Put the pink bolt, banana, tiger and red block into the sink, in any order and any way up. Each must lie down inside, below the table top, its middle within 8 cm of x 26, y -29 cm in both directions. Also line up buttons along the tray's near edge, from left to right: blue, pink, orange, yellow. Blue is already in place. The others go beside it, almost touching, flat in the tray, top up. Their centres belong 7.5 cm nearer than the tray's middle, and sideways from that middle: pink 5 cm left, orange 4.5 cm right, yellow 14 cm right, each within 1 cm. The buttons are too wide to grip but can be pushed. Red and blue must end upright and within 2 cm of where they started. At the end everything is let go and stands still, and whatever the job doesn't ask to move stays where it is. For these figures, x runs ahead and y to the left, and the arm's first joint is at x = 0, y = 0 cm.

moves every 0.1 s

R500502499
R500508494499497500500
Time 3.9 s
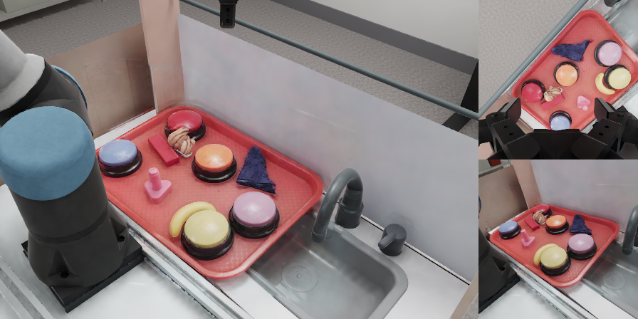C541 R493574417497600500503500400085

R500517488499493500500
R500529480497488501500
R498541471497484502500
R496552464496479503500
R493561457495476504500
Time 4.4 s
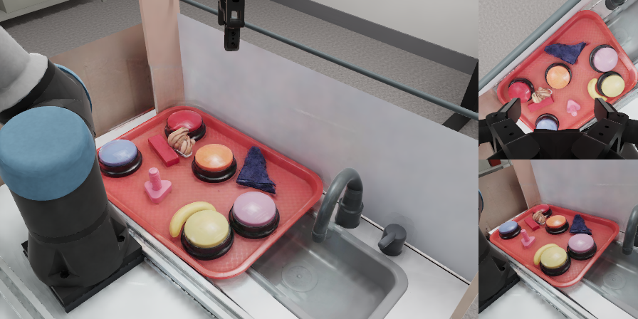C541 R494583411496600497516498401085

R488568453495473504500
R484574450495471505500
R479577449495469506500
R474578449495468508500
R470576451496468509500
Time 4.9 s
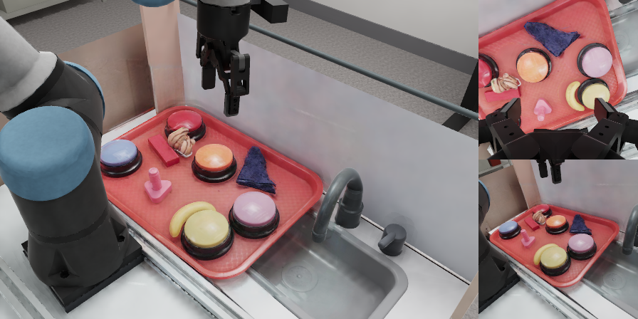C541 R489604397493599490546495411085

R467573454496469509500
R465568458497471509500
R465562464498474509500
R468554470498478508500
R472544476499482507500
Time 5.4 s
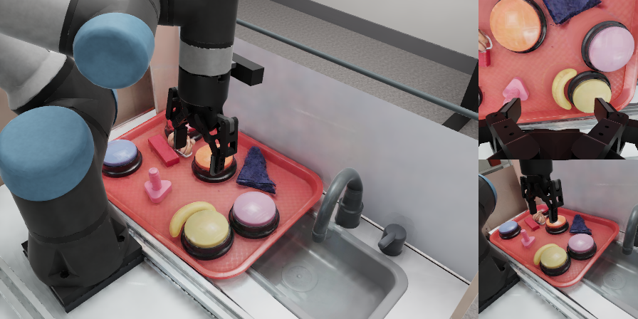C541 R481622386488598485568497427085

R478533483499487506500
R485522489500492504500
R490513494500495503500
R494508497
R496505498
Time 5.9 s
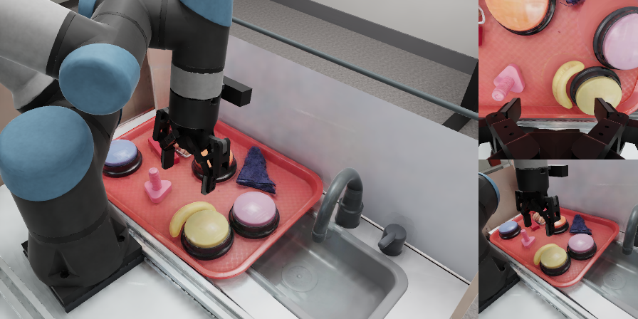C541 R477629382486598483576500435085

R497503499
R497503499
R497502499
R498501500
R499501500
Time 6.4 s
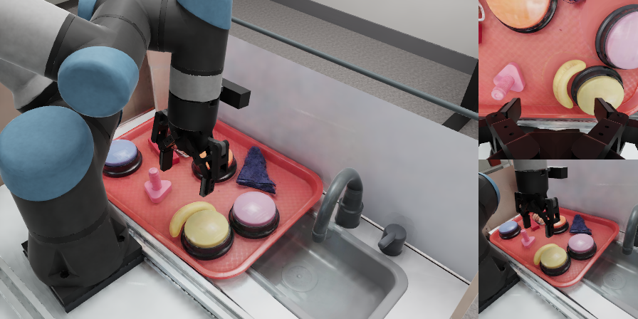C541 R476630381485597483576500435085

hold
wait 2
R498503502500500499460
R495507504500500499460
R494512504500500500460
R494515503
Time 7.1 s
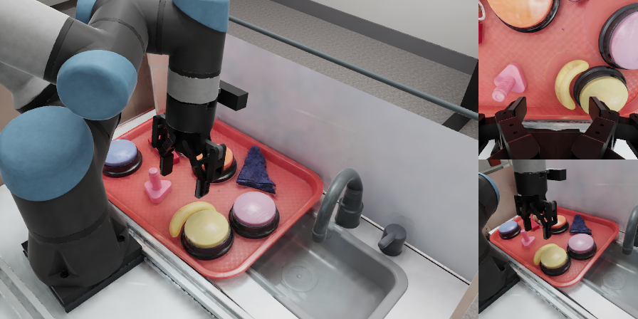C541 R475632382485597483576500435066

R495518501500500500469
R496520499500500500483
R496521498
R497521498
R499518496
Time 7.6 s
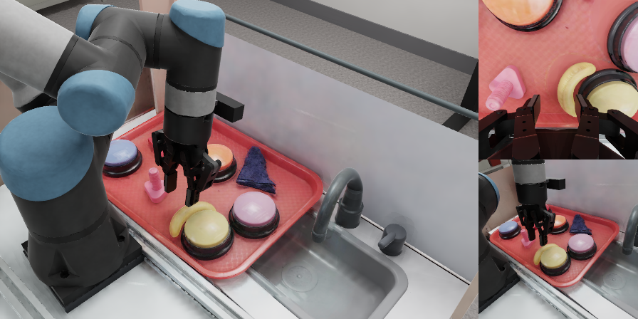C541 R474637382485597483576500435042

R501515495
R504511494
R506507493
R508504492
R509502491
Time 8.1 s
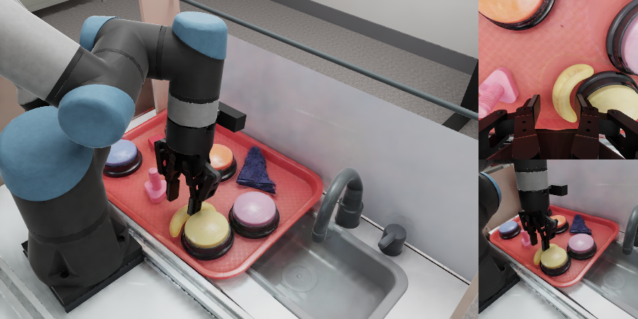C541 R475641380485597483576500435042

R509501491
R509500492
R507500494
R505500496
R501499500
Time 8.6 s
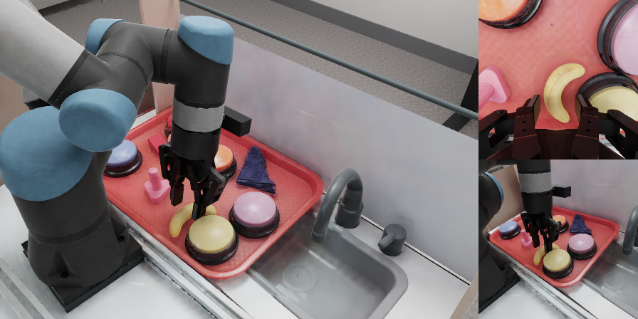C541 R476641378485597483576500435042

R497499504
R494500506
R492501508
R493505506
R494509503
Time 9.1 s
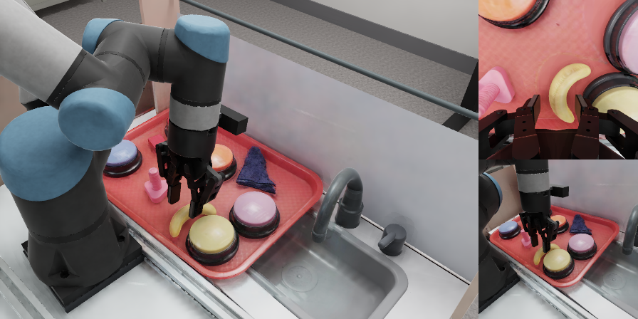C541 R475641379485597483576500435042

R496511501
R497513500
R498510500
R499507500
R499504500
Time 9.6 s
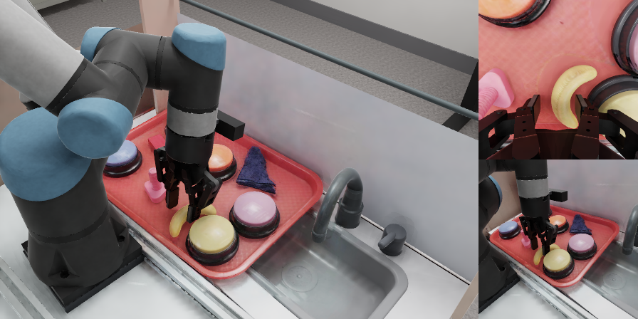C541 R474644379485597483576500435042

R500502500
R500501500500500500460
R500501500500500500460
R500501500500500500460
hold
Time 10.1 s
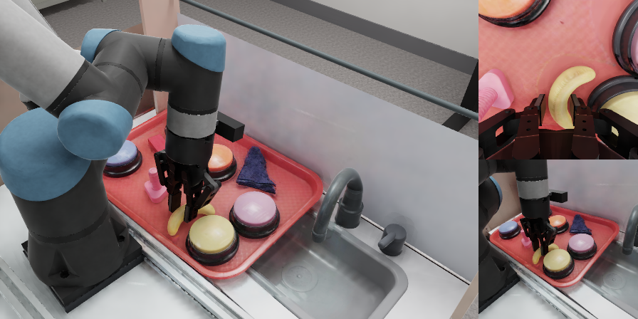C541 R474645379485597483576500435030

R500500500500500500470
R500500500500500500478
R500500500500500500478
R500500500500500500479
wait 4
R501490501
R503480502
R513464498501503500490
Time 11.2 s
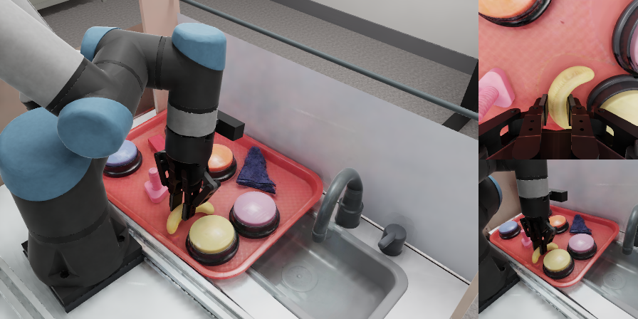C541 R474643379485597483576500435021

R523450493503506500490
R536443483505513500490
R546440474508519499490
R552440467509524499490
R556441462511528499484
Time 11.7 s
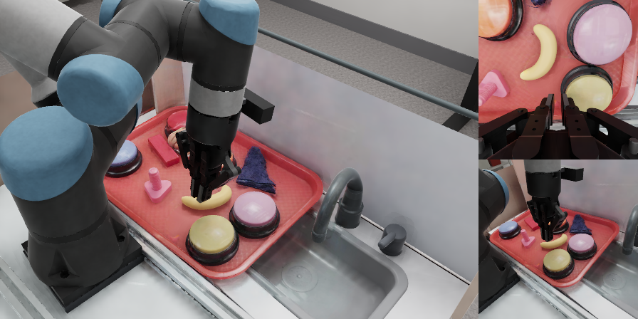C541 R484628374483598491566505425007

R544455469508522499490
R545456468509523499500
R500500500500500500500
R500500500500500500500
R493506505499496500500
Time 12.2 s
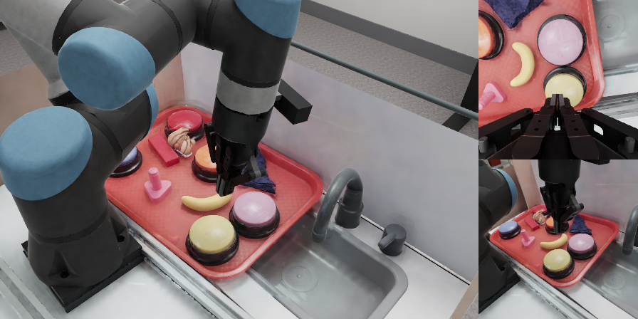C541 R492621369482598499555509417001

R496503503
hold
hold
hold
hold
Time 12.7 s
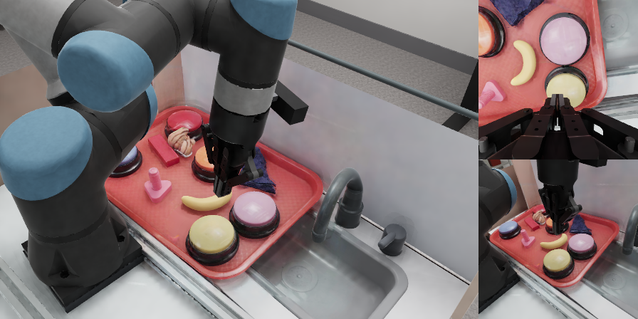C541 R492621369482598499556509418001

R498501505499503499538
R496504509498507499538
R495506514498510498538
R494508516498513498538
R494509518498514498525
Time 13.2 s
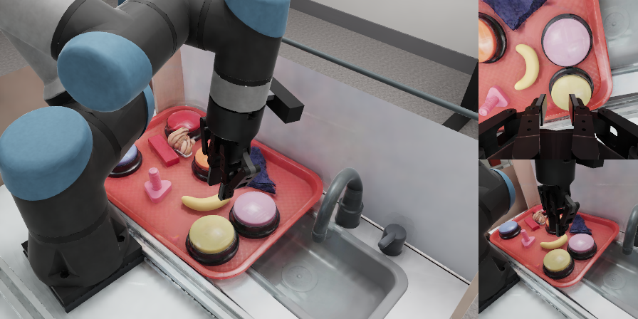C541 R491622372483599498550507414033

R493510519498514498511
R493510519497514498500
R493510519497514498500
R493510519497514497500
R493510519498514497500
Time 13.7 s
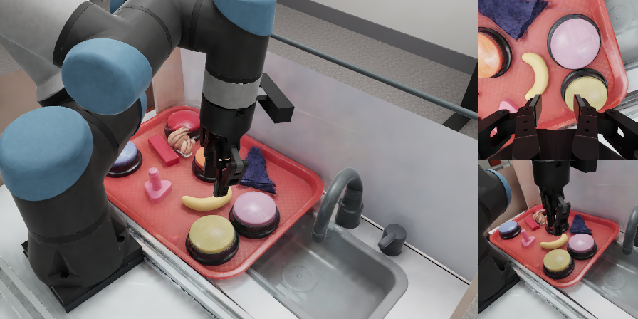C541 R489625378485599498537503407039

R493510519498514497500
R493510520498514497500
R493509519498514498500
R493509519498514498500
R494513514498511499500
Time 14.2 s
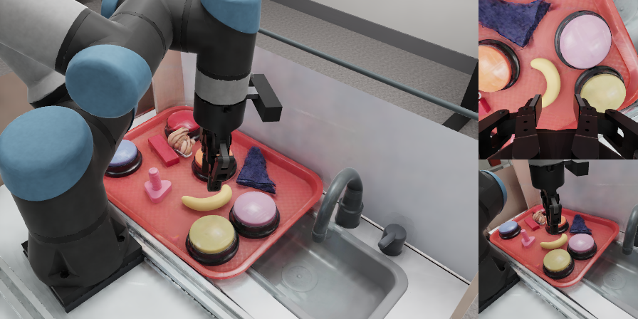C541 R487628383488599497525501403039

R495516510499508499500
R496520505499504500500
R497522503
R497523501
R497523500
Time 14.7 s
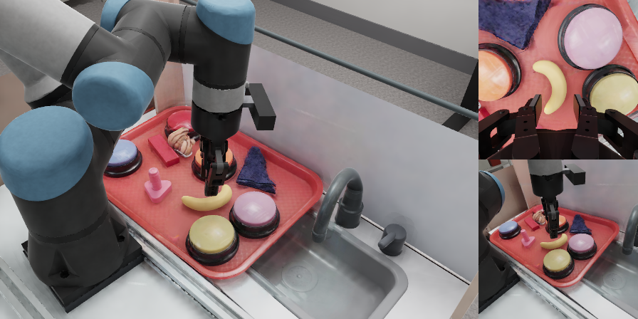C541 R486634385488599497519499402039

R497524500
R496524499
R496524499
R496524499
R497523499
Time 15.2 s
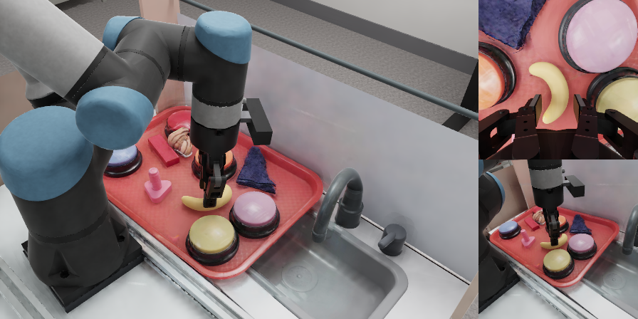C541 R485640385488599497519499402039

R497521499
R498516499
R498511499
R499506499
R499503499
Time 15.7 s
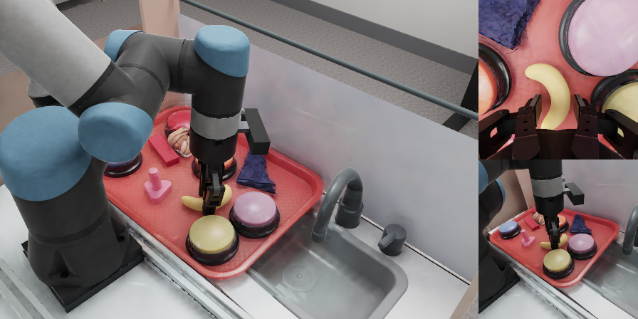C541 R484645385488599497519499402039

R500502499500501500461
R500501499500501500461
R500501499500501500461
hold
R500500500500500500474
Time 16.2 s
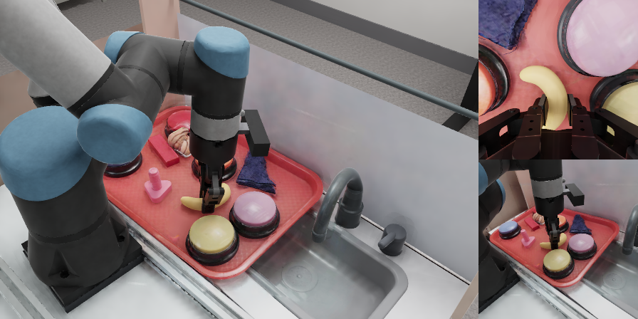C541 R484645385488599497519499402022

R499500500500500500478
R499500500500500500478
R499500500500500500478
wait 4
R501491500
R502481500
R512465494502502500490
R522452487503503499490
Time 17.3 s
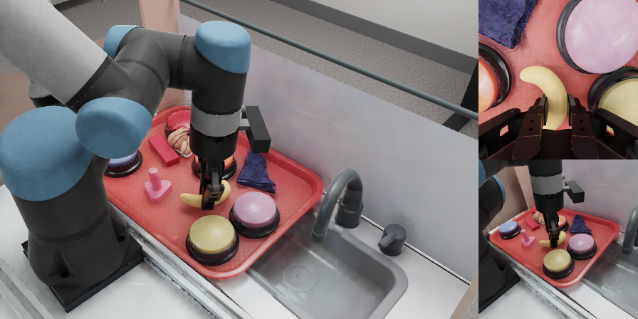C541 R485642384488599497518500402022

R535446476505507497490
R545444466508511496490
R553445459509514495490
R557446454511516495490
R545458463509512495490
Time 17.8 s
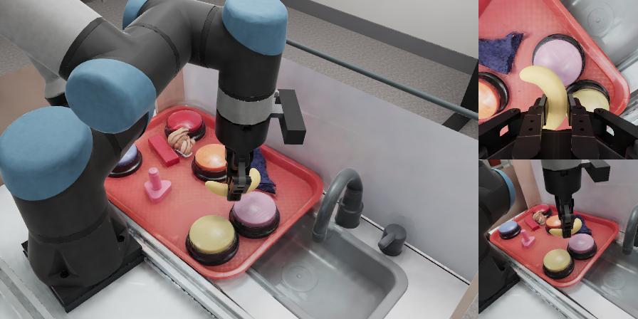C541 R496628376490599505508506401022

R546459462509513495490
R548459460509513495490
R553455457510515495490
R557452453511516495490
R559450451512517494490
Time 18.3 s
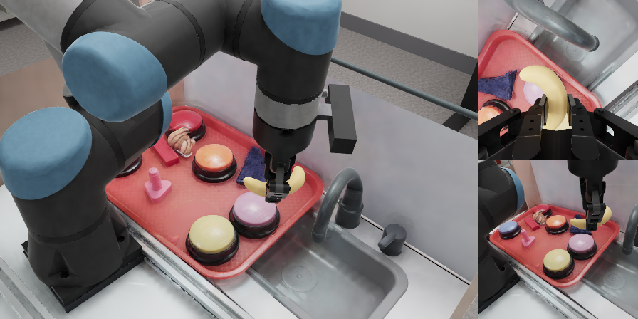C541 R511616364497599516494516401022

R546461462509513495490
R547460461509513495490
R545462463509513496490
R547460462509513496490
R540466468508511496490
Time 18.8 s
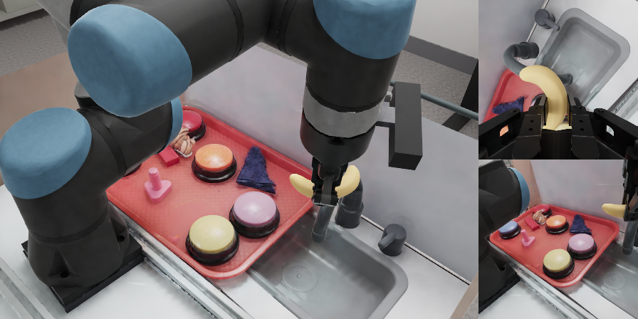C541 R526603351505596527480528406022

R532472474506509497490
R521481483504506498490
R512488490502504499490
R507492495
R504495498
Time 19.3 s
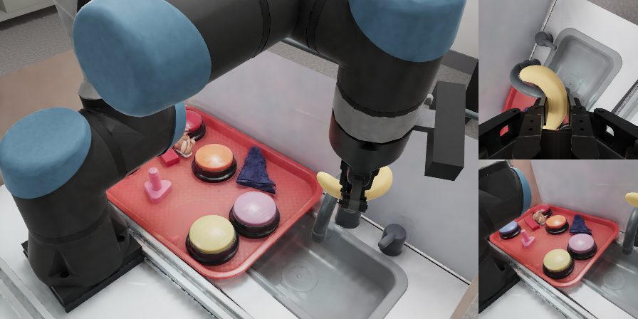C541 R532598345509595531474532409022

R503496499
R502497499
R501497500
R501498500
hold
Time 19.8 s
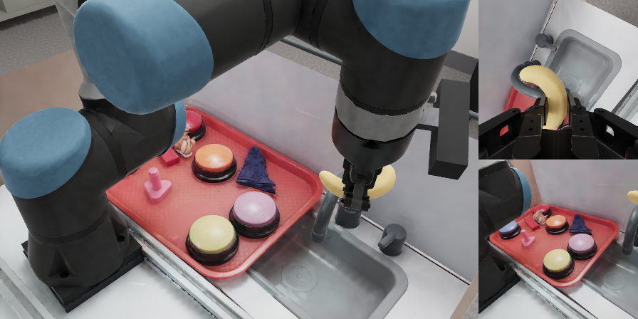C541 R533597345509595531474532409022

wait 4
R501503500
R505513497
R511527495
R517545492
R522564492
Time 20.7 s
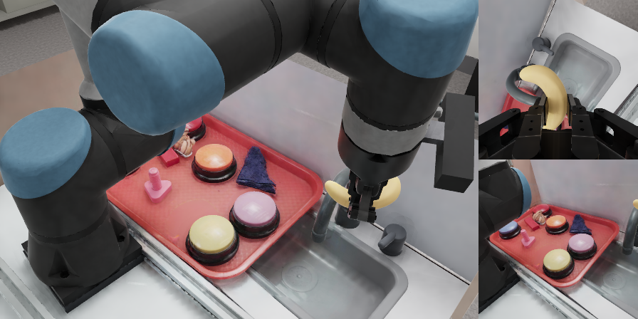C541 R536602344509595530474532409022

R524580493
R523592496
R520601500
R515605506
R508605511
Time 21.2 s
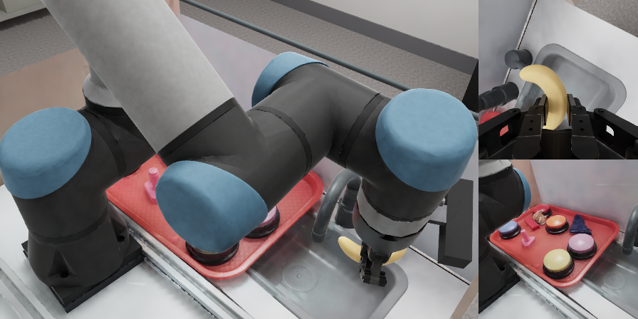C541 R543629342509595530474532409022

R502600516
R496591519
R492579520
R490565519501500500490
R491547516
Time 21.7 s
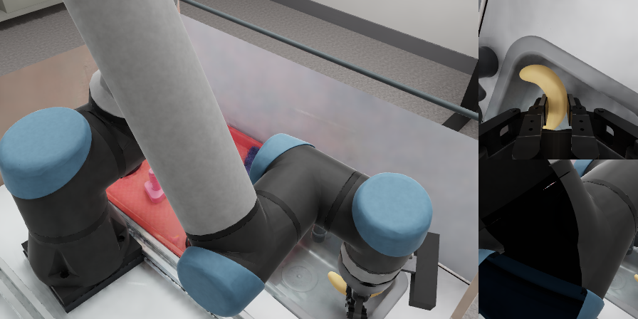C541 R543653346509595530474532409021

R493531511
R495518508
R496510505
R497506504
R497504503
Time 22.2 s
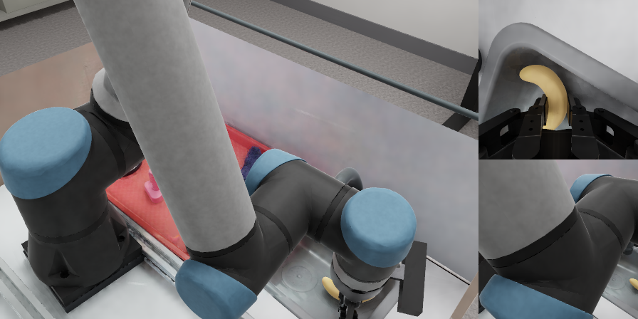C541 R542660348510595531474532409021

R497503503
R497502502
R498501502
hold
hold
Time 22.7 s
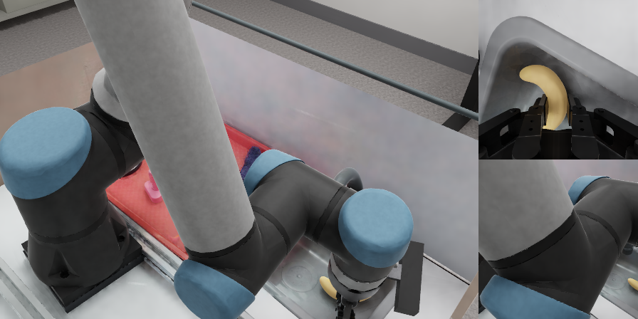C541 R541661349509595531474532409021

hold
hold
hold
R501500499500500500514
R501500499500500500513
R501500499500500500513
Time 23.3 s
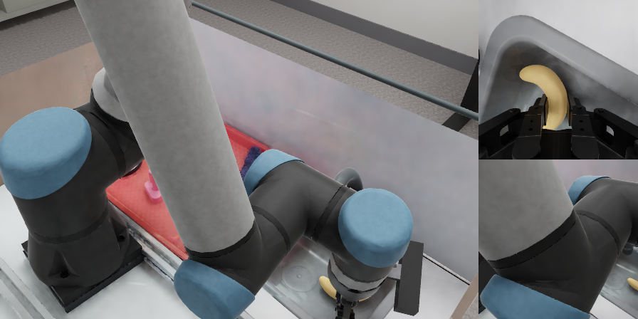C541 R541661349509595531474532409023

R501500499500500500513
R501500499500500500510
hold
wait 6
R499491497
R498483494
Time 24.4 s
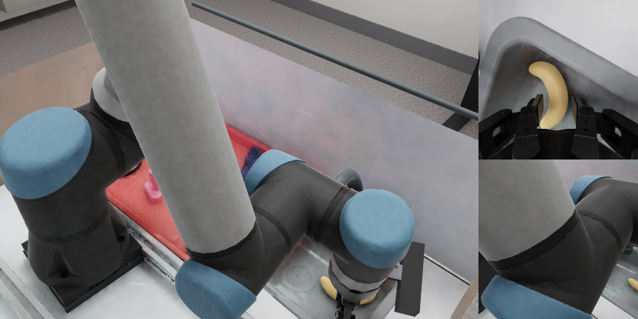C541 R541660349509595531474533409035

R496465489
R495450483
R493438479497496501500
R492431477494492502500
R487428477490486504500
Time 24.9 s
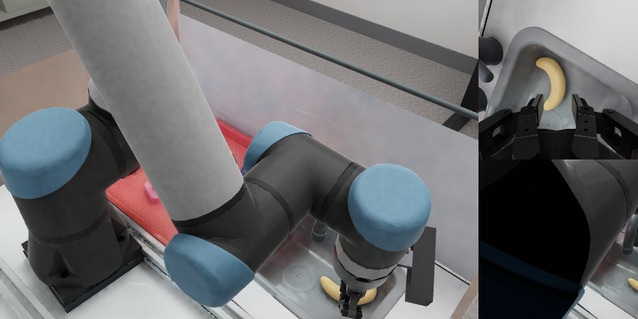C541 R540646344507595530476531408035

R483428479487481505500
R476429481485477506500
R471431484483475506500
R467434487483475506500
R465437490483475506500
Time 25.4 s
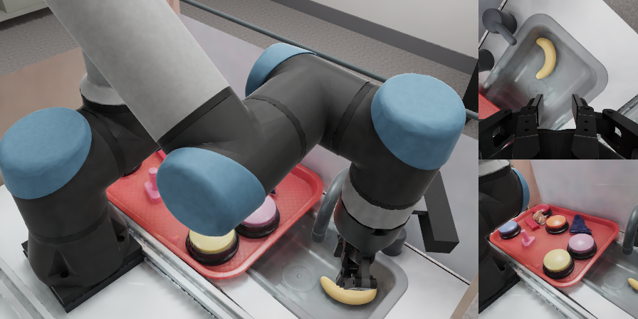C541 R534628339497598518494517402035

R470449492486479505500
R476460495489484504500
R484474497493489503500
R491484498495494502500
R495491499497497501500
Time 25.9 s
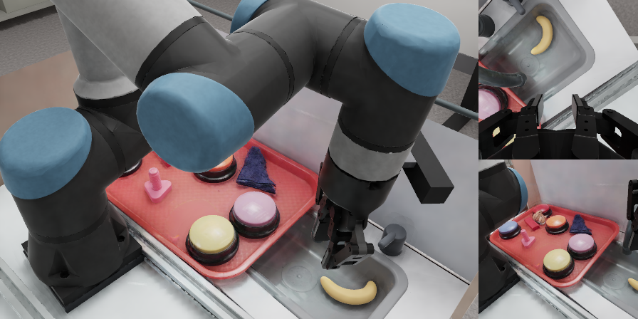C541 R526615337490599505511506401035

R498494499
R499496500
R500497500
R500498500
hold
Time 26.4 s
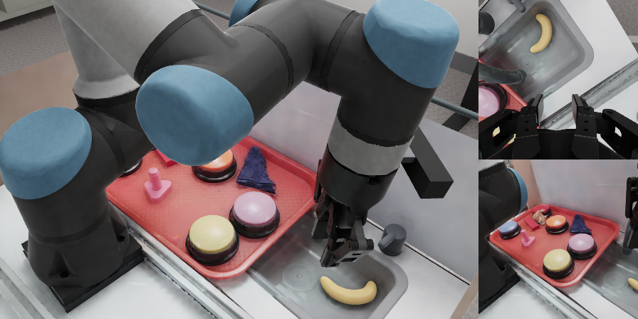C541 R525614337490599503512504401035

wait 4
R497500508
R488498529500499500500
R472497559
R450498590499498501500
R426503615499497501500
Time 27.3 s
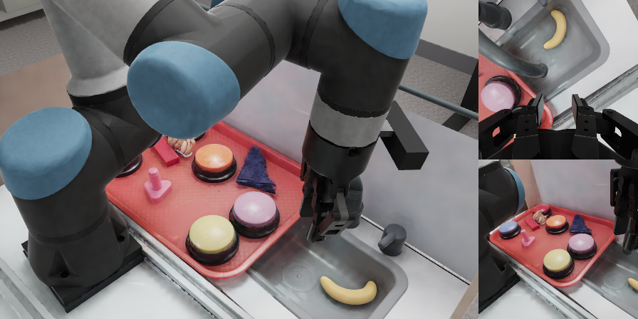C541 R520613349490599502514504401035

R434504595
R416511600499497501500
R399520596499497502500
R416519575
R402527571499497502500
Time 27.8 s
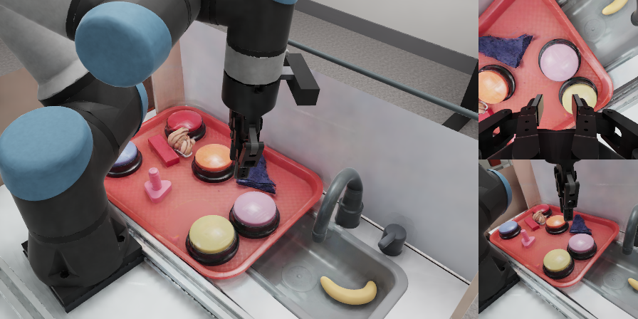C541 R496616379489599500517502401035

R397534561498497501500
R394540552498497501500
R401541541498498501500
R422536527
R447526516
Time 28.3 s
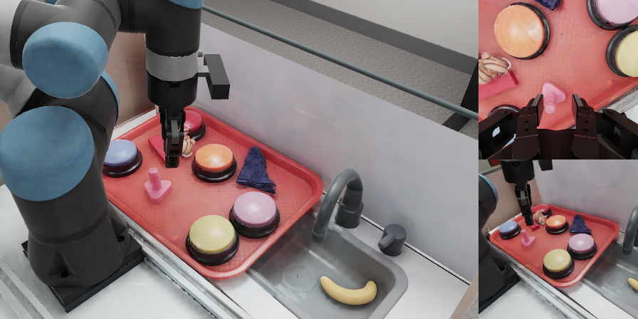C541 R468625393489599498519500402035

R468517508
R482510504
R490506502
R494504501
R496503500
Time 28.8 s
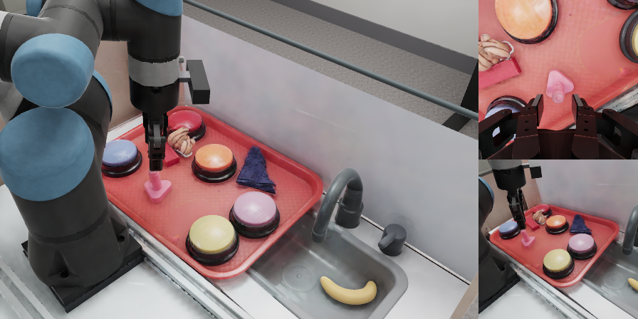C541 R462628395489599498520500402035

R498502500
R499502500
hold
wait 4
R501504499500497500500
R500510499500494500500
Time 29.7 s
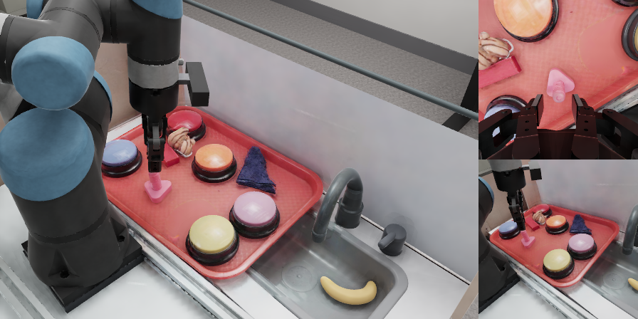C541 R461629395488599498520500402035

R500515499500491500500
R499518499500490500500
R498520499500492500500
R497521499500494500500
R497520499499496500500
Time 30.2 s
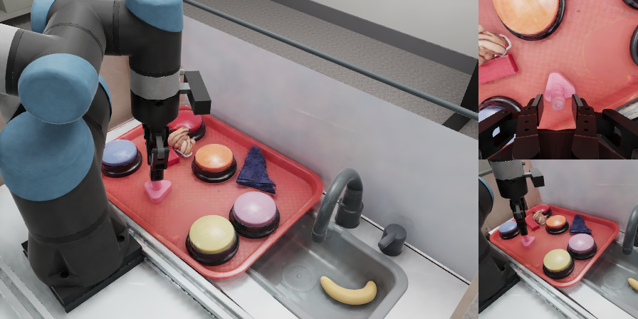C541 R461634395488599497528501404035

R497519499
R498514499
R498510499
R499505499
R499503499
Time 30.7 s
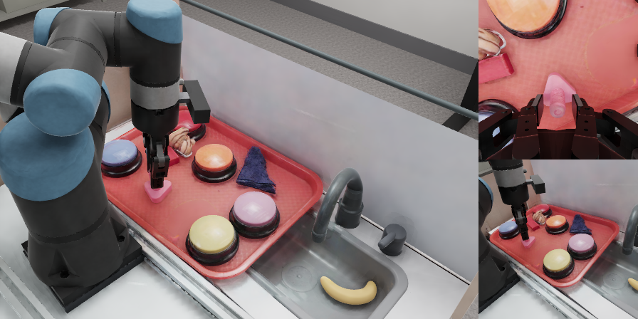C541 R461638394488599496529500404035

R499501500500500500466
R499501500500500500466
R500500500500500500466
hold
R500500500500500500478
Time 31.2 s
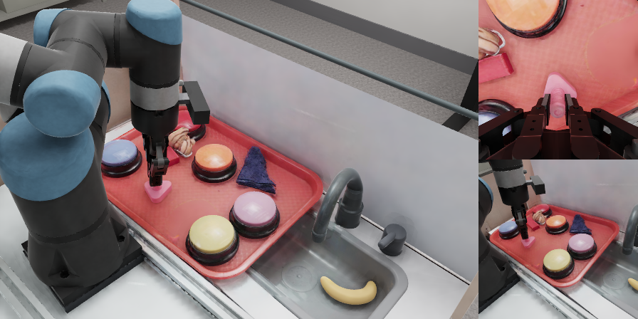C541 R461639394488599496529500404017

R500500500500500500484
R500500500500500500484
R500500500500500500484
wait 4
R502489500
R503479500
R513463491500503500490
R523450482500505500490
R535444468499511500490
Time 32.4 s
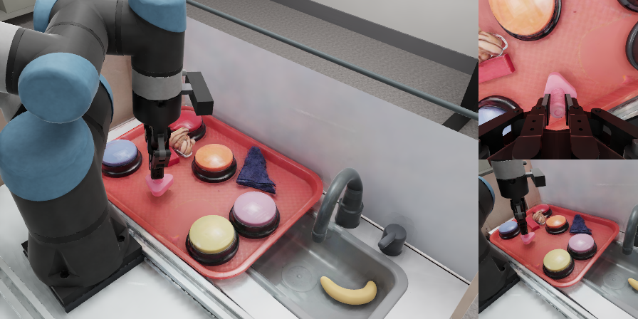C541 R463632393488599496527500404017

R544442456499516501490
R550443448498520501490
R540457457499517501490
R541458454499518501490
R543458452499519501490
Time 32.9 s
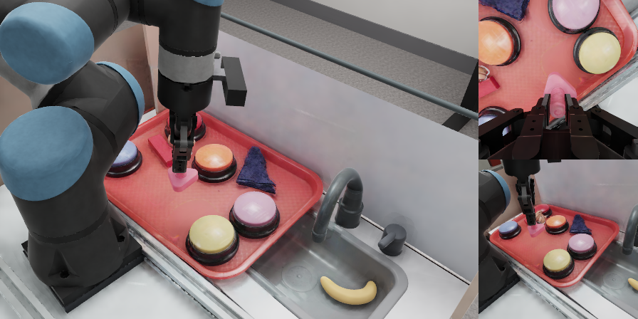C541 R476617380486599498510499401017

R548455447498521501490
R552451443498523502490
R541461454498518501490
R542460453498519502490
R542461454498518502490
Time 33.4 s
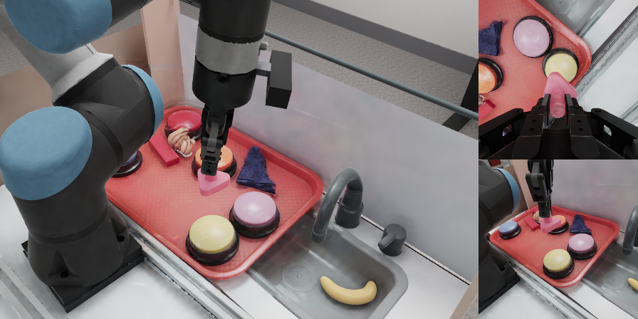C541 R489605365484599499489497401017

R544460452498519502490
R538466459499517501490
R530472467499513501490
R520481478500509500490
R512488486500505500490
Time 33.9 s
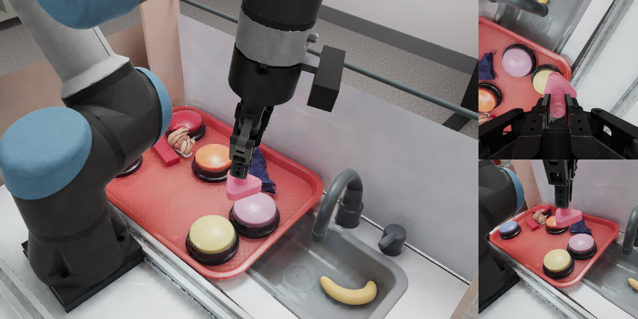C541 R499596355482598500475496403017

R507493492500503500490
R504496496
R502497498
R501498498
R501498499
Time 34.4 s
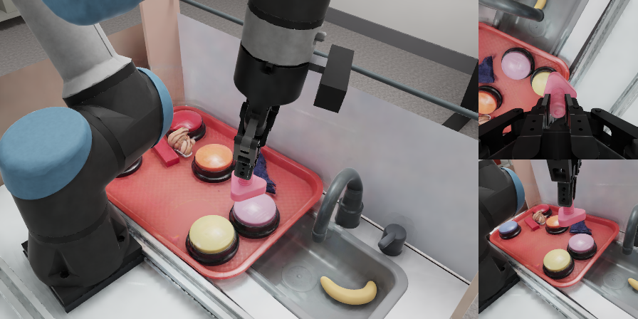C541 R500595353482598501473496404017

hold
hold
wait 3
R503503498
R513511493
R528522485
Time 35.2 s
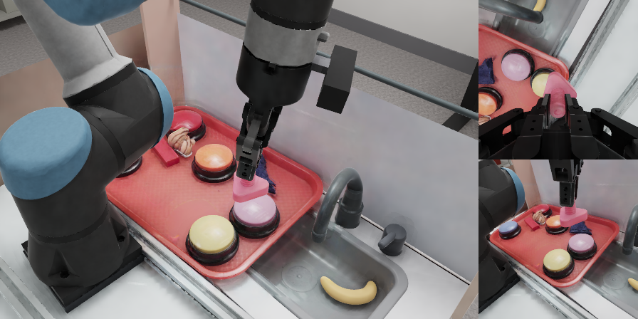C541 R501594353482598501472496404017

R545538477
R559556470
R568573466
R572589466
R570602468
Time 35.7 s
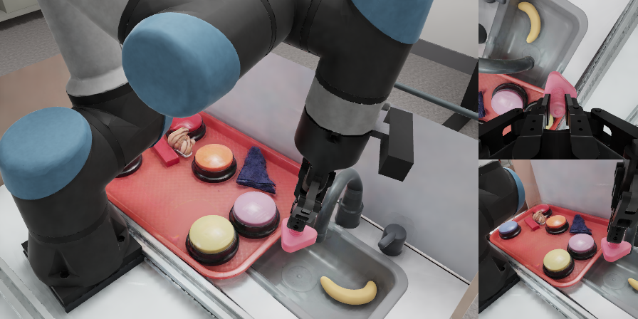C541 R519612343483598501472496404017

R563610473
R553612479
R541606486
R529593491
R519572496
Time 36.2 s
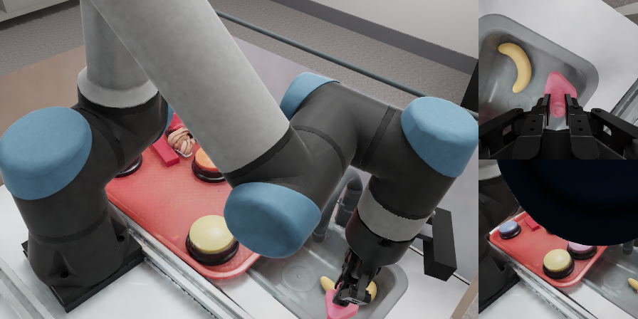C541 R535642336483599501472496404017

R510548499
R504529501
R501515502
R499508502
R498504503
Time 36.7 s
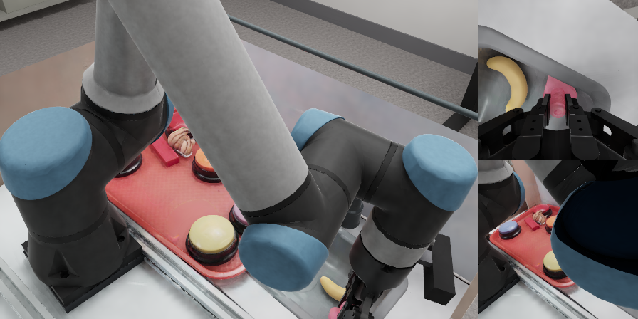C541 R538652336483598501472496404017

R498502502
R498501502
hold
hold
hold
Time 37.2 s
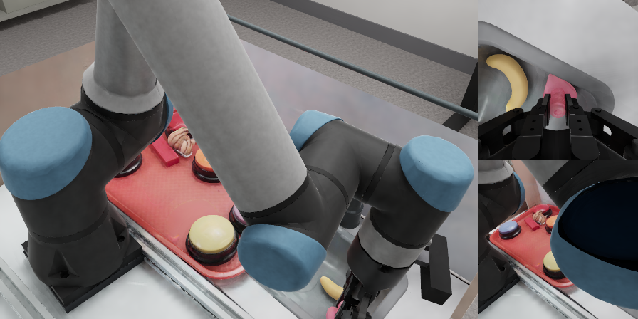C541 R537652336482598501473496404017

hold
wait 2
R501499499500500500514
R501499499500500500510
R501499499500500500510
R501499499500500499510
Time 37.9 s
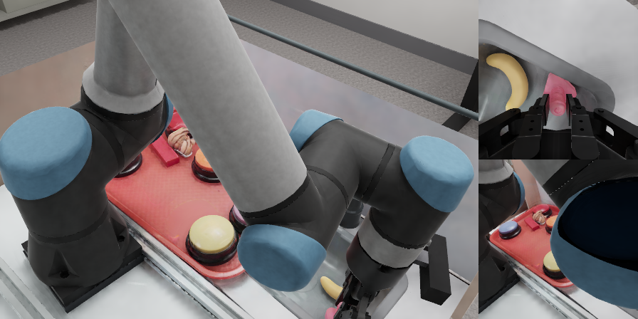C541 R537652337482598501473496404024

R502499499499500499506
R501499499
hold
hold
hold
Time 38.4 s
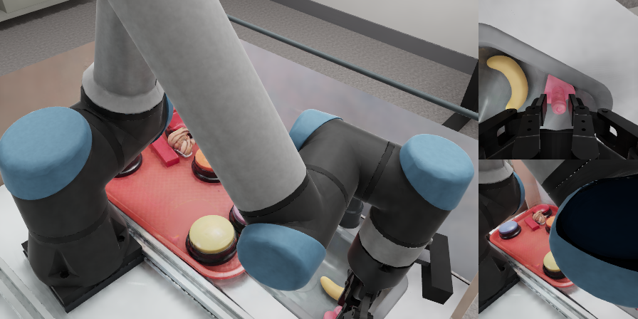C541 R537652336483599500473495404027

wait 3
R501491501
R502482501
R499465502
R496449502
R485440504500505501500
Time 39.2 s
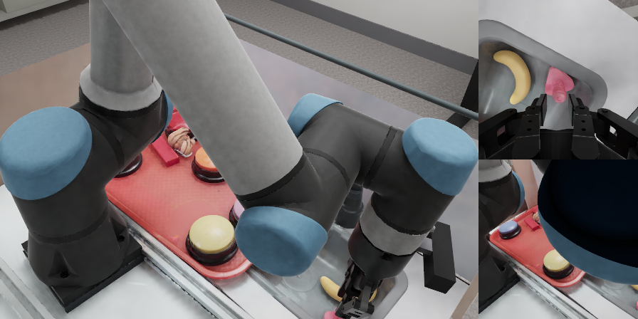C541 R537647337483598500472495404027

R476435506500510502500
R467436508499518503500
R461438508499524503500
R457440509498528504538
R455442510498530504538
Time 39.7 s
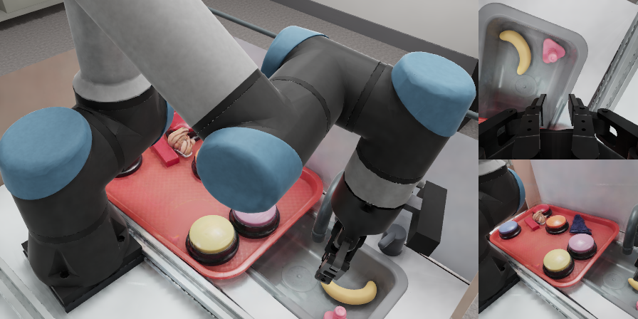C541 R527626339480598502455493411027

R454444510498531504538
R455446510498530505538
R463456509499525504527
R471466507499520503512
R482477504500513502500
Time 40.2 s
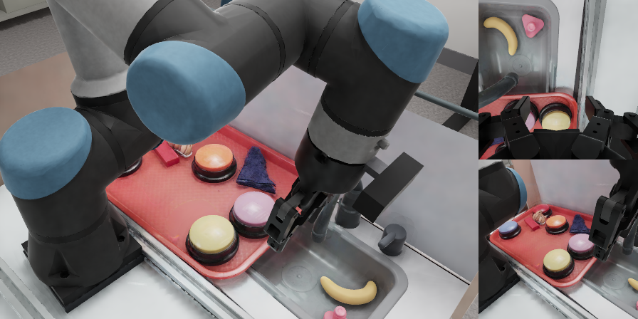C541 R514612342477597507433489427065

R490486502500508501500
R496492500500504500500
R499495499
R501497499
R501498499
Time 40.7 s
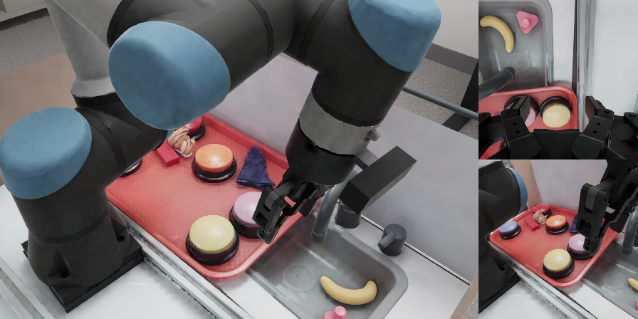C541 R512610342477597508430489430065

R501498499
R501499499
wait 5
R500501503
R501503512500501500500
R502507526499503500500
R503511543499505499500
R501516561499507499500
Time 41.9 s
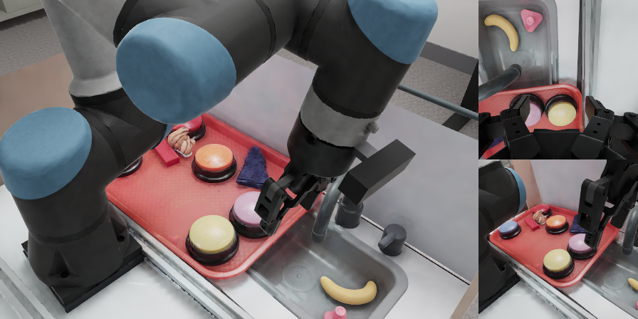C541 R513610346477597508428489431065

R497520577499509499500
R490523591499510499500
R481525601499511499500
R471527608499512500500
R460528611500513501500
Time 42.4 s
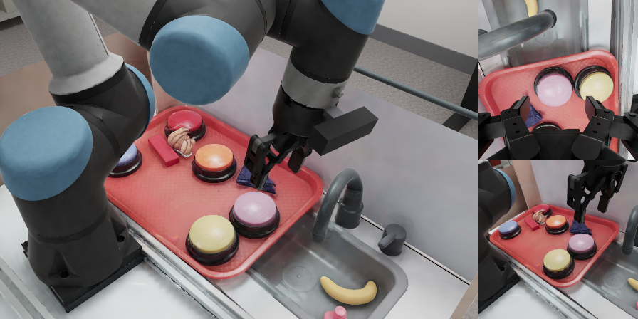C541 R511617374480598509421489440065

R449528610500513502500
R439528606501514502500
R431527598500513503500
R426525588500513504500
R425523576500512505500
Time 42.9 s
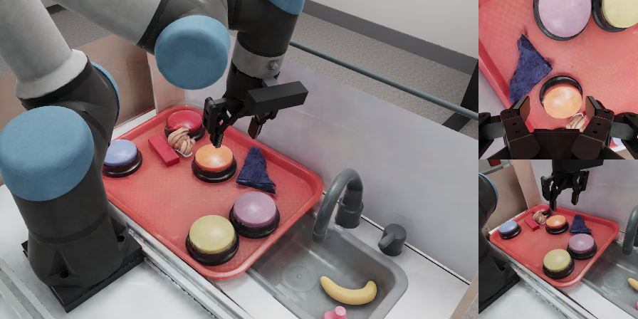C541 R494624405479597512413487452065

R427520564500510505500
R433517551500509505500
R442514539500507504500
R456511527500505503500
R470508516500503502500
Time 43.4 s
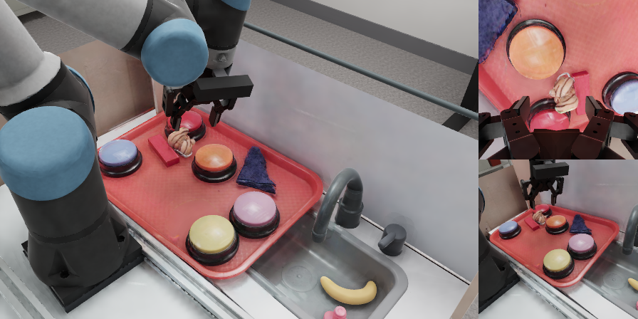C541 R476629420476596514410484460065

R481505509
R489503504
R493502502
R496502501
R496502500
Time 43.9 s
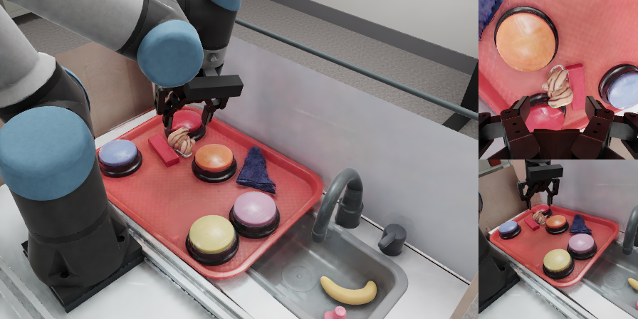C541 R473630422476596514410483461065

R497502500
R498501500
hold
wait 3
R500505501
R499510502
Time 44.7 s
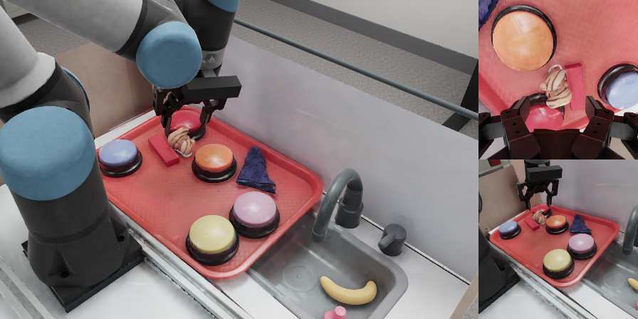C541 R472630422476596514410483461065

R498516503
R497519504500499500500
R496521504
R495522504
R494523503
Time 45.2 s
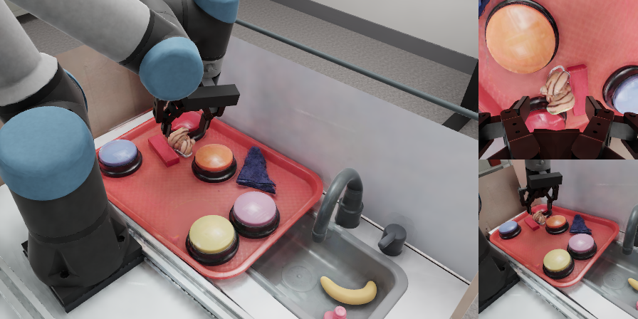C541 R471635423476596514410483460065

R494523503
R494522503
R494521503
R496515502
R497511501
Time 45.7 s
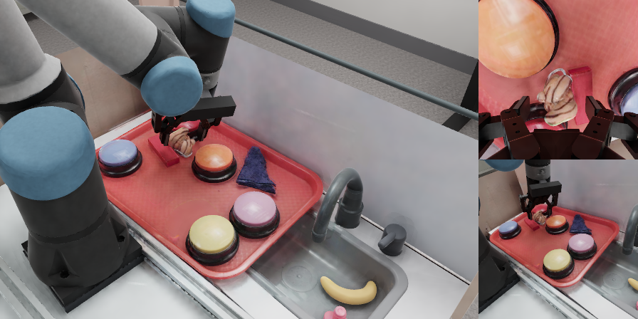C541 R470641424476596514410483460065

R498506500
R499504500
R499502500499500501460
R499501500499500501460
R500501500500500501460
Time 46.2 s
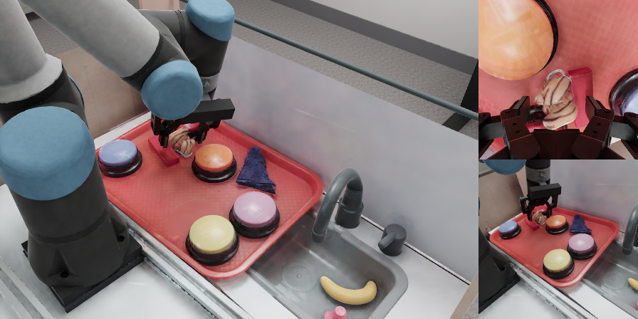C541 R469643424475596514410483460059

hold
R501500500500500500460
R502499500500500500461
R502499500500500500464
R501499500500500500464
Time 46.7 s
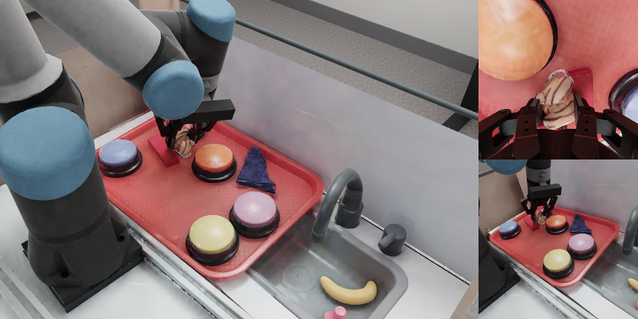C541 R469643424475596514410482460036

R501499500500500499464
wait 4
R502491498
R504483497
R511468487500501501490
R518456478501502502490
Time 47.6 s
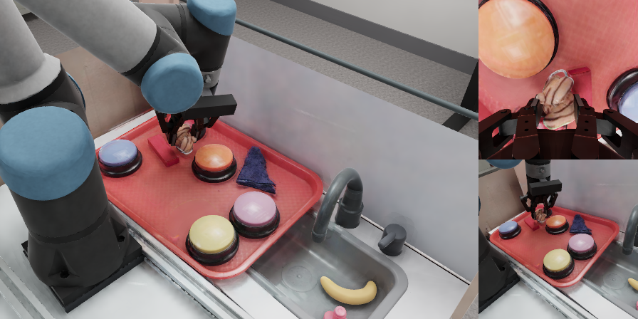C541 R471639423476596514410483460036

R526450464501503503490
R532448452502505504490
R535448443503506505490
R537449438504508506490
R538450435504509507490
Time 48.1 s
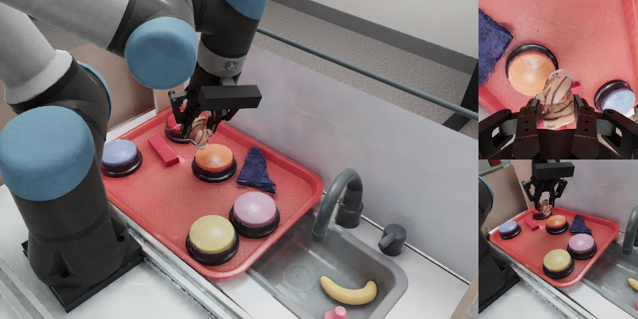C541 R480624409472595517409480464036

R539450434504509507490
R539450434504509507490
R529462449503507505490
R529462449503507505490
R530462448504508506490
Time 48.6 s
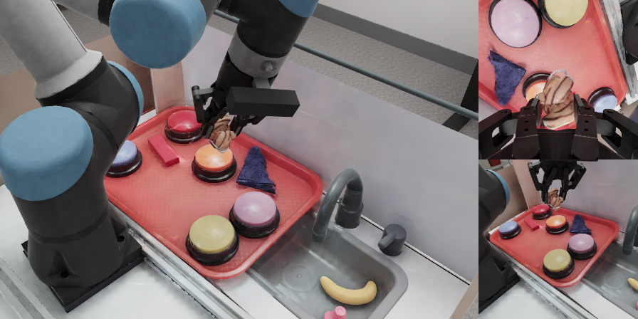C541 R490612393469592522407475471035

R534458443504508507490
R537455438504509507490
R539453435504509507490
R539452434504509507490
R540452433505510507490
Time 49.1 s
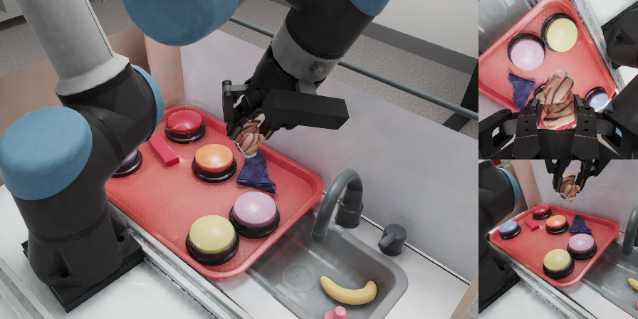C541 R501599375465589528407470478035

R530464449504507506490
R530464448504507506490
R531463447504508506490
R534459442504508507490
R537455438504509507490
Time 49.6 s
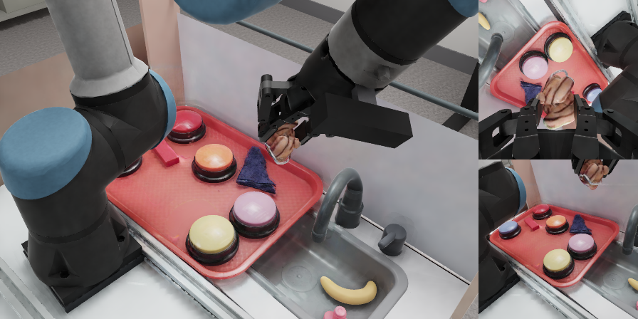C541 R512585357462585536408464486035

R537456438504509507490
R535458440504508507490
R528467452503507505490
R521475463503505504490
R514485476502503503490
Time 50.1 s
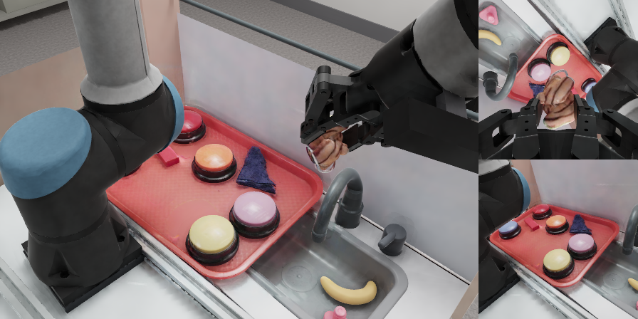C541 R521575342460582541409460491035

R508491486
R504496492
R502498496
R501500498
hold
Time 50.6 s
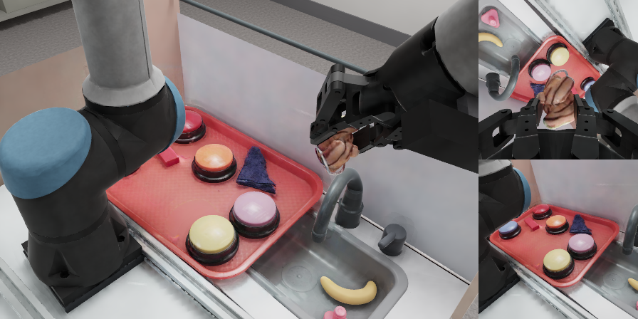C541 R523572339459581542409458492035

hold
hold
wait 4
R502504499
R506517498
R512536495
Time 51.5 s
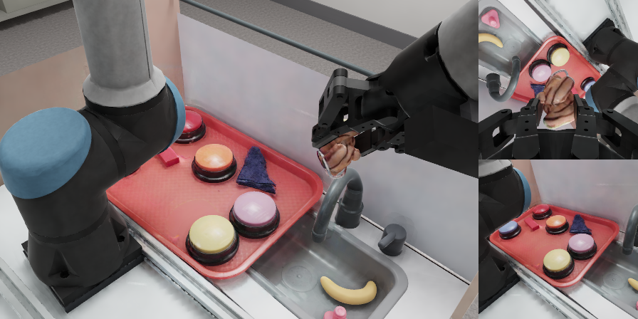C541 R523574338459581543410458492035

R518560494
R522584495
R523605498
R521621503
R515631509
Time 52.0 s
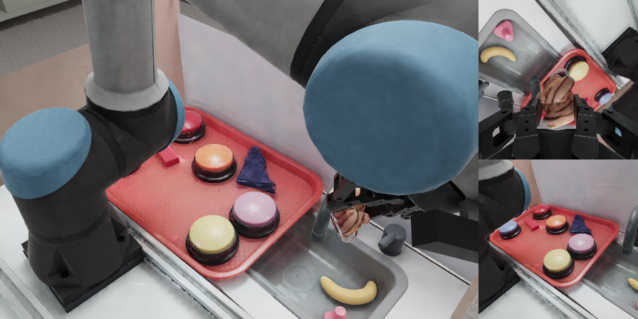C541 R530599336459581542409458492035

R509603510
R502604515
R496603521
R490606525
R485604529
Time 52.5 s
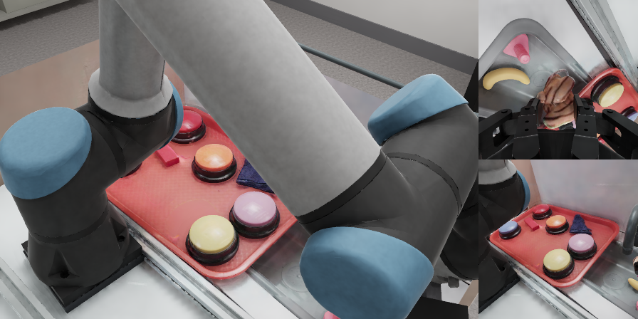C541 R531631340459581542409458492033

R481594530
R481577528500500500468
R483556523500500500468
R488536516500500500468
R492521511
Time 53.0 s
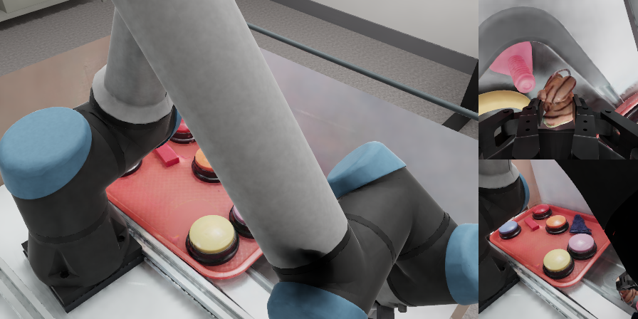C541 R527653347459581542409459492032

R495511507
R496506505
R497503504
R498502503
R499501502
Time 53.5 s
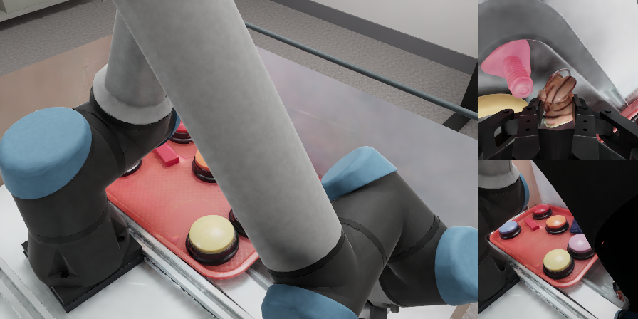C541 R526655348459581542409459492032

hold
hold
hold
hold
R500499499500500500527
R500499499500500500527
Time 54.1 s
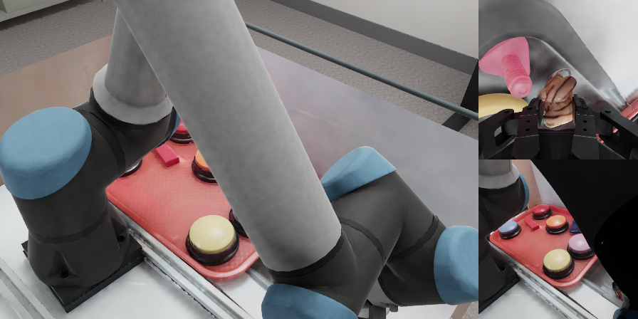C541 R525655349459581543409458492032

R500499499500500500527
R501499499500500500527
R501499499500500500522
R501499499500500500508
hold
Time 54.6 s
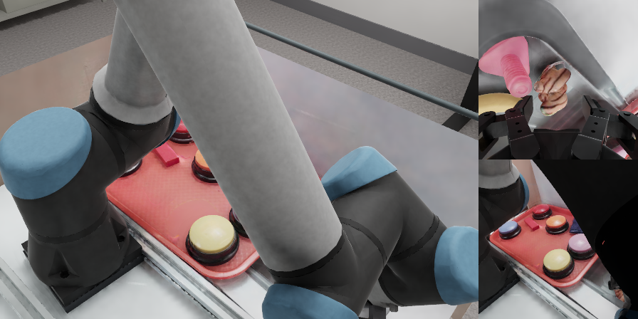C541 R526655348459581543410458492058

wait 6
R503493496
R506485492
R505467487500500500483
R503451483500500500483
R490438485500500499483
R476429488
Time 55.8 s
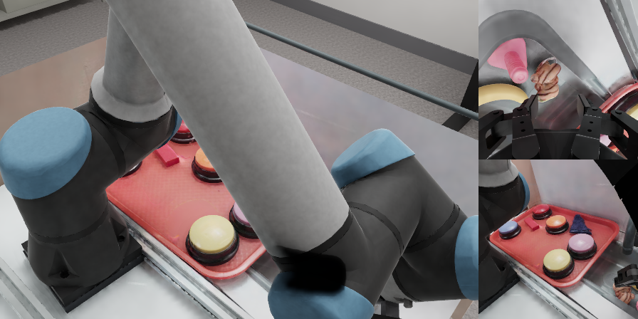C541 R526645345459580543410458492044

R463425491499500499495
R455423494
R451427497
R451431499
R460445500
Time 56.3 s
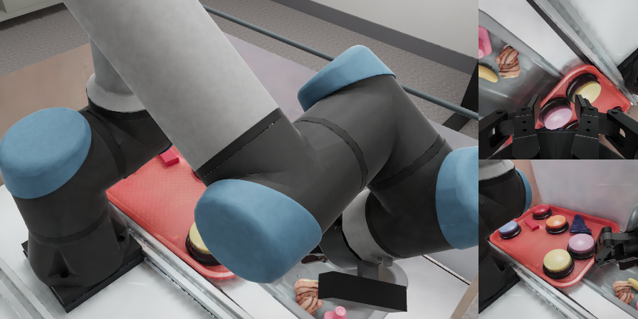C541 R514622342460581542409459492042

R468459501
R479474502
R487486502
R492493502
R496497502
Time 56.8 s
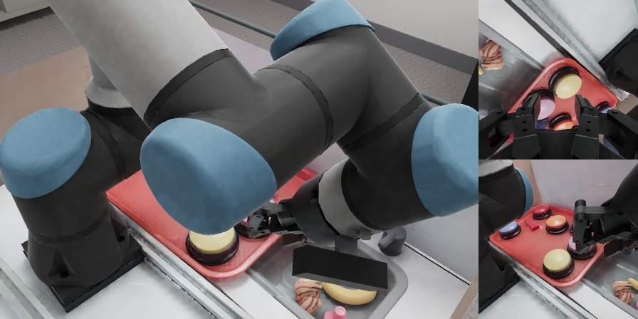C541 R508614342460581542409459492042

R497499502
R498500502
R498500501
hold
hold
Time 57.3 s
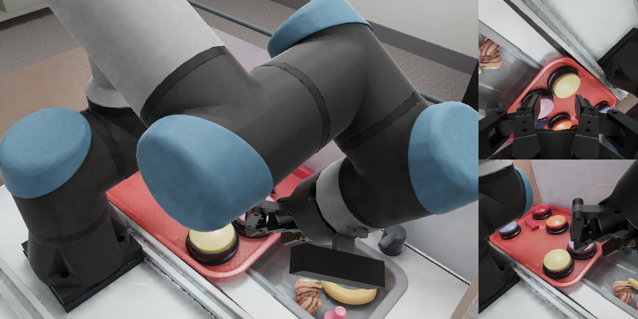C541 R508614343460581542409459492042

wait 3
R501501503
R502503513498498499500
R502506527496495498500
R502509545493492497500
R500512563490488495500
R496515580488486492500
R488518593487483489500
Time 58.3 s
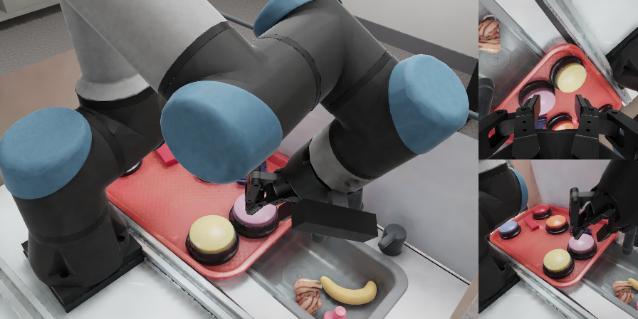C541 R507617357459586532409461487042

R479520603487481486500
R467522609488480484500
R455523610489479482500
R443523607491478481500
R433524601494478480500
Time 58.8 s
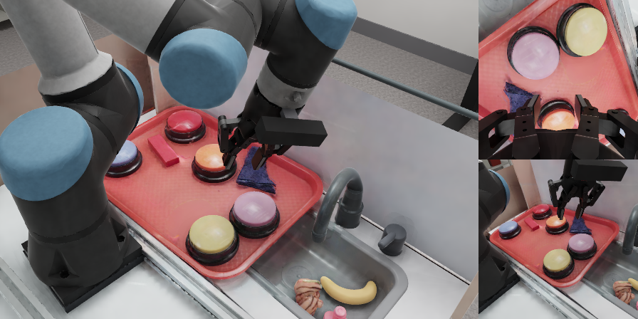C541 R497623389469594512408474472042

R426523591497479480500
R421522580500480481500
R420521567502481482500
R423519555504483484500
R431516543505485487500
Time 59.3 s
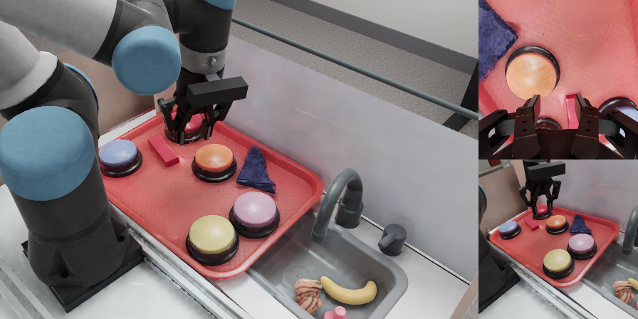C541 R475630412486599507412491453042

R442513532505488490500
R457509521504491493500
R472506513503494496500
R483503507502496497500
R491502504
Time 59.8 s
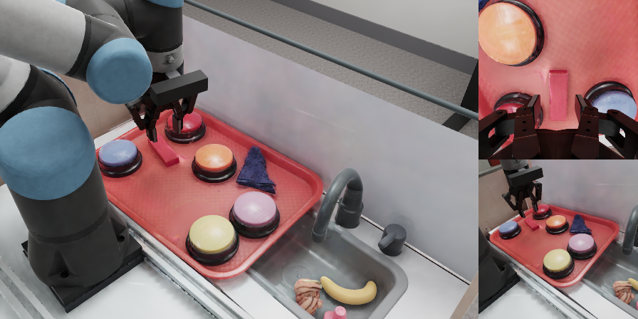C541 R463632418493599509416499445042

R496501503
R498500502
hold
hold
hold
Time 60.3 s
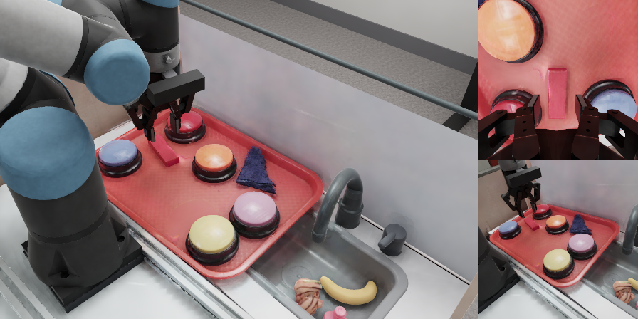C541 R462633419494599510417500444042

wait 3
R500505501500501500500
R499510501500502500500
R499516502
R498519502500503501500
R498521502
R498522502
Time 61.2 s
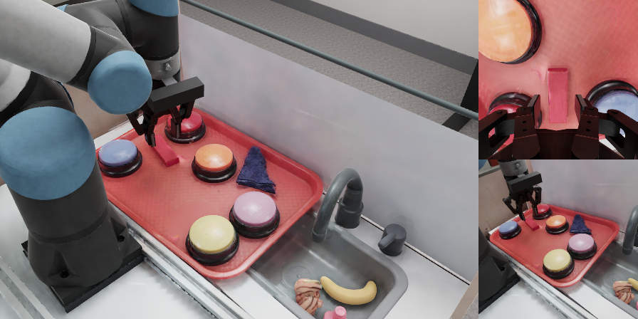C541 R461637420494599511416500446042

R498522502
R498522502
R498521501
R498520501
R498515501
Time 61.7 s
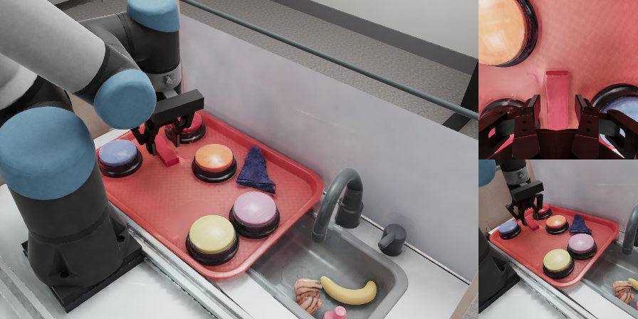C541 R461643420494599511415500447042

R499510500
R499506500
R499504500
R499502500500500500460
R499502500500500500460
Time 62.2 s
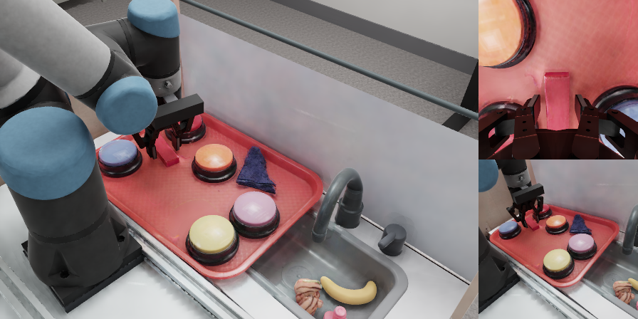C541 R461645420494599511415500447042

R499501500500500500460
hold
R500500499500500500471
R500497499499500500474
R500498499500500500474
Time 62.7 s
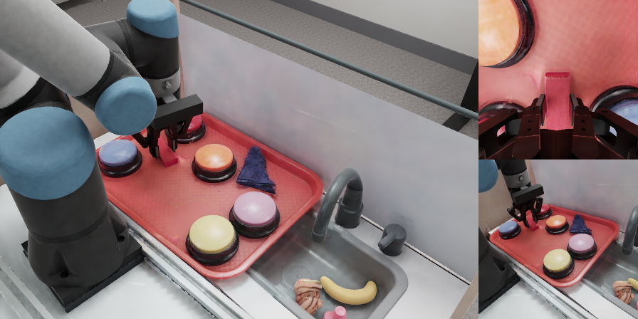C541 R460645420493599510415500447026

R500498499500500500474
R501497500
R502498500
R502498500
R502498500
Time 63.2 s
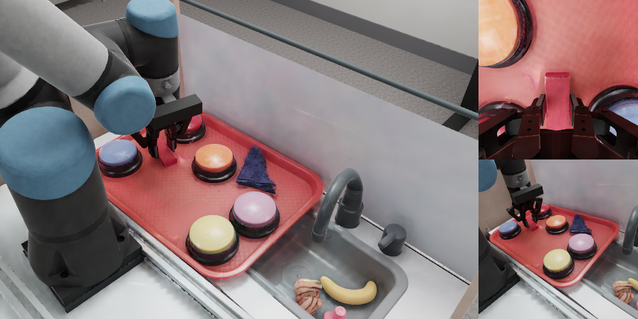C541 R460645420493599510415500447026

R503488499
R504478497
R512463487
R519451478501501500490
R530446464502503501490
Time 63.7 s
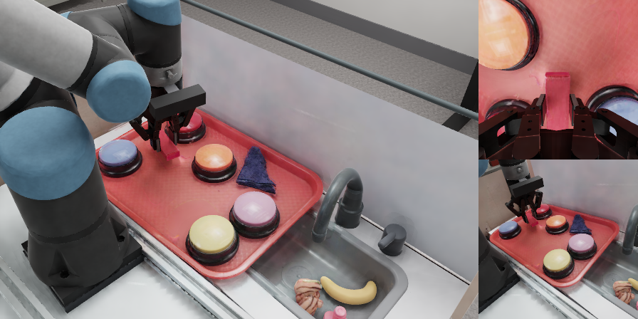C541 R462639418493599510415500447026

R538444453503505501490
R544445445504506501490
R548447440504507501490
R537460454503506501490
R538461452503506501490
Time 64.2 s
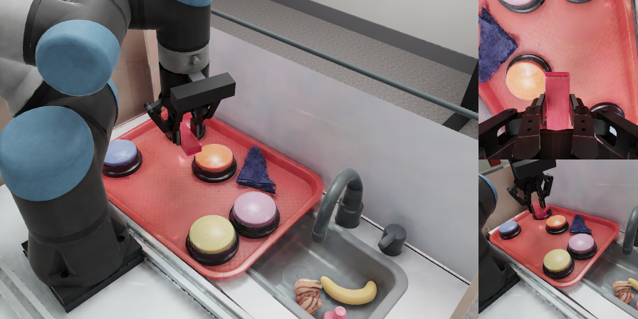C541 R475623404493599514412500452026

R539460451504506501490
R544456446504507502490
R548452441505507502490
R538462454504506501490
R539462452504506502490
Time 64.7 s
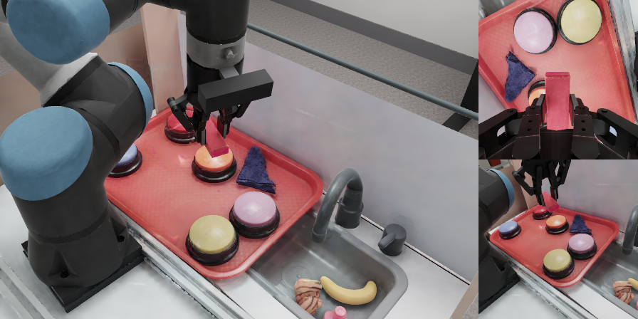C541 R488609387492598519409501458026

R541461450504507502490
R546457445504507502490
R550453441505508502490
R539464453504506502490
R540463452504506502490
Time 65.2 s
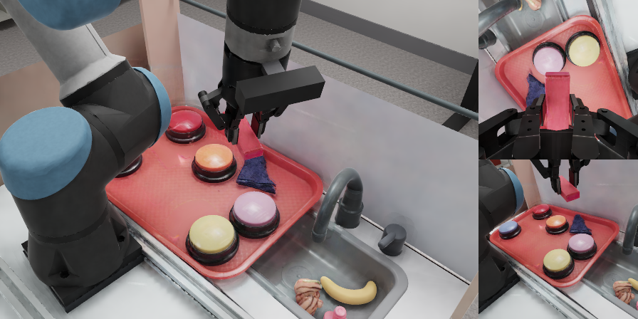C541 R500597373492597523407501464026

R541462450504506502490
R546458445504507502490
R550454440505508502490
R539464453504506501490
R538465454504506501490
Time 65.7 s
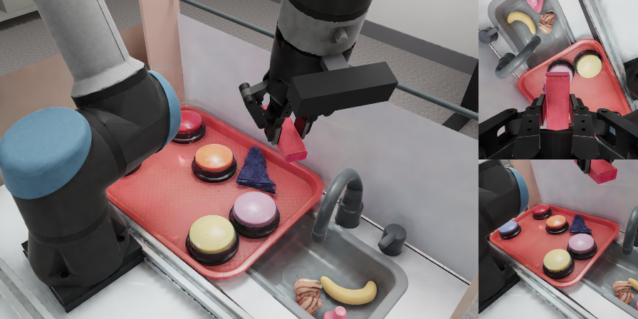C541 R513585358492596528404500471026

R537466455503506501490
R532472462503505501490
R527477468502504501490
R518486479502502501490
R511492487
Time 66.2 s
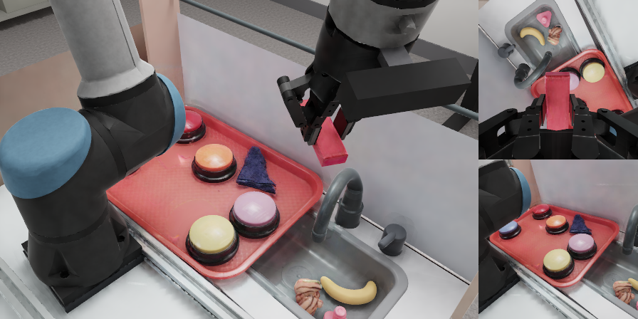C541 R522576347493595531403500476026

R507496493
R504499496
R503500498
R502501498
R502501499
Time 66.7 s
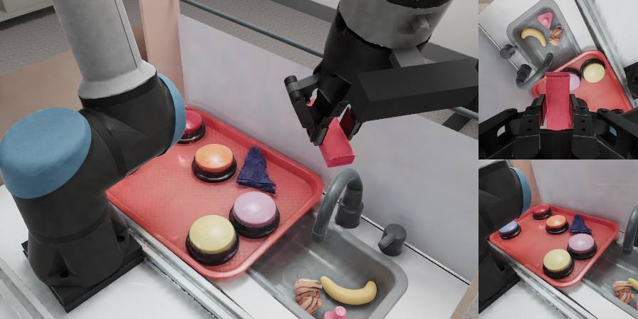C541 R523575345492594532403500476026

hold
hold
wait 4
R502504499
R508515496
R517532492
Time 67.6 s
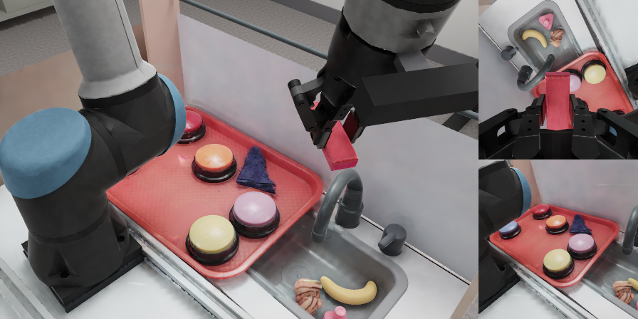C541 R524576345493595532403500476026

R527553489
R535575488
R539594489
R539611493
R536622500
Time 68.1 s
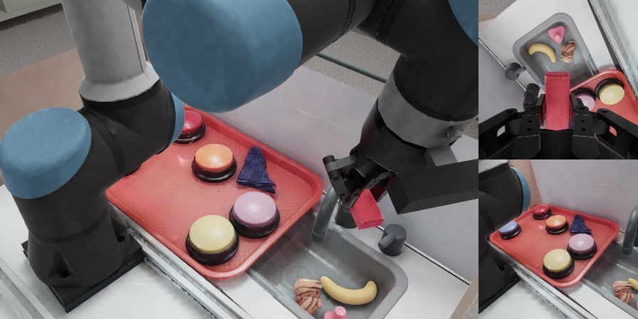C541 R535599341493595532403501476026

R529628507
R519599509
R512597514
R505593518
R500593522
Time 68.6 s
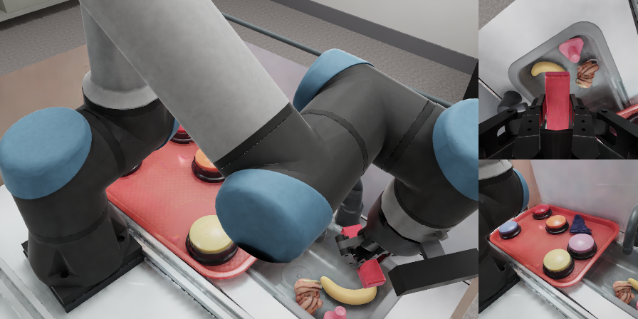C541 R542630343493595531403501476026

R496588524
R493575523
R492556520
R493537514
R494522509
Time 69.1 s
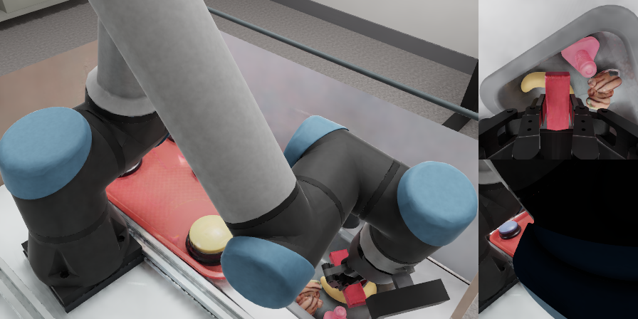C541 R541651348493595532403501476026

R495512506
R496507504
R496504503
R497502502
R498501501
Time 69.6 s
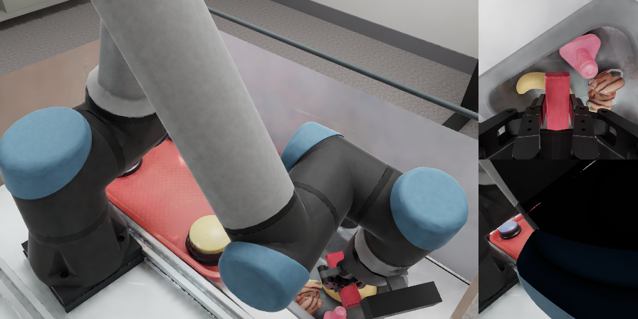C541 R540653349492595532403500476026

hold
hold
hold
hold
R500499500500500500514
R501499500500500500512
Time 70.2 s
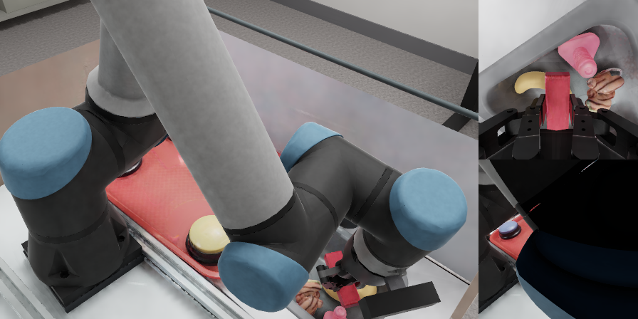C541 R540653350492594532403500476026

R501499500500500500512
R501499499499500500512
R501499499499500500509
hold
hold
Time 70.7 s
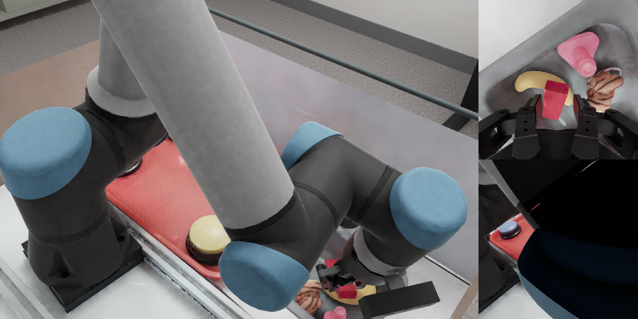C541 R540653350492594532403499476038

hold
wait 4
R501492497
R502484495
R503467489501500500507
R503452484501500500507
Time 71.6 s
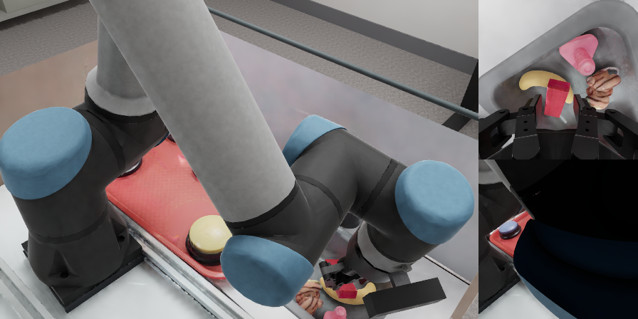C541 R541649348492595531403500476038

R502437480499497499507
R500426478496493498507
R488421484493488496500
R476420491491483495500
R460425502490480494500
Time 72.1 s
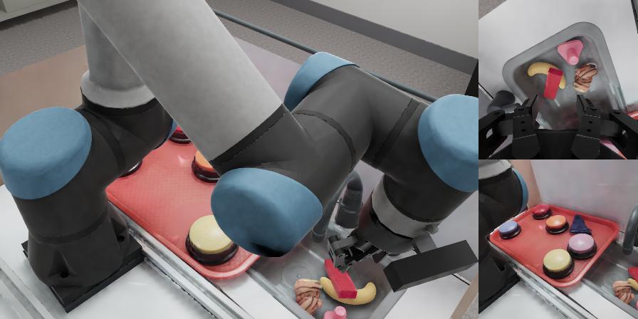C541 R539628343492596526405501467045

R449432512489479494500
R440438519489478494500
R435442524488478494500
R436448525489478494500
R438452525490479495500
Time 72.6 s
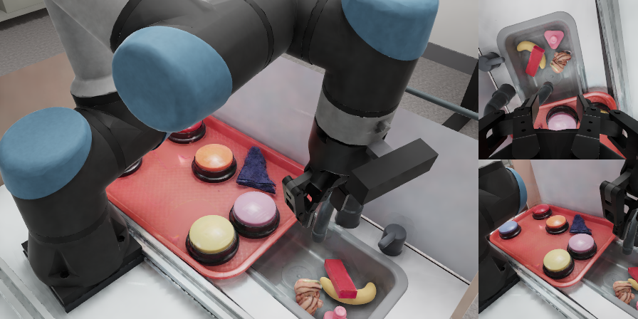C541 R523607348495599512415503447045

R450464520492484496500
R461474516494488497500
R474485511496492499500
R484493507498495500500
R491498504
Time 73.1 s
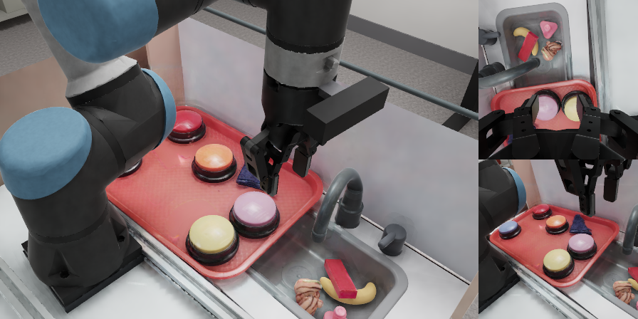C541 R513599352498600505422502437045

R494501503
R496502502
R497503502
R498503501
R499502501
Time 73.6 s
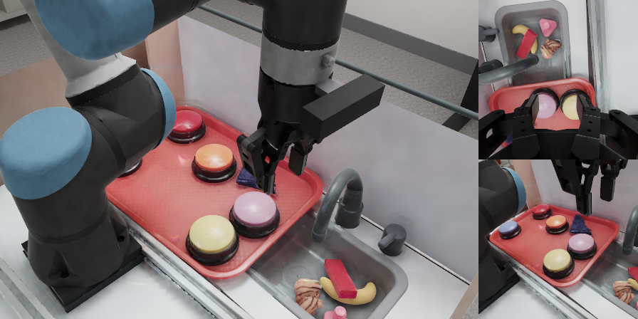C541 R511599353497600505423501436045

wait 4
R502505501
R506518505499499499500
R511537512498497499500
R515557521497496498500
R514572530497494498500
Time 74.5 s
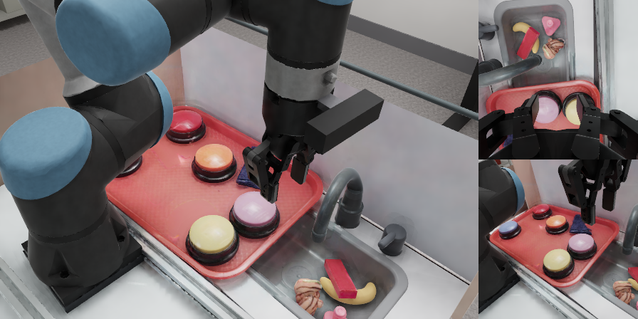C541 R513607355497600504425501434045

R510581538496494498500
R503580542496493498500
R497572540497494498500
R494555533497495498500
R494536522498497498500
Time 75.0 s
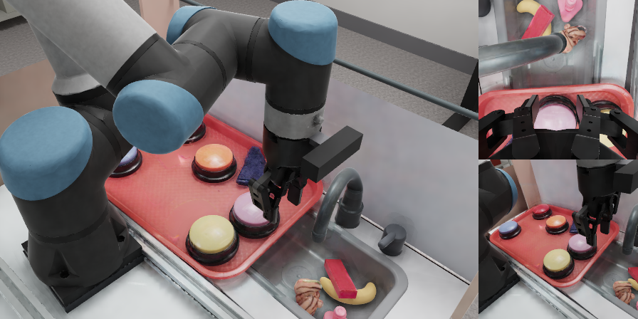C541 R515629366499600501429500430045

R496521513
R498510507
R499505503
R500502501
hold
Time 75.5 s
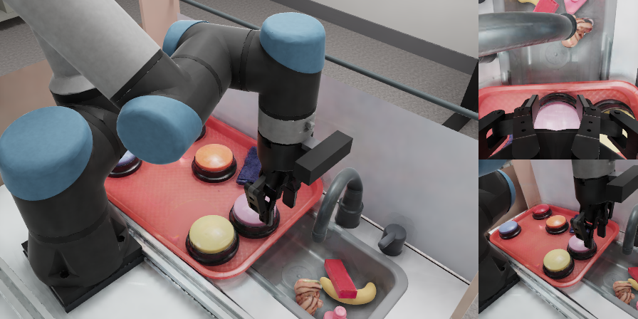C541 R514633369500600500430500429045

hold
hold
hold
R500505499
R500511499
R500516499
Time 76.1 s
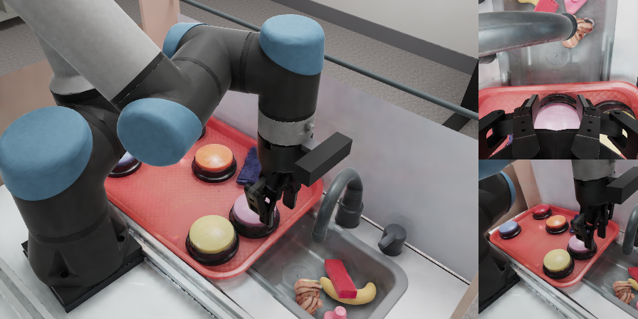C541 R514634369500600500430500429045

R500520499
R500521499
R500522500
R498518502
R495515504
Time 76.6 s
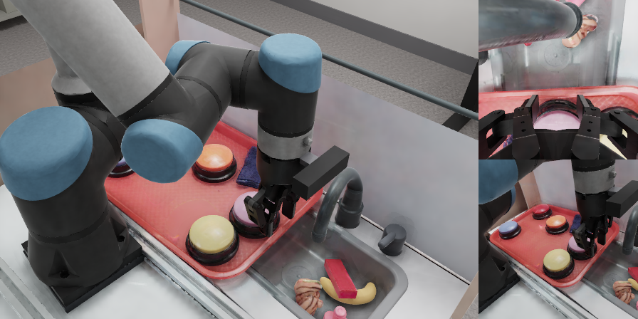C541 R514640369500600500430500429045

R494510506500499500500
R493507508500497500500
R493506512500494500500
R493505515500490500500
R492504517500487500500
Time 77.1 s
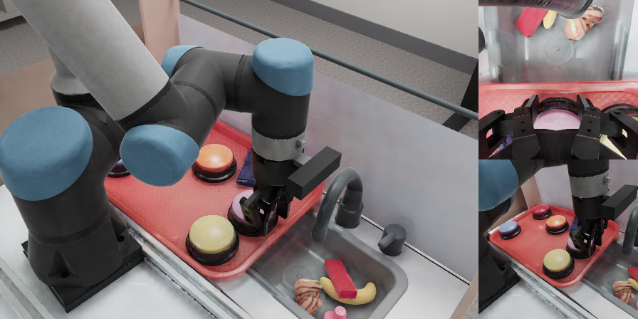C541 R512643372500600500433500426045

R491504519500485501500
R489503520500483501500
R488502520500481501500
R486501519500481500500
R485500518501481500500
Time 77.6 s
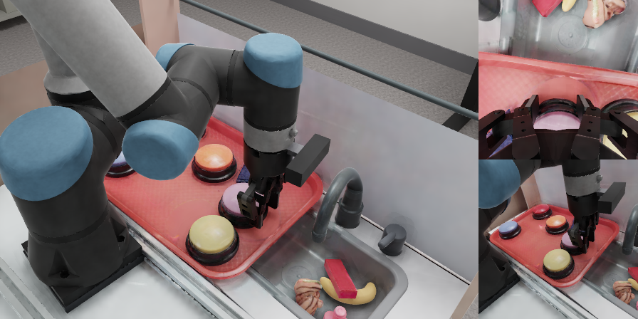C541 R509644377500600500445500416045

R484500517501481500500
R483500516500482500500
R482499514500484500500
R480499513500486500500
R479499511500489500500
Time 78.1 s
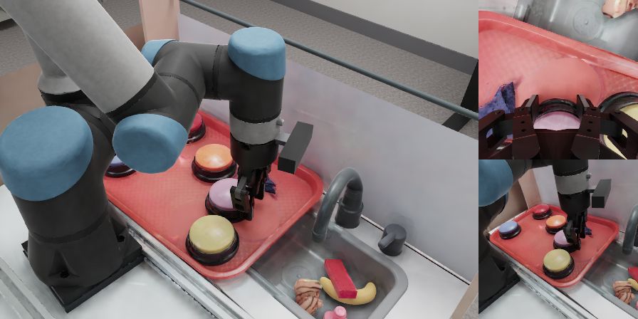C541 R503644382500600500462500407045

R478499509500491500500
R478500508500493500500
R477500506500495500500
R477500505500497500500
R477499505
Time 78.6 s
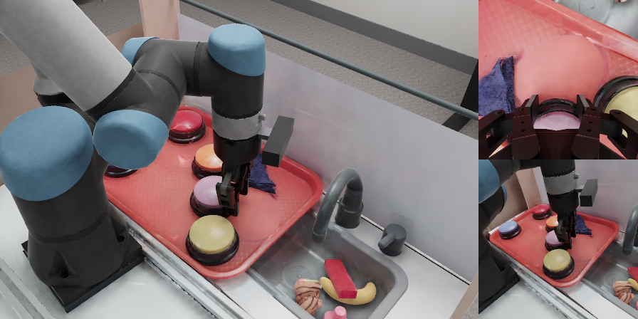C541 R497644384500600500468500405045

R477499504
R477499504500501501500
R477499504499502502500
R476499504499503502500
R476499504498503503500
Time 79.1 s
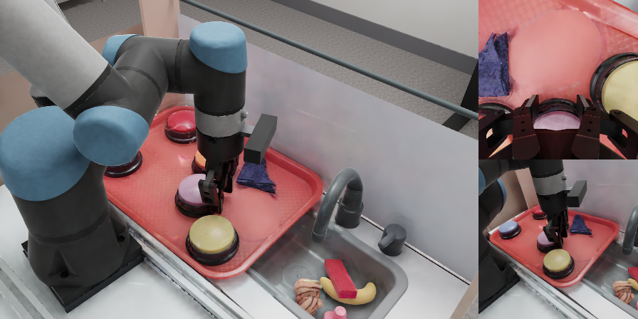C541 R490643386499600499467499406045

R476499504498504503500
R476499504498504503500
R476498505497505504500
R477498505497505504500
R477498506496505504500
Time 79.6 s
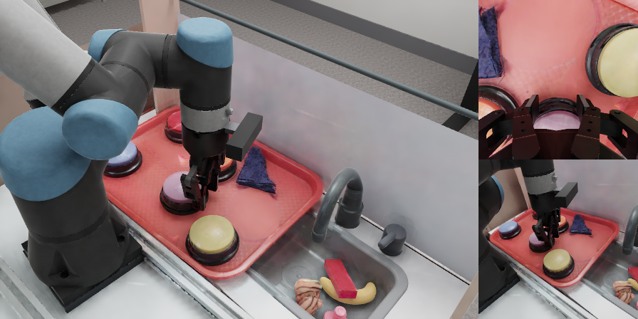C541 R483643387495600497463495407045

R477498506496505504500
R477498506496505504500
R477498507496505503500
R478498507496505503500
R478498507496505502500
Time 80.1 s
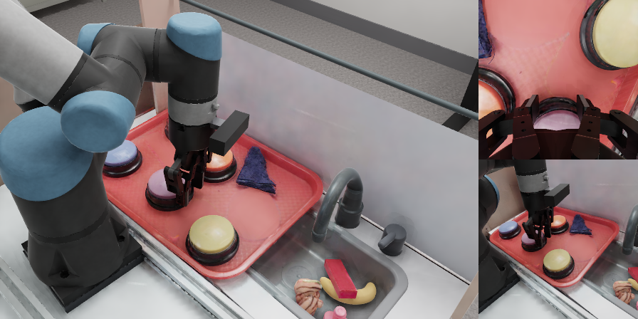C541 R476643389491599493458490410045

R479498508496505502500
R479498508496505501500
R480498509496505500500
R482498508497504500500
R484499507498504500500
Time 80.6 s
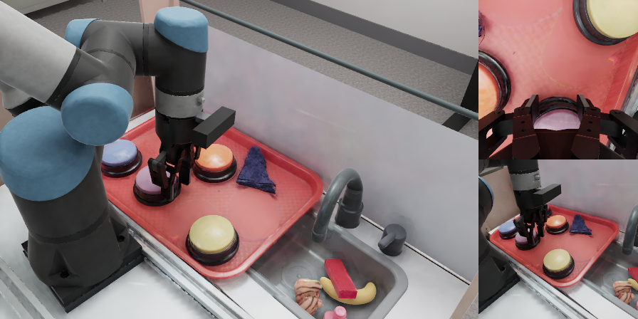C541 R470642391489599489454486412045

R487499506498503500500
R489499505
R492500504
R495500502
R497500501
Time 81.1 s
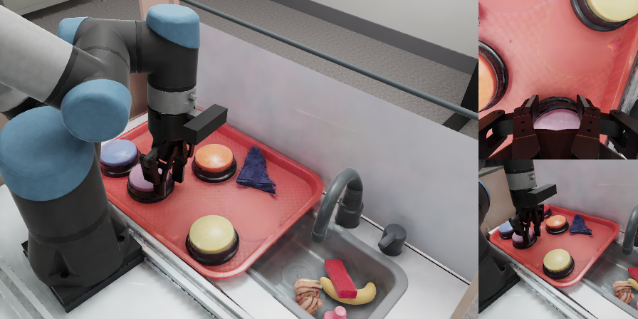C541 R467642393489599488452484414045

hold
R501492499
R503485498
R503474498500500499513
R504465499500500499513
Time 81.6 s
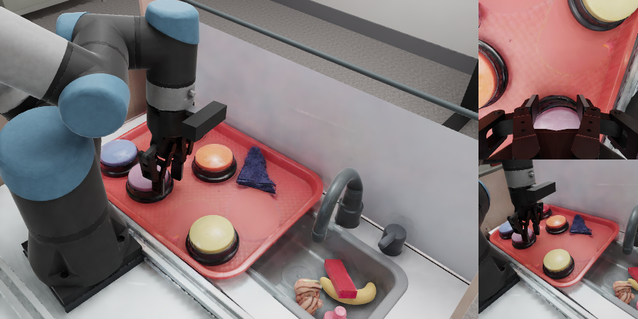C541 R466640392489599488452484414045

R503467499500500499513
R503472500500500499513
R502480500
R502487500
R502492500
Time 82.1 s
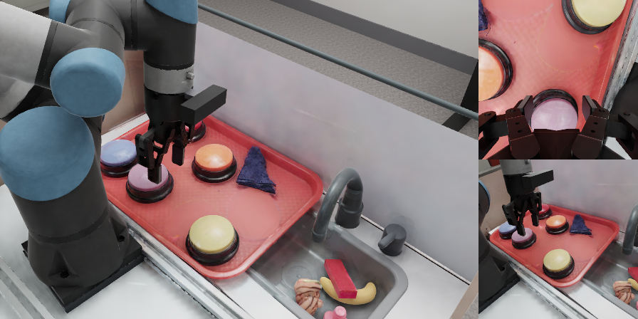C541 R467633392489599488452484414058

R502495500
R502496500
R502497500
R502498500
hold
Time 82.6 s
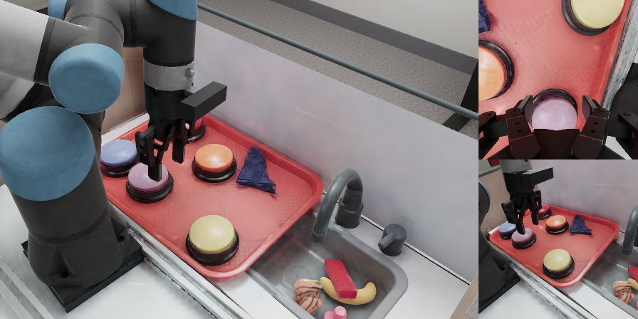C541 R467632392490599488452485414058

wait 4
R501501499
R503501495501499501500
R506501490501497502500
R510502484502495504500
R513502478502492505500
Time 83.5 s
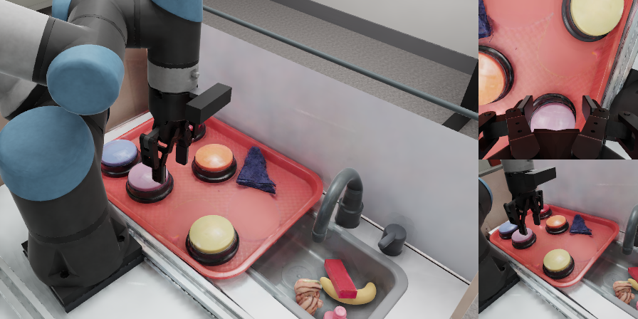C541 R469631390489599489454485413058

R515502471503490506500
R516502466504489506500
R515502462505488506500
R514502460506487506500
R511503459506487506500
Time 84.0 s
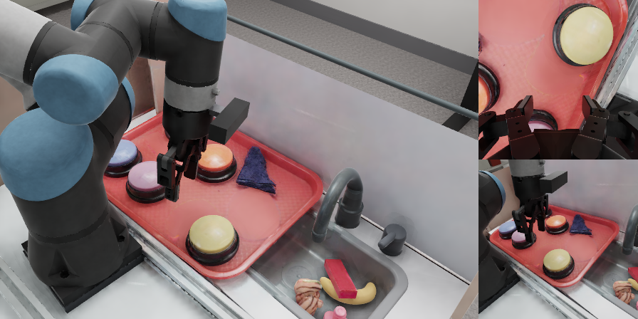C541 R475632380485598491465486407058

R508503460506487506500
R505503462506488505500
R503503467506490505500
R501502473506492504500
R499502480504494503500
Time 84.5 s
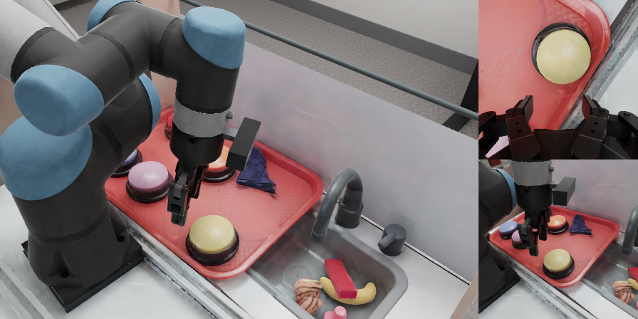C541 R477632369481598495477491403058

R498502488503496502500
R498502493502498501500
R498502497
R498502499
R498501501
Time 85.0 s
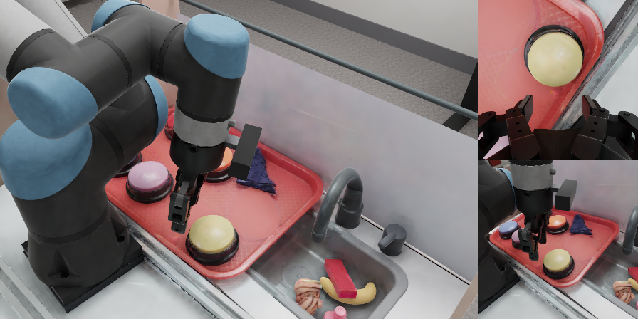C541 R477632366480598496479492402058

R498501501
R498501502
R498501501
hold
hold
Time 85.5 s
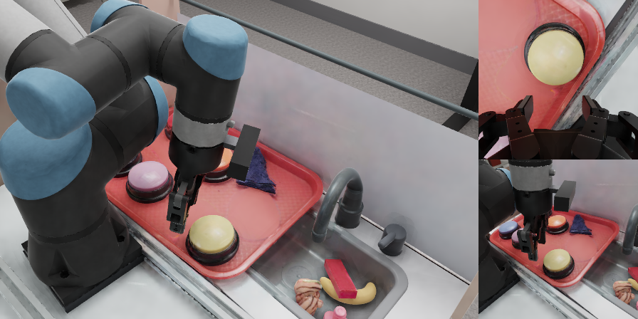C541 R476632367480598497479493402058

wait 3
R501505500
R501510500
R501515500
R500519500500499500500
R500520500
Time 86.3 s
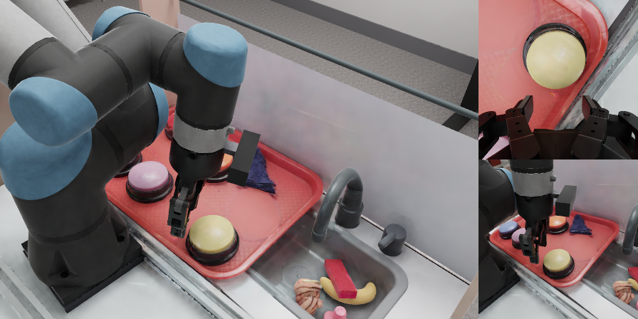C541 R477636366480598497479493402058

R500521500
R501521500
R501520500
R504516499
R506512499
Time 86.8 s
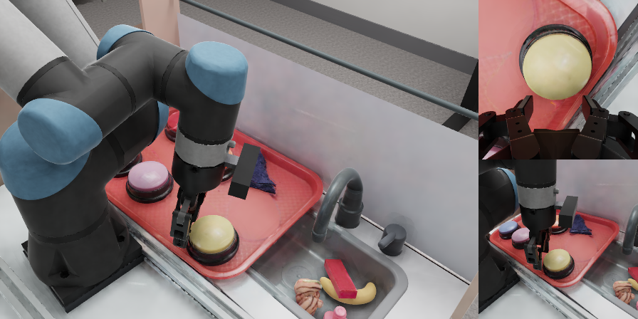C541 R477641366480598497480493402058

R509508499
R511505500
R511503501500500499500
R512501501
R512500501500500497500
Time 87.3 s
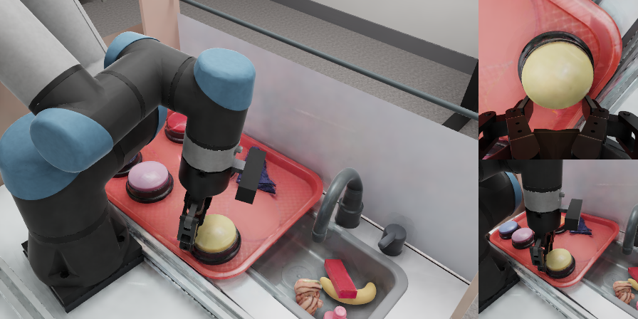C541 R479643366480598497480493402058

R512500501
R509499500
R507499500
R505499500
R504499499
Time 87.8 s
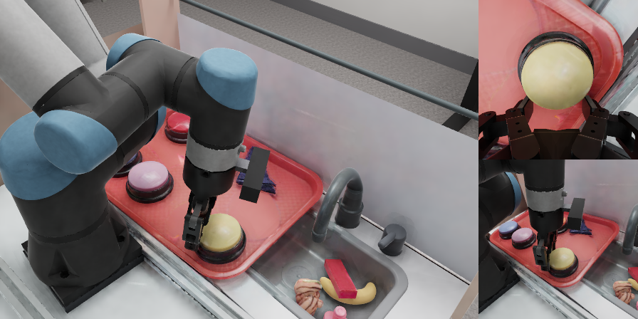C541 R481643367482598497480493402058

R501488500
R499476500
R499466501500501499500
R499458501500503499500
R501463505500511499500
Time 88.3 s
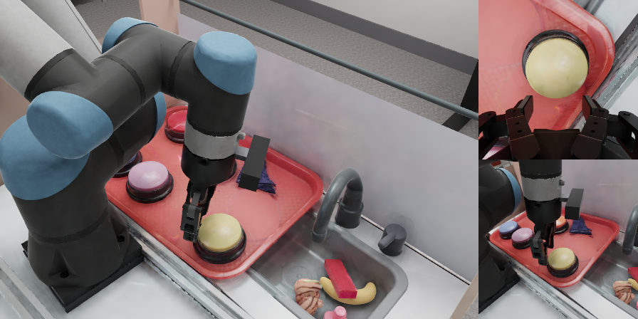C541 R481638367482598497480493402058

R502470509499518498500
R503477512499525498500
R503482515498529497500
R504484516498532497500
R504486516498533497500
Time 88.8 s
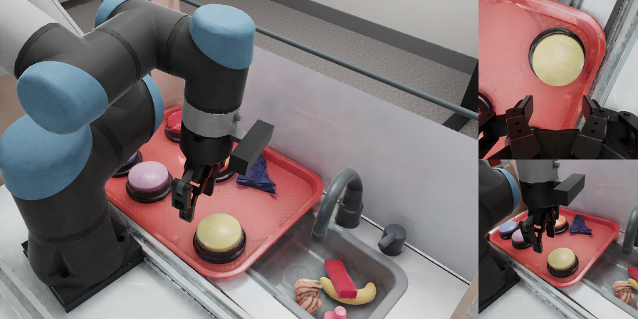C541 R482630371484599500455493411058

R504486517498533497500
R504486517499533497500
R504486517499533497500
R504487517499534497500
R505487516498534497500
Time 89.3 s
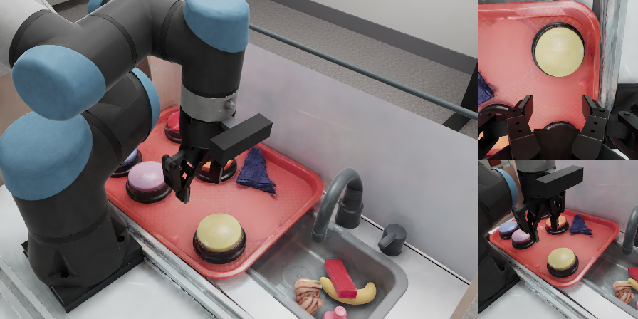C541 R482626376487599504427494432058

R505487516498534497500
R505487516498533497500
R504486517498533497500
R504487516499531498500
R504488515499529498500
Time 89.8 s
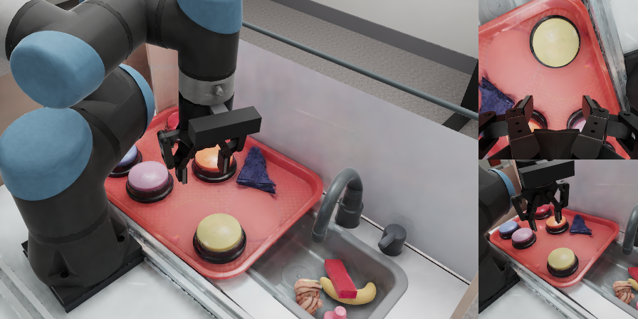C541 R483623380491599506409494458058

R503491511499521498500
R502493507499514499500
R501496504499507499500
R501497502500504499500
R501498501
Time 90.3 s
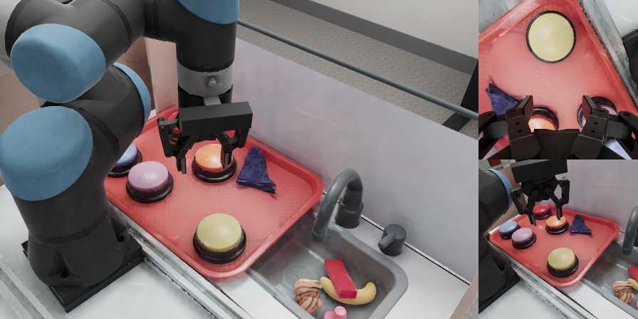C541 R484621383493600506403495475058

R501498500
R501498500
hold
hold
hold
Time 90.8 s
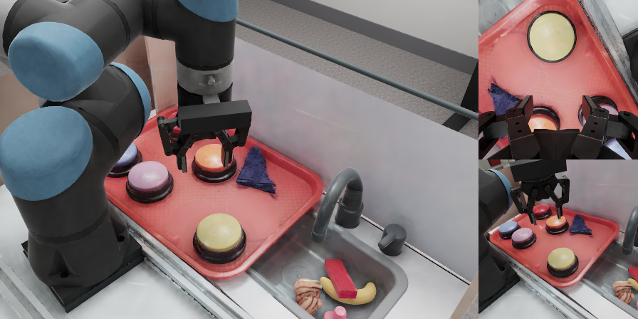C541 R484621383494600507403496476058

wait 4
R502501502499501500500
R504502504499504500500
R507502508498507500500
R509503511498510500500
R511504515498513500500
R513505520497515499500
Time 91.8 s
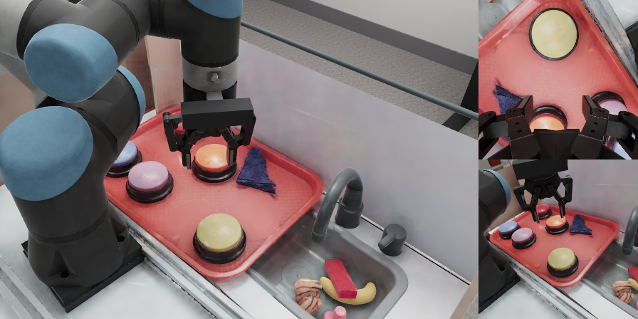C541 R486621385495600505401496483058

R514507524497517499500
R515508529497519499500
R515510533498521498500
R514511537498522498500
R513513540498523498500
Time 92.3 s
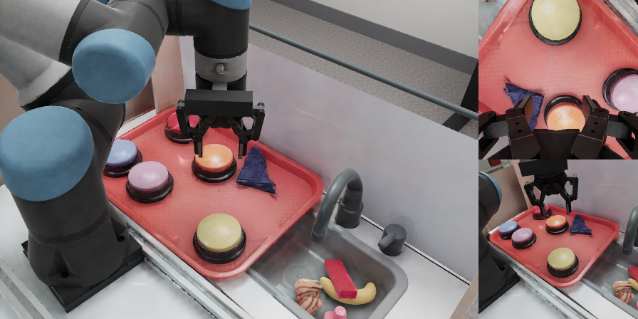C541 R491624394497600504400497504058

R510514543499523497500
R508515545499523497500
R505516546499523497500
R502516546500522498500
R499517545500521498500
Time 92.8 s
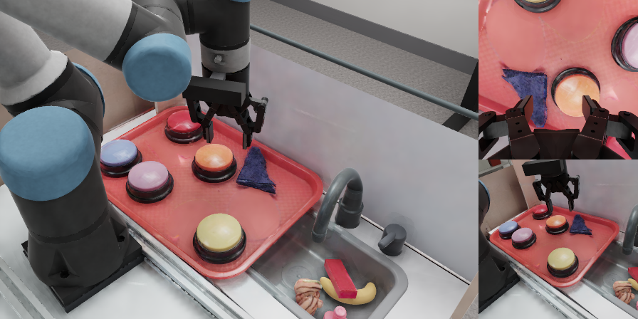C541 R493628406501600503403500525058

R497516542501519498500
R495515539501517498500
R495513533501514498500
R495511527501512499500
R496509520500508499500
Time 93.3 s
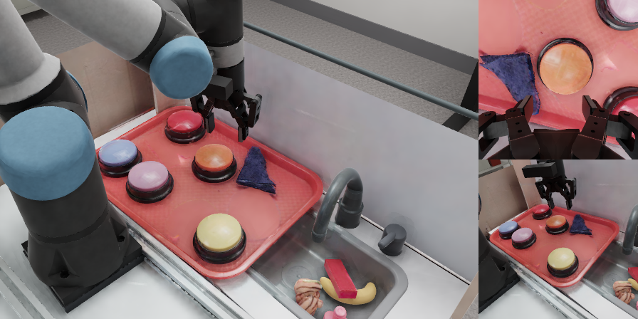C541 R492632418503600504410501543058

R497506513500505500500
R498504508500503500500
R498502504
R499501502
hold
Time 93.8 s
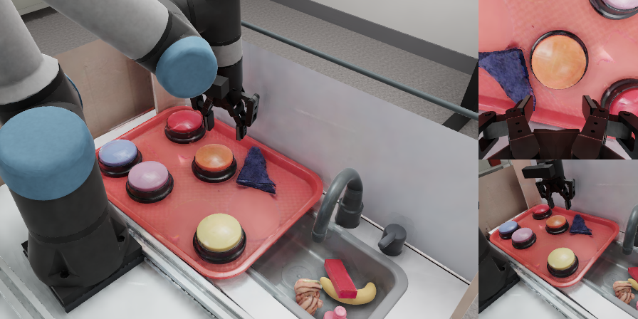C541 R492633420503600504412501547058

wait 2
R500496501
R500491500
R500486500
R500482500
R500490500
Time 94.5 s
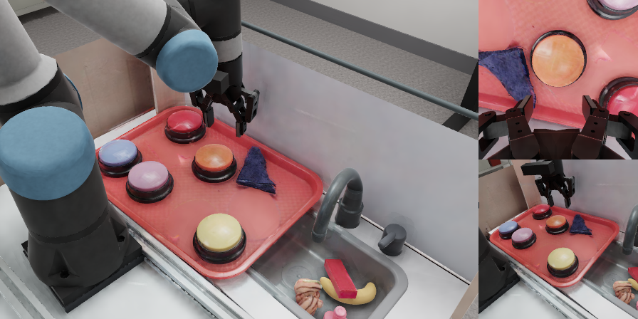C541 R491631421503600503412501547058

R499500500
R499510499
R500516499
R499521499
R499523499
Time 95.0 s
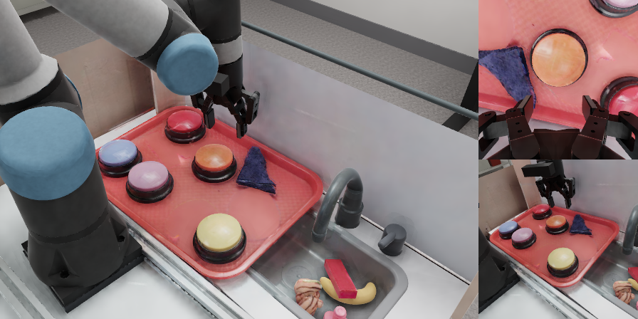C541 R492633421504600504412502547058

R498524499
R498525498
R497525498
R497525498
R496521496
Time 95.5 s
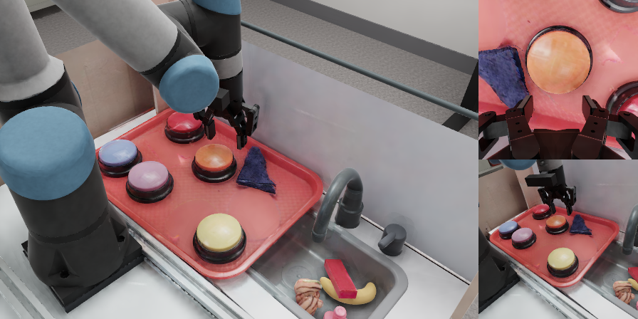C541 R492640421504600504412502547058

R495517493
R494512490
R493508488498500502500
R492506485497500503500
R491504482496500504500
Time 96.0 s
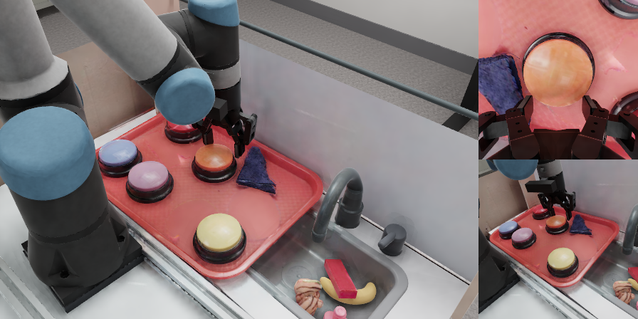C541 R491643419503600503412501547058

R491503479496500504500
R490502478497500503500
R490501477
R490500476
R490500476
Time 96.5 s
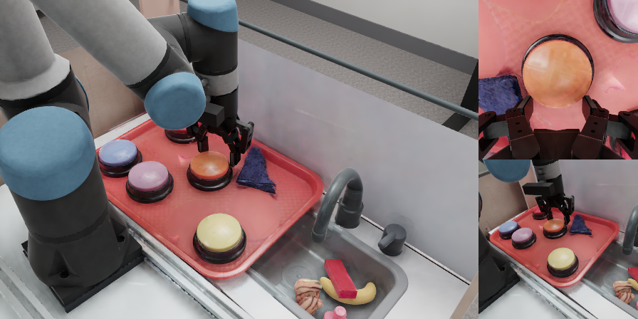C541 R488644413500600500412500547058

R490500475
R490501475
R491501476
R491502476
R491503476
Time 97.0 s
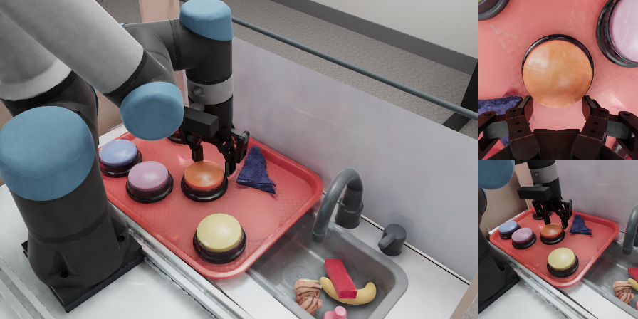C541 R486643406500600500412500547058

R490503476
R490502476499500501500
R490502476499500502500
R490501476498500503500
R489501476497500504500
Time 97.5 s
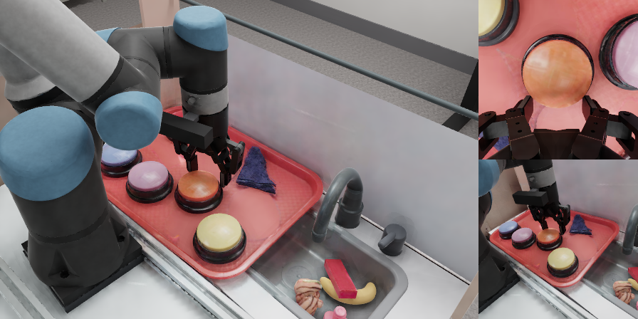C541 R484644399499600499412500547058

R488500477497500505500
R487500477497500505500
R486500478497500505500
R487500481497500505500
R488500483497500504500
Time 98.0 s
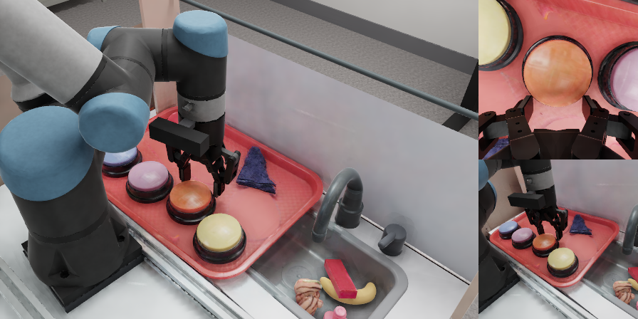C541 R481643393495600496412497547058

R489500486497500504500
R490501489498500503500
R492501492
R494501495
R495501497
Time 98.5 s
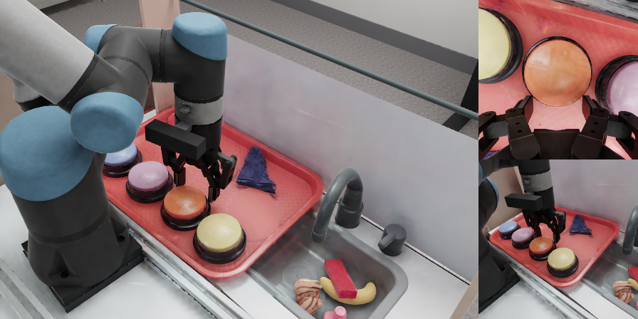C541 R479643390492600494412496547058

R496501498
R498492500500500501527
R499483502500500501527
R500469502500500501527
R502456502500500500527
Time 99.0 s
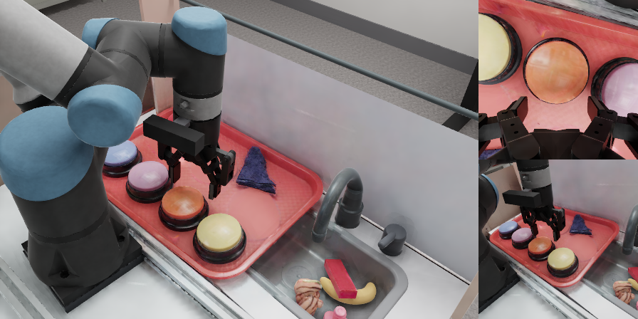C541 R478640390491599494412495547077

R502449502500500500515
R501445501
R501453501
R501462501
R501474501
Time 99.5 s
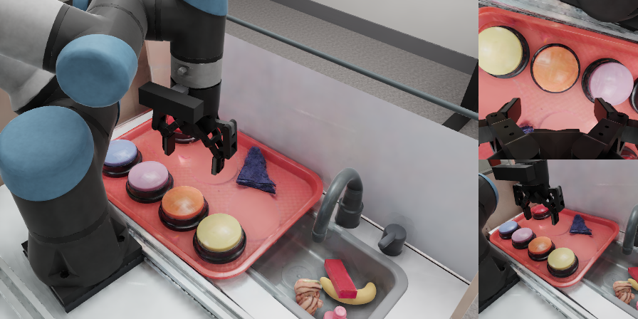C541 R478626390491599494412495547085

R501484501
R501491501
R501495501
R502497501
R502497501
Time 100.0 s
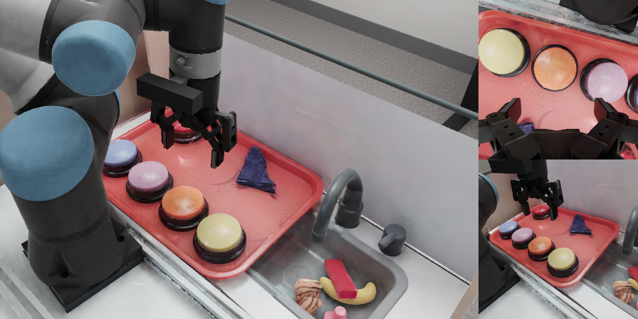C541 R478623390491599494412495547085

R502498501
R501499500
hold
hold
hold
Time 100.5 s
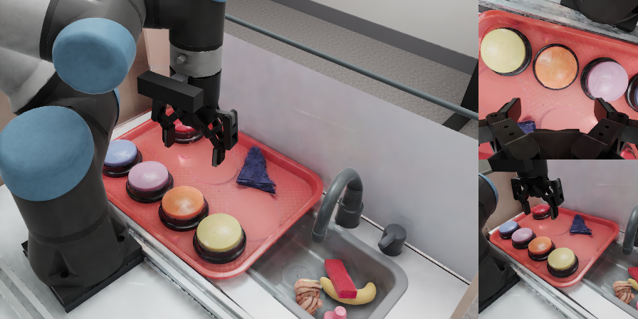C541 R479623390491599494412495547085

hold
hold
hold
hold
hold
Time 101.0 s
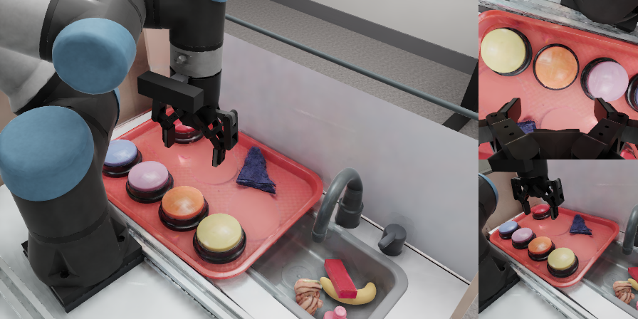C541 R479623390491599494412495547085

hold
hold
hold
hold
hold
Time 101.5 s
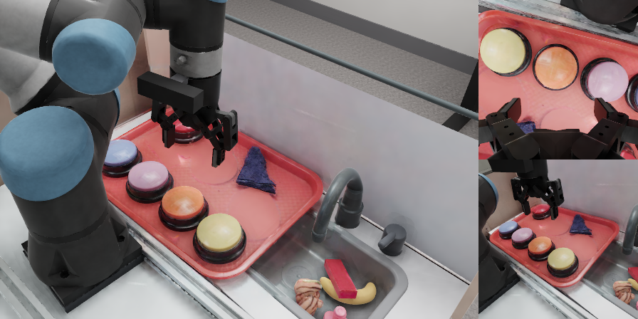C541 R479623390491599494412495547085

done
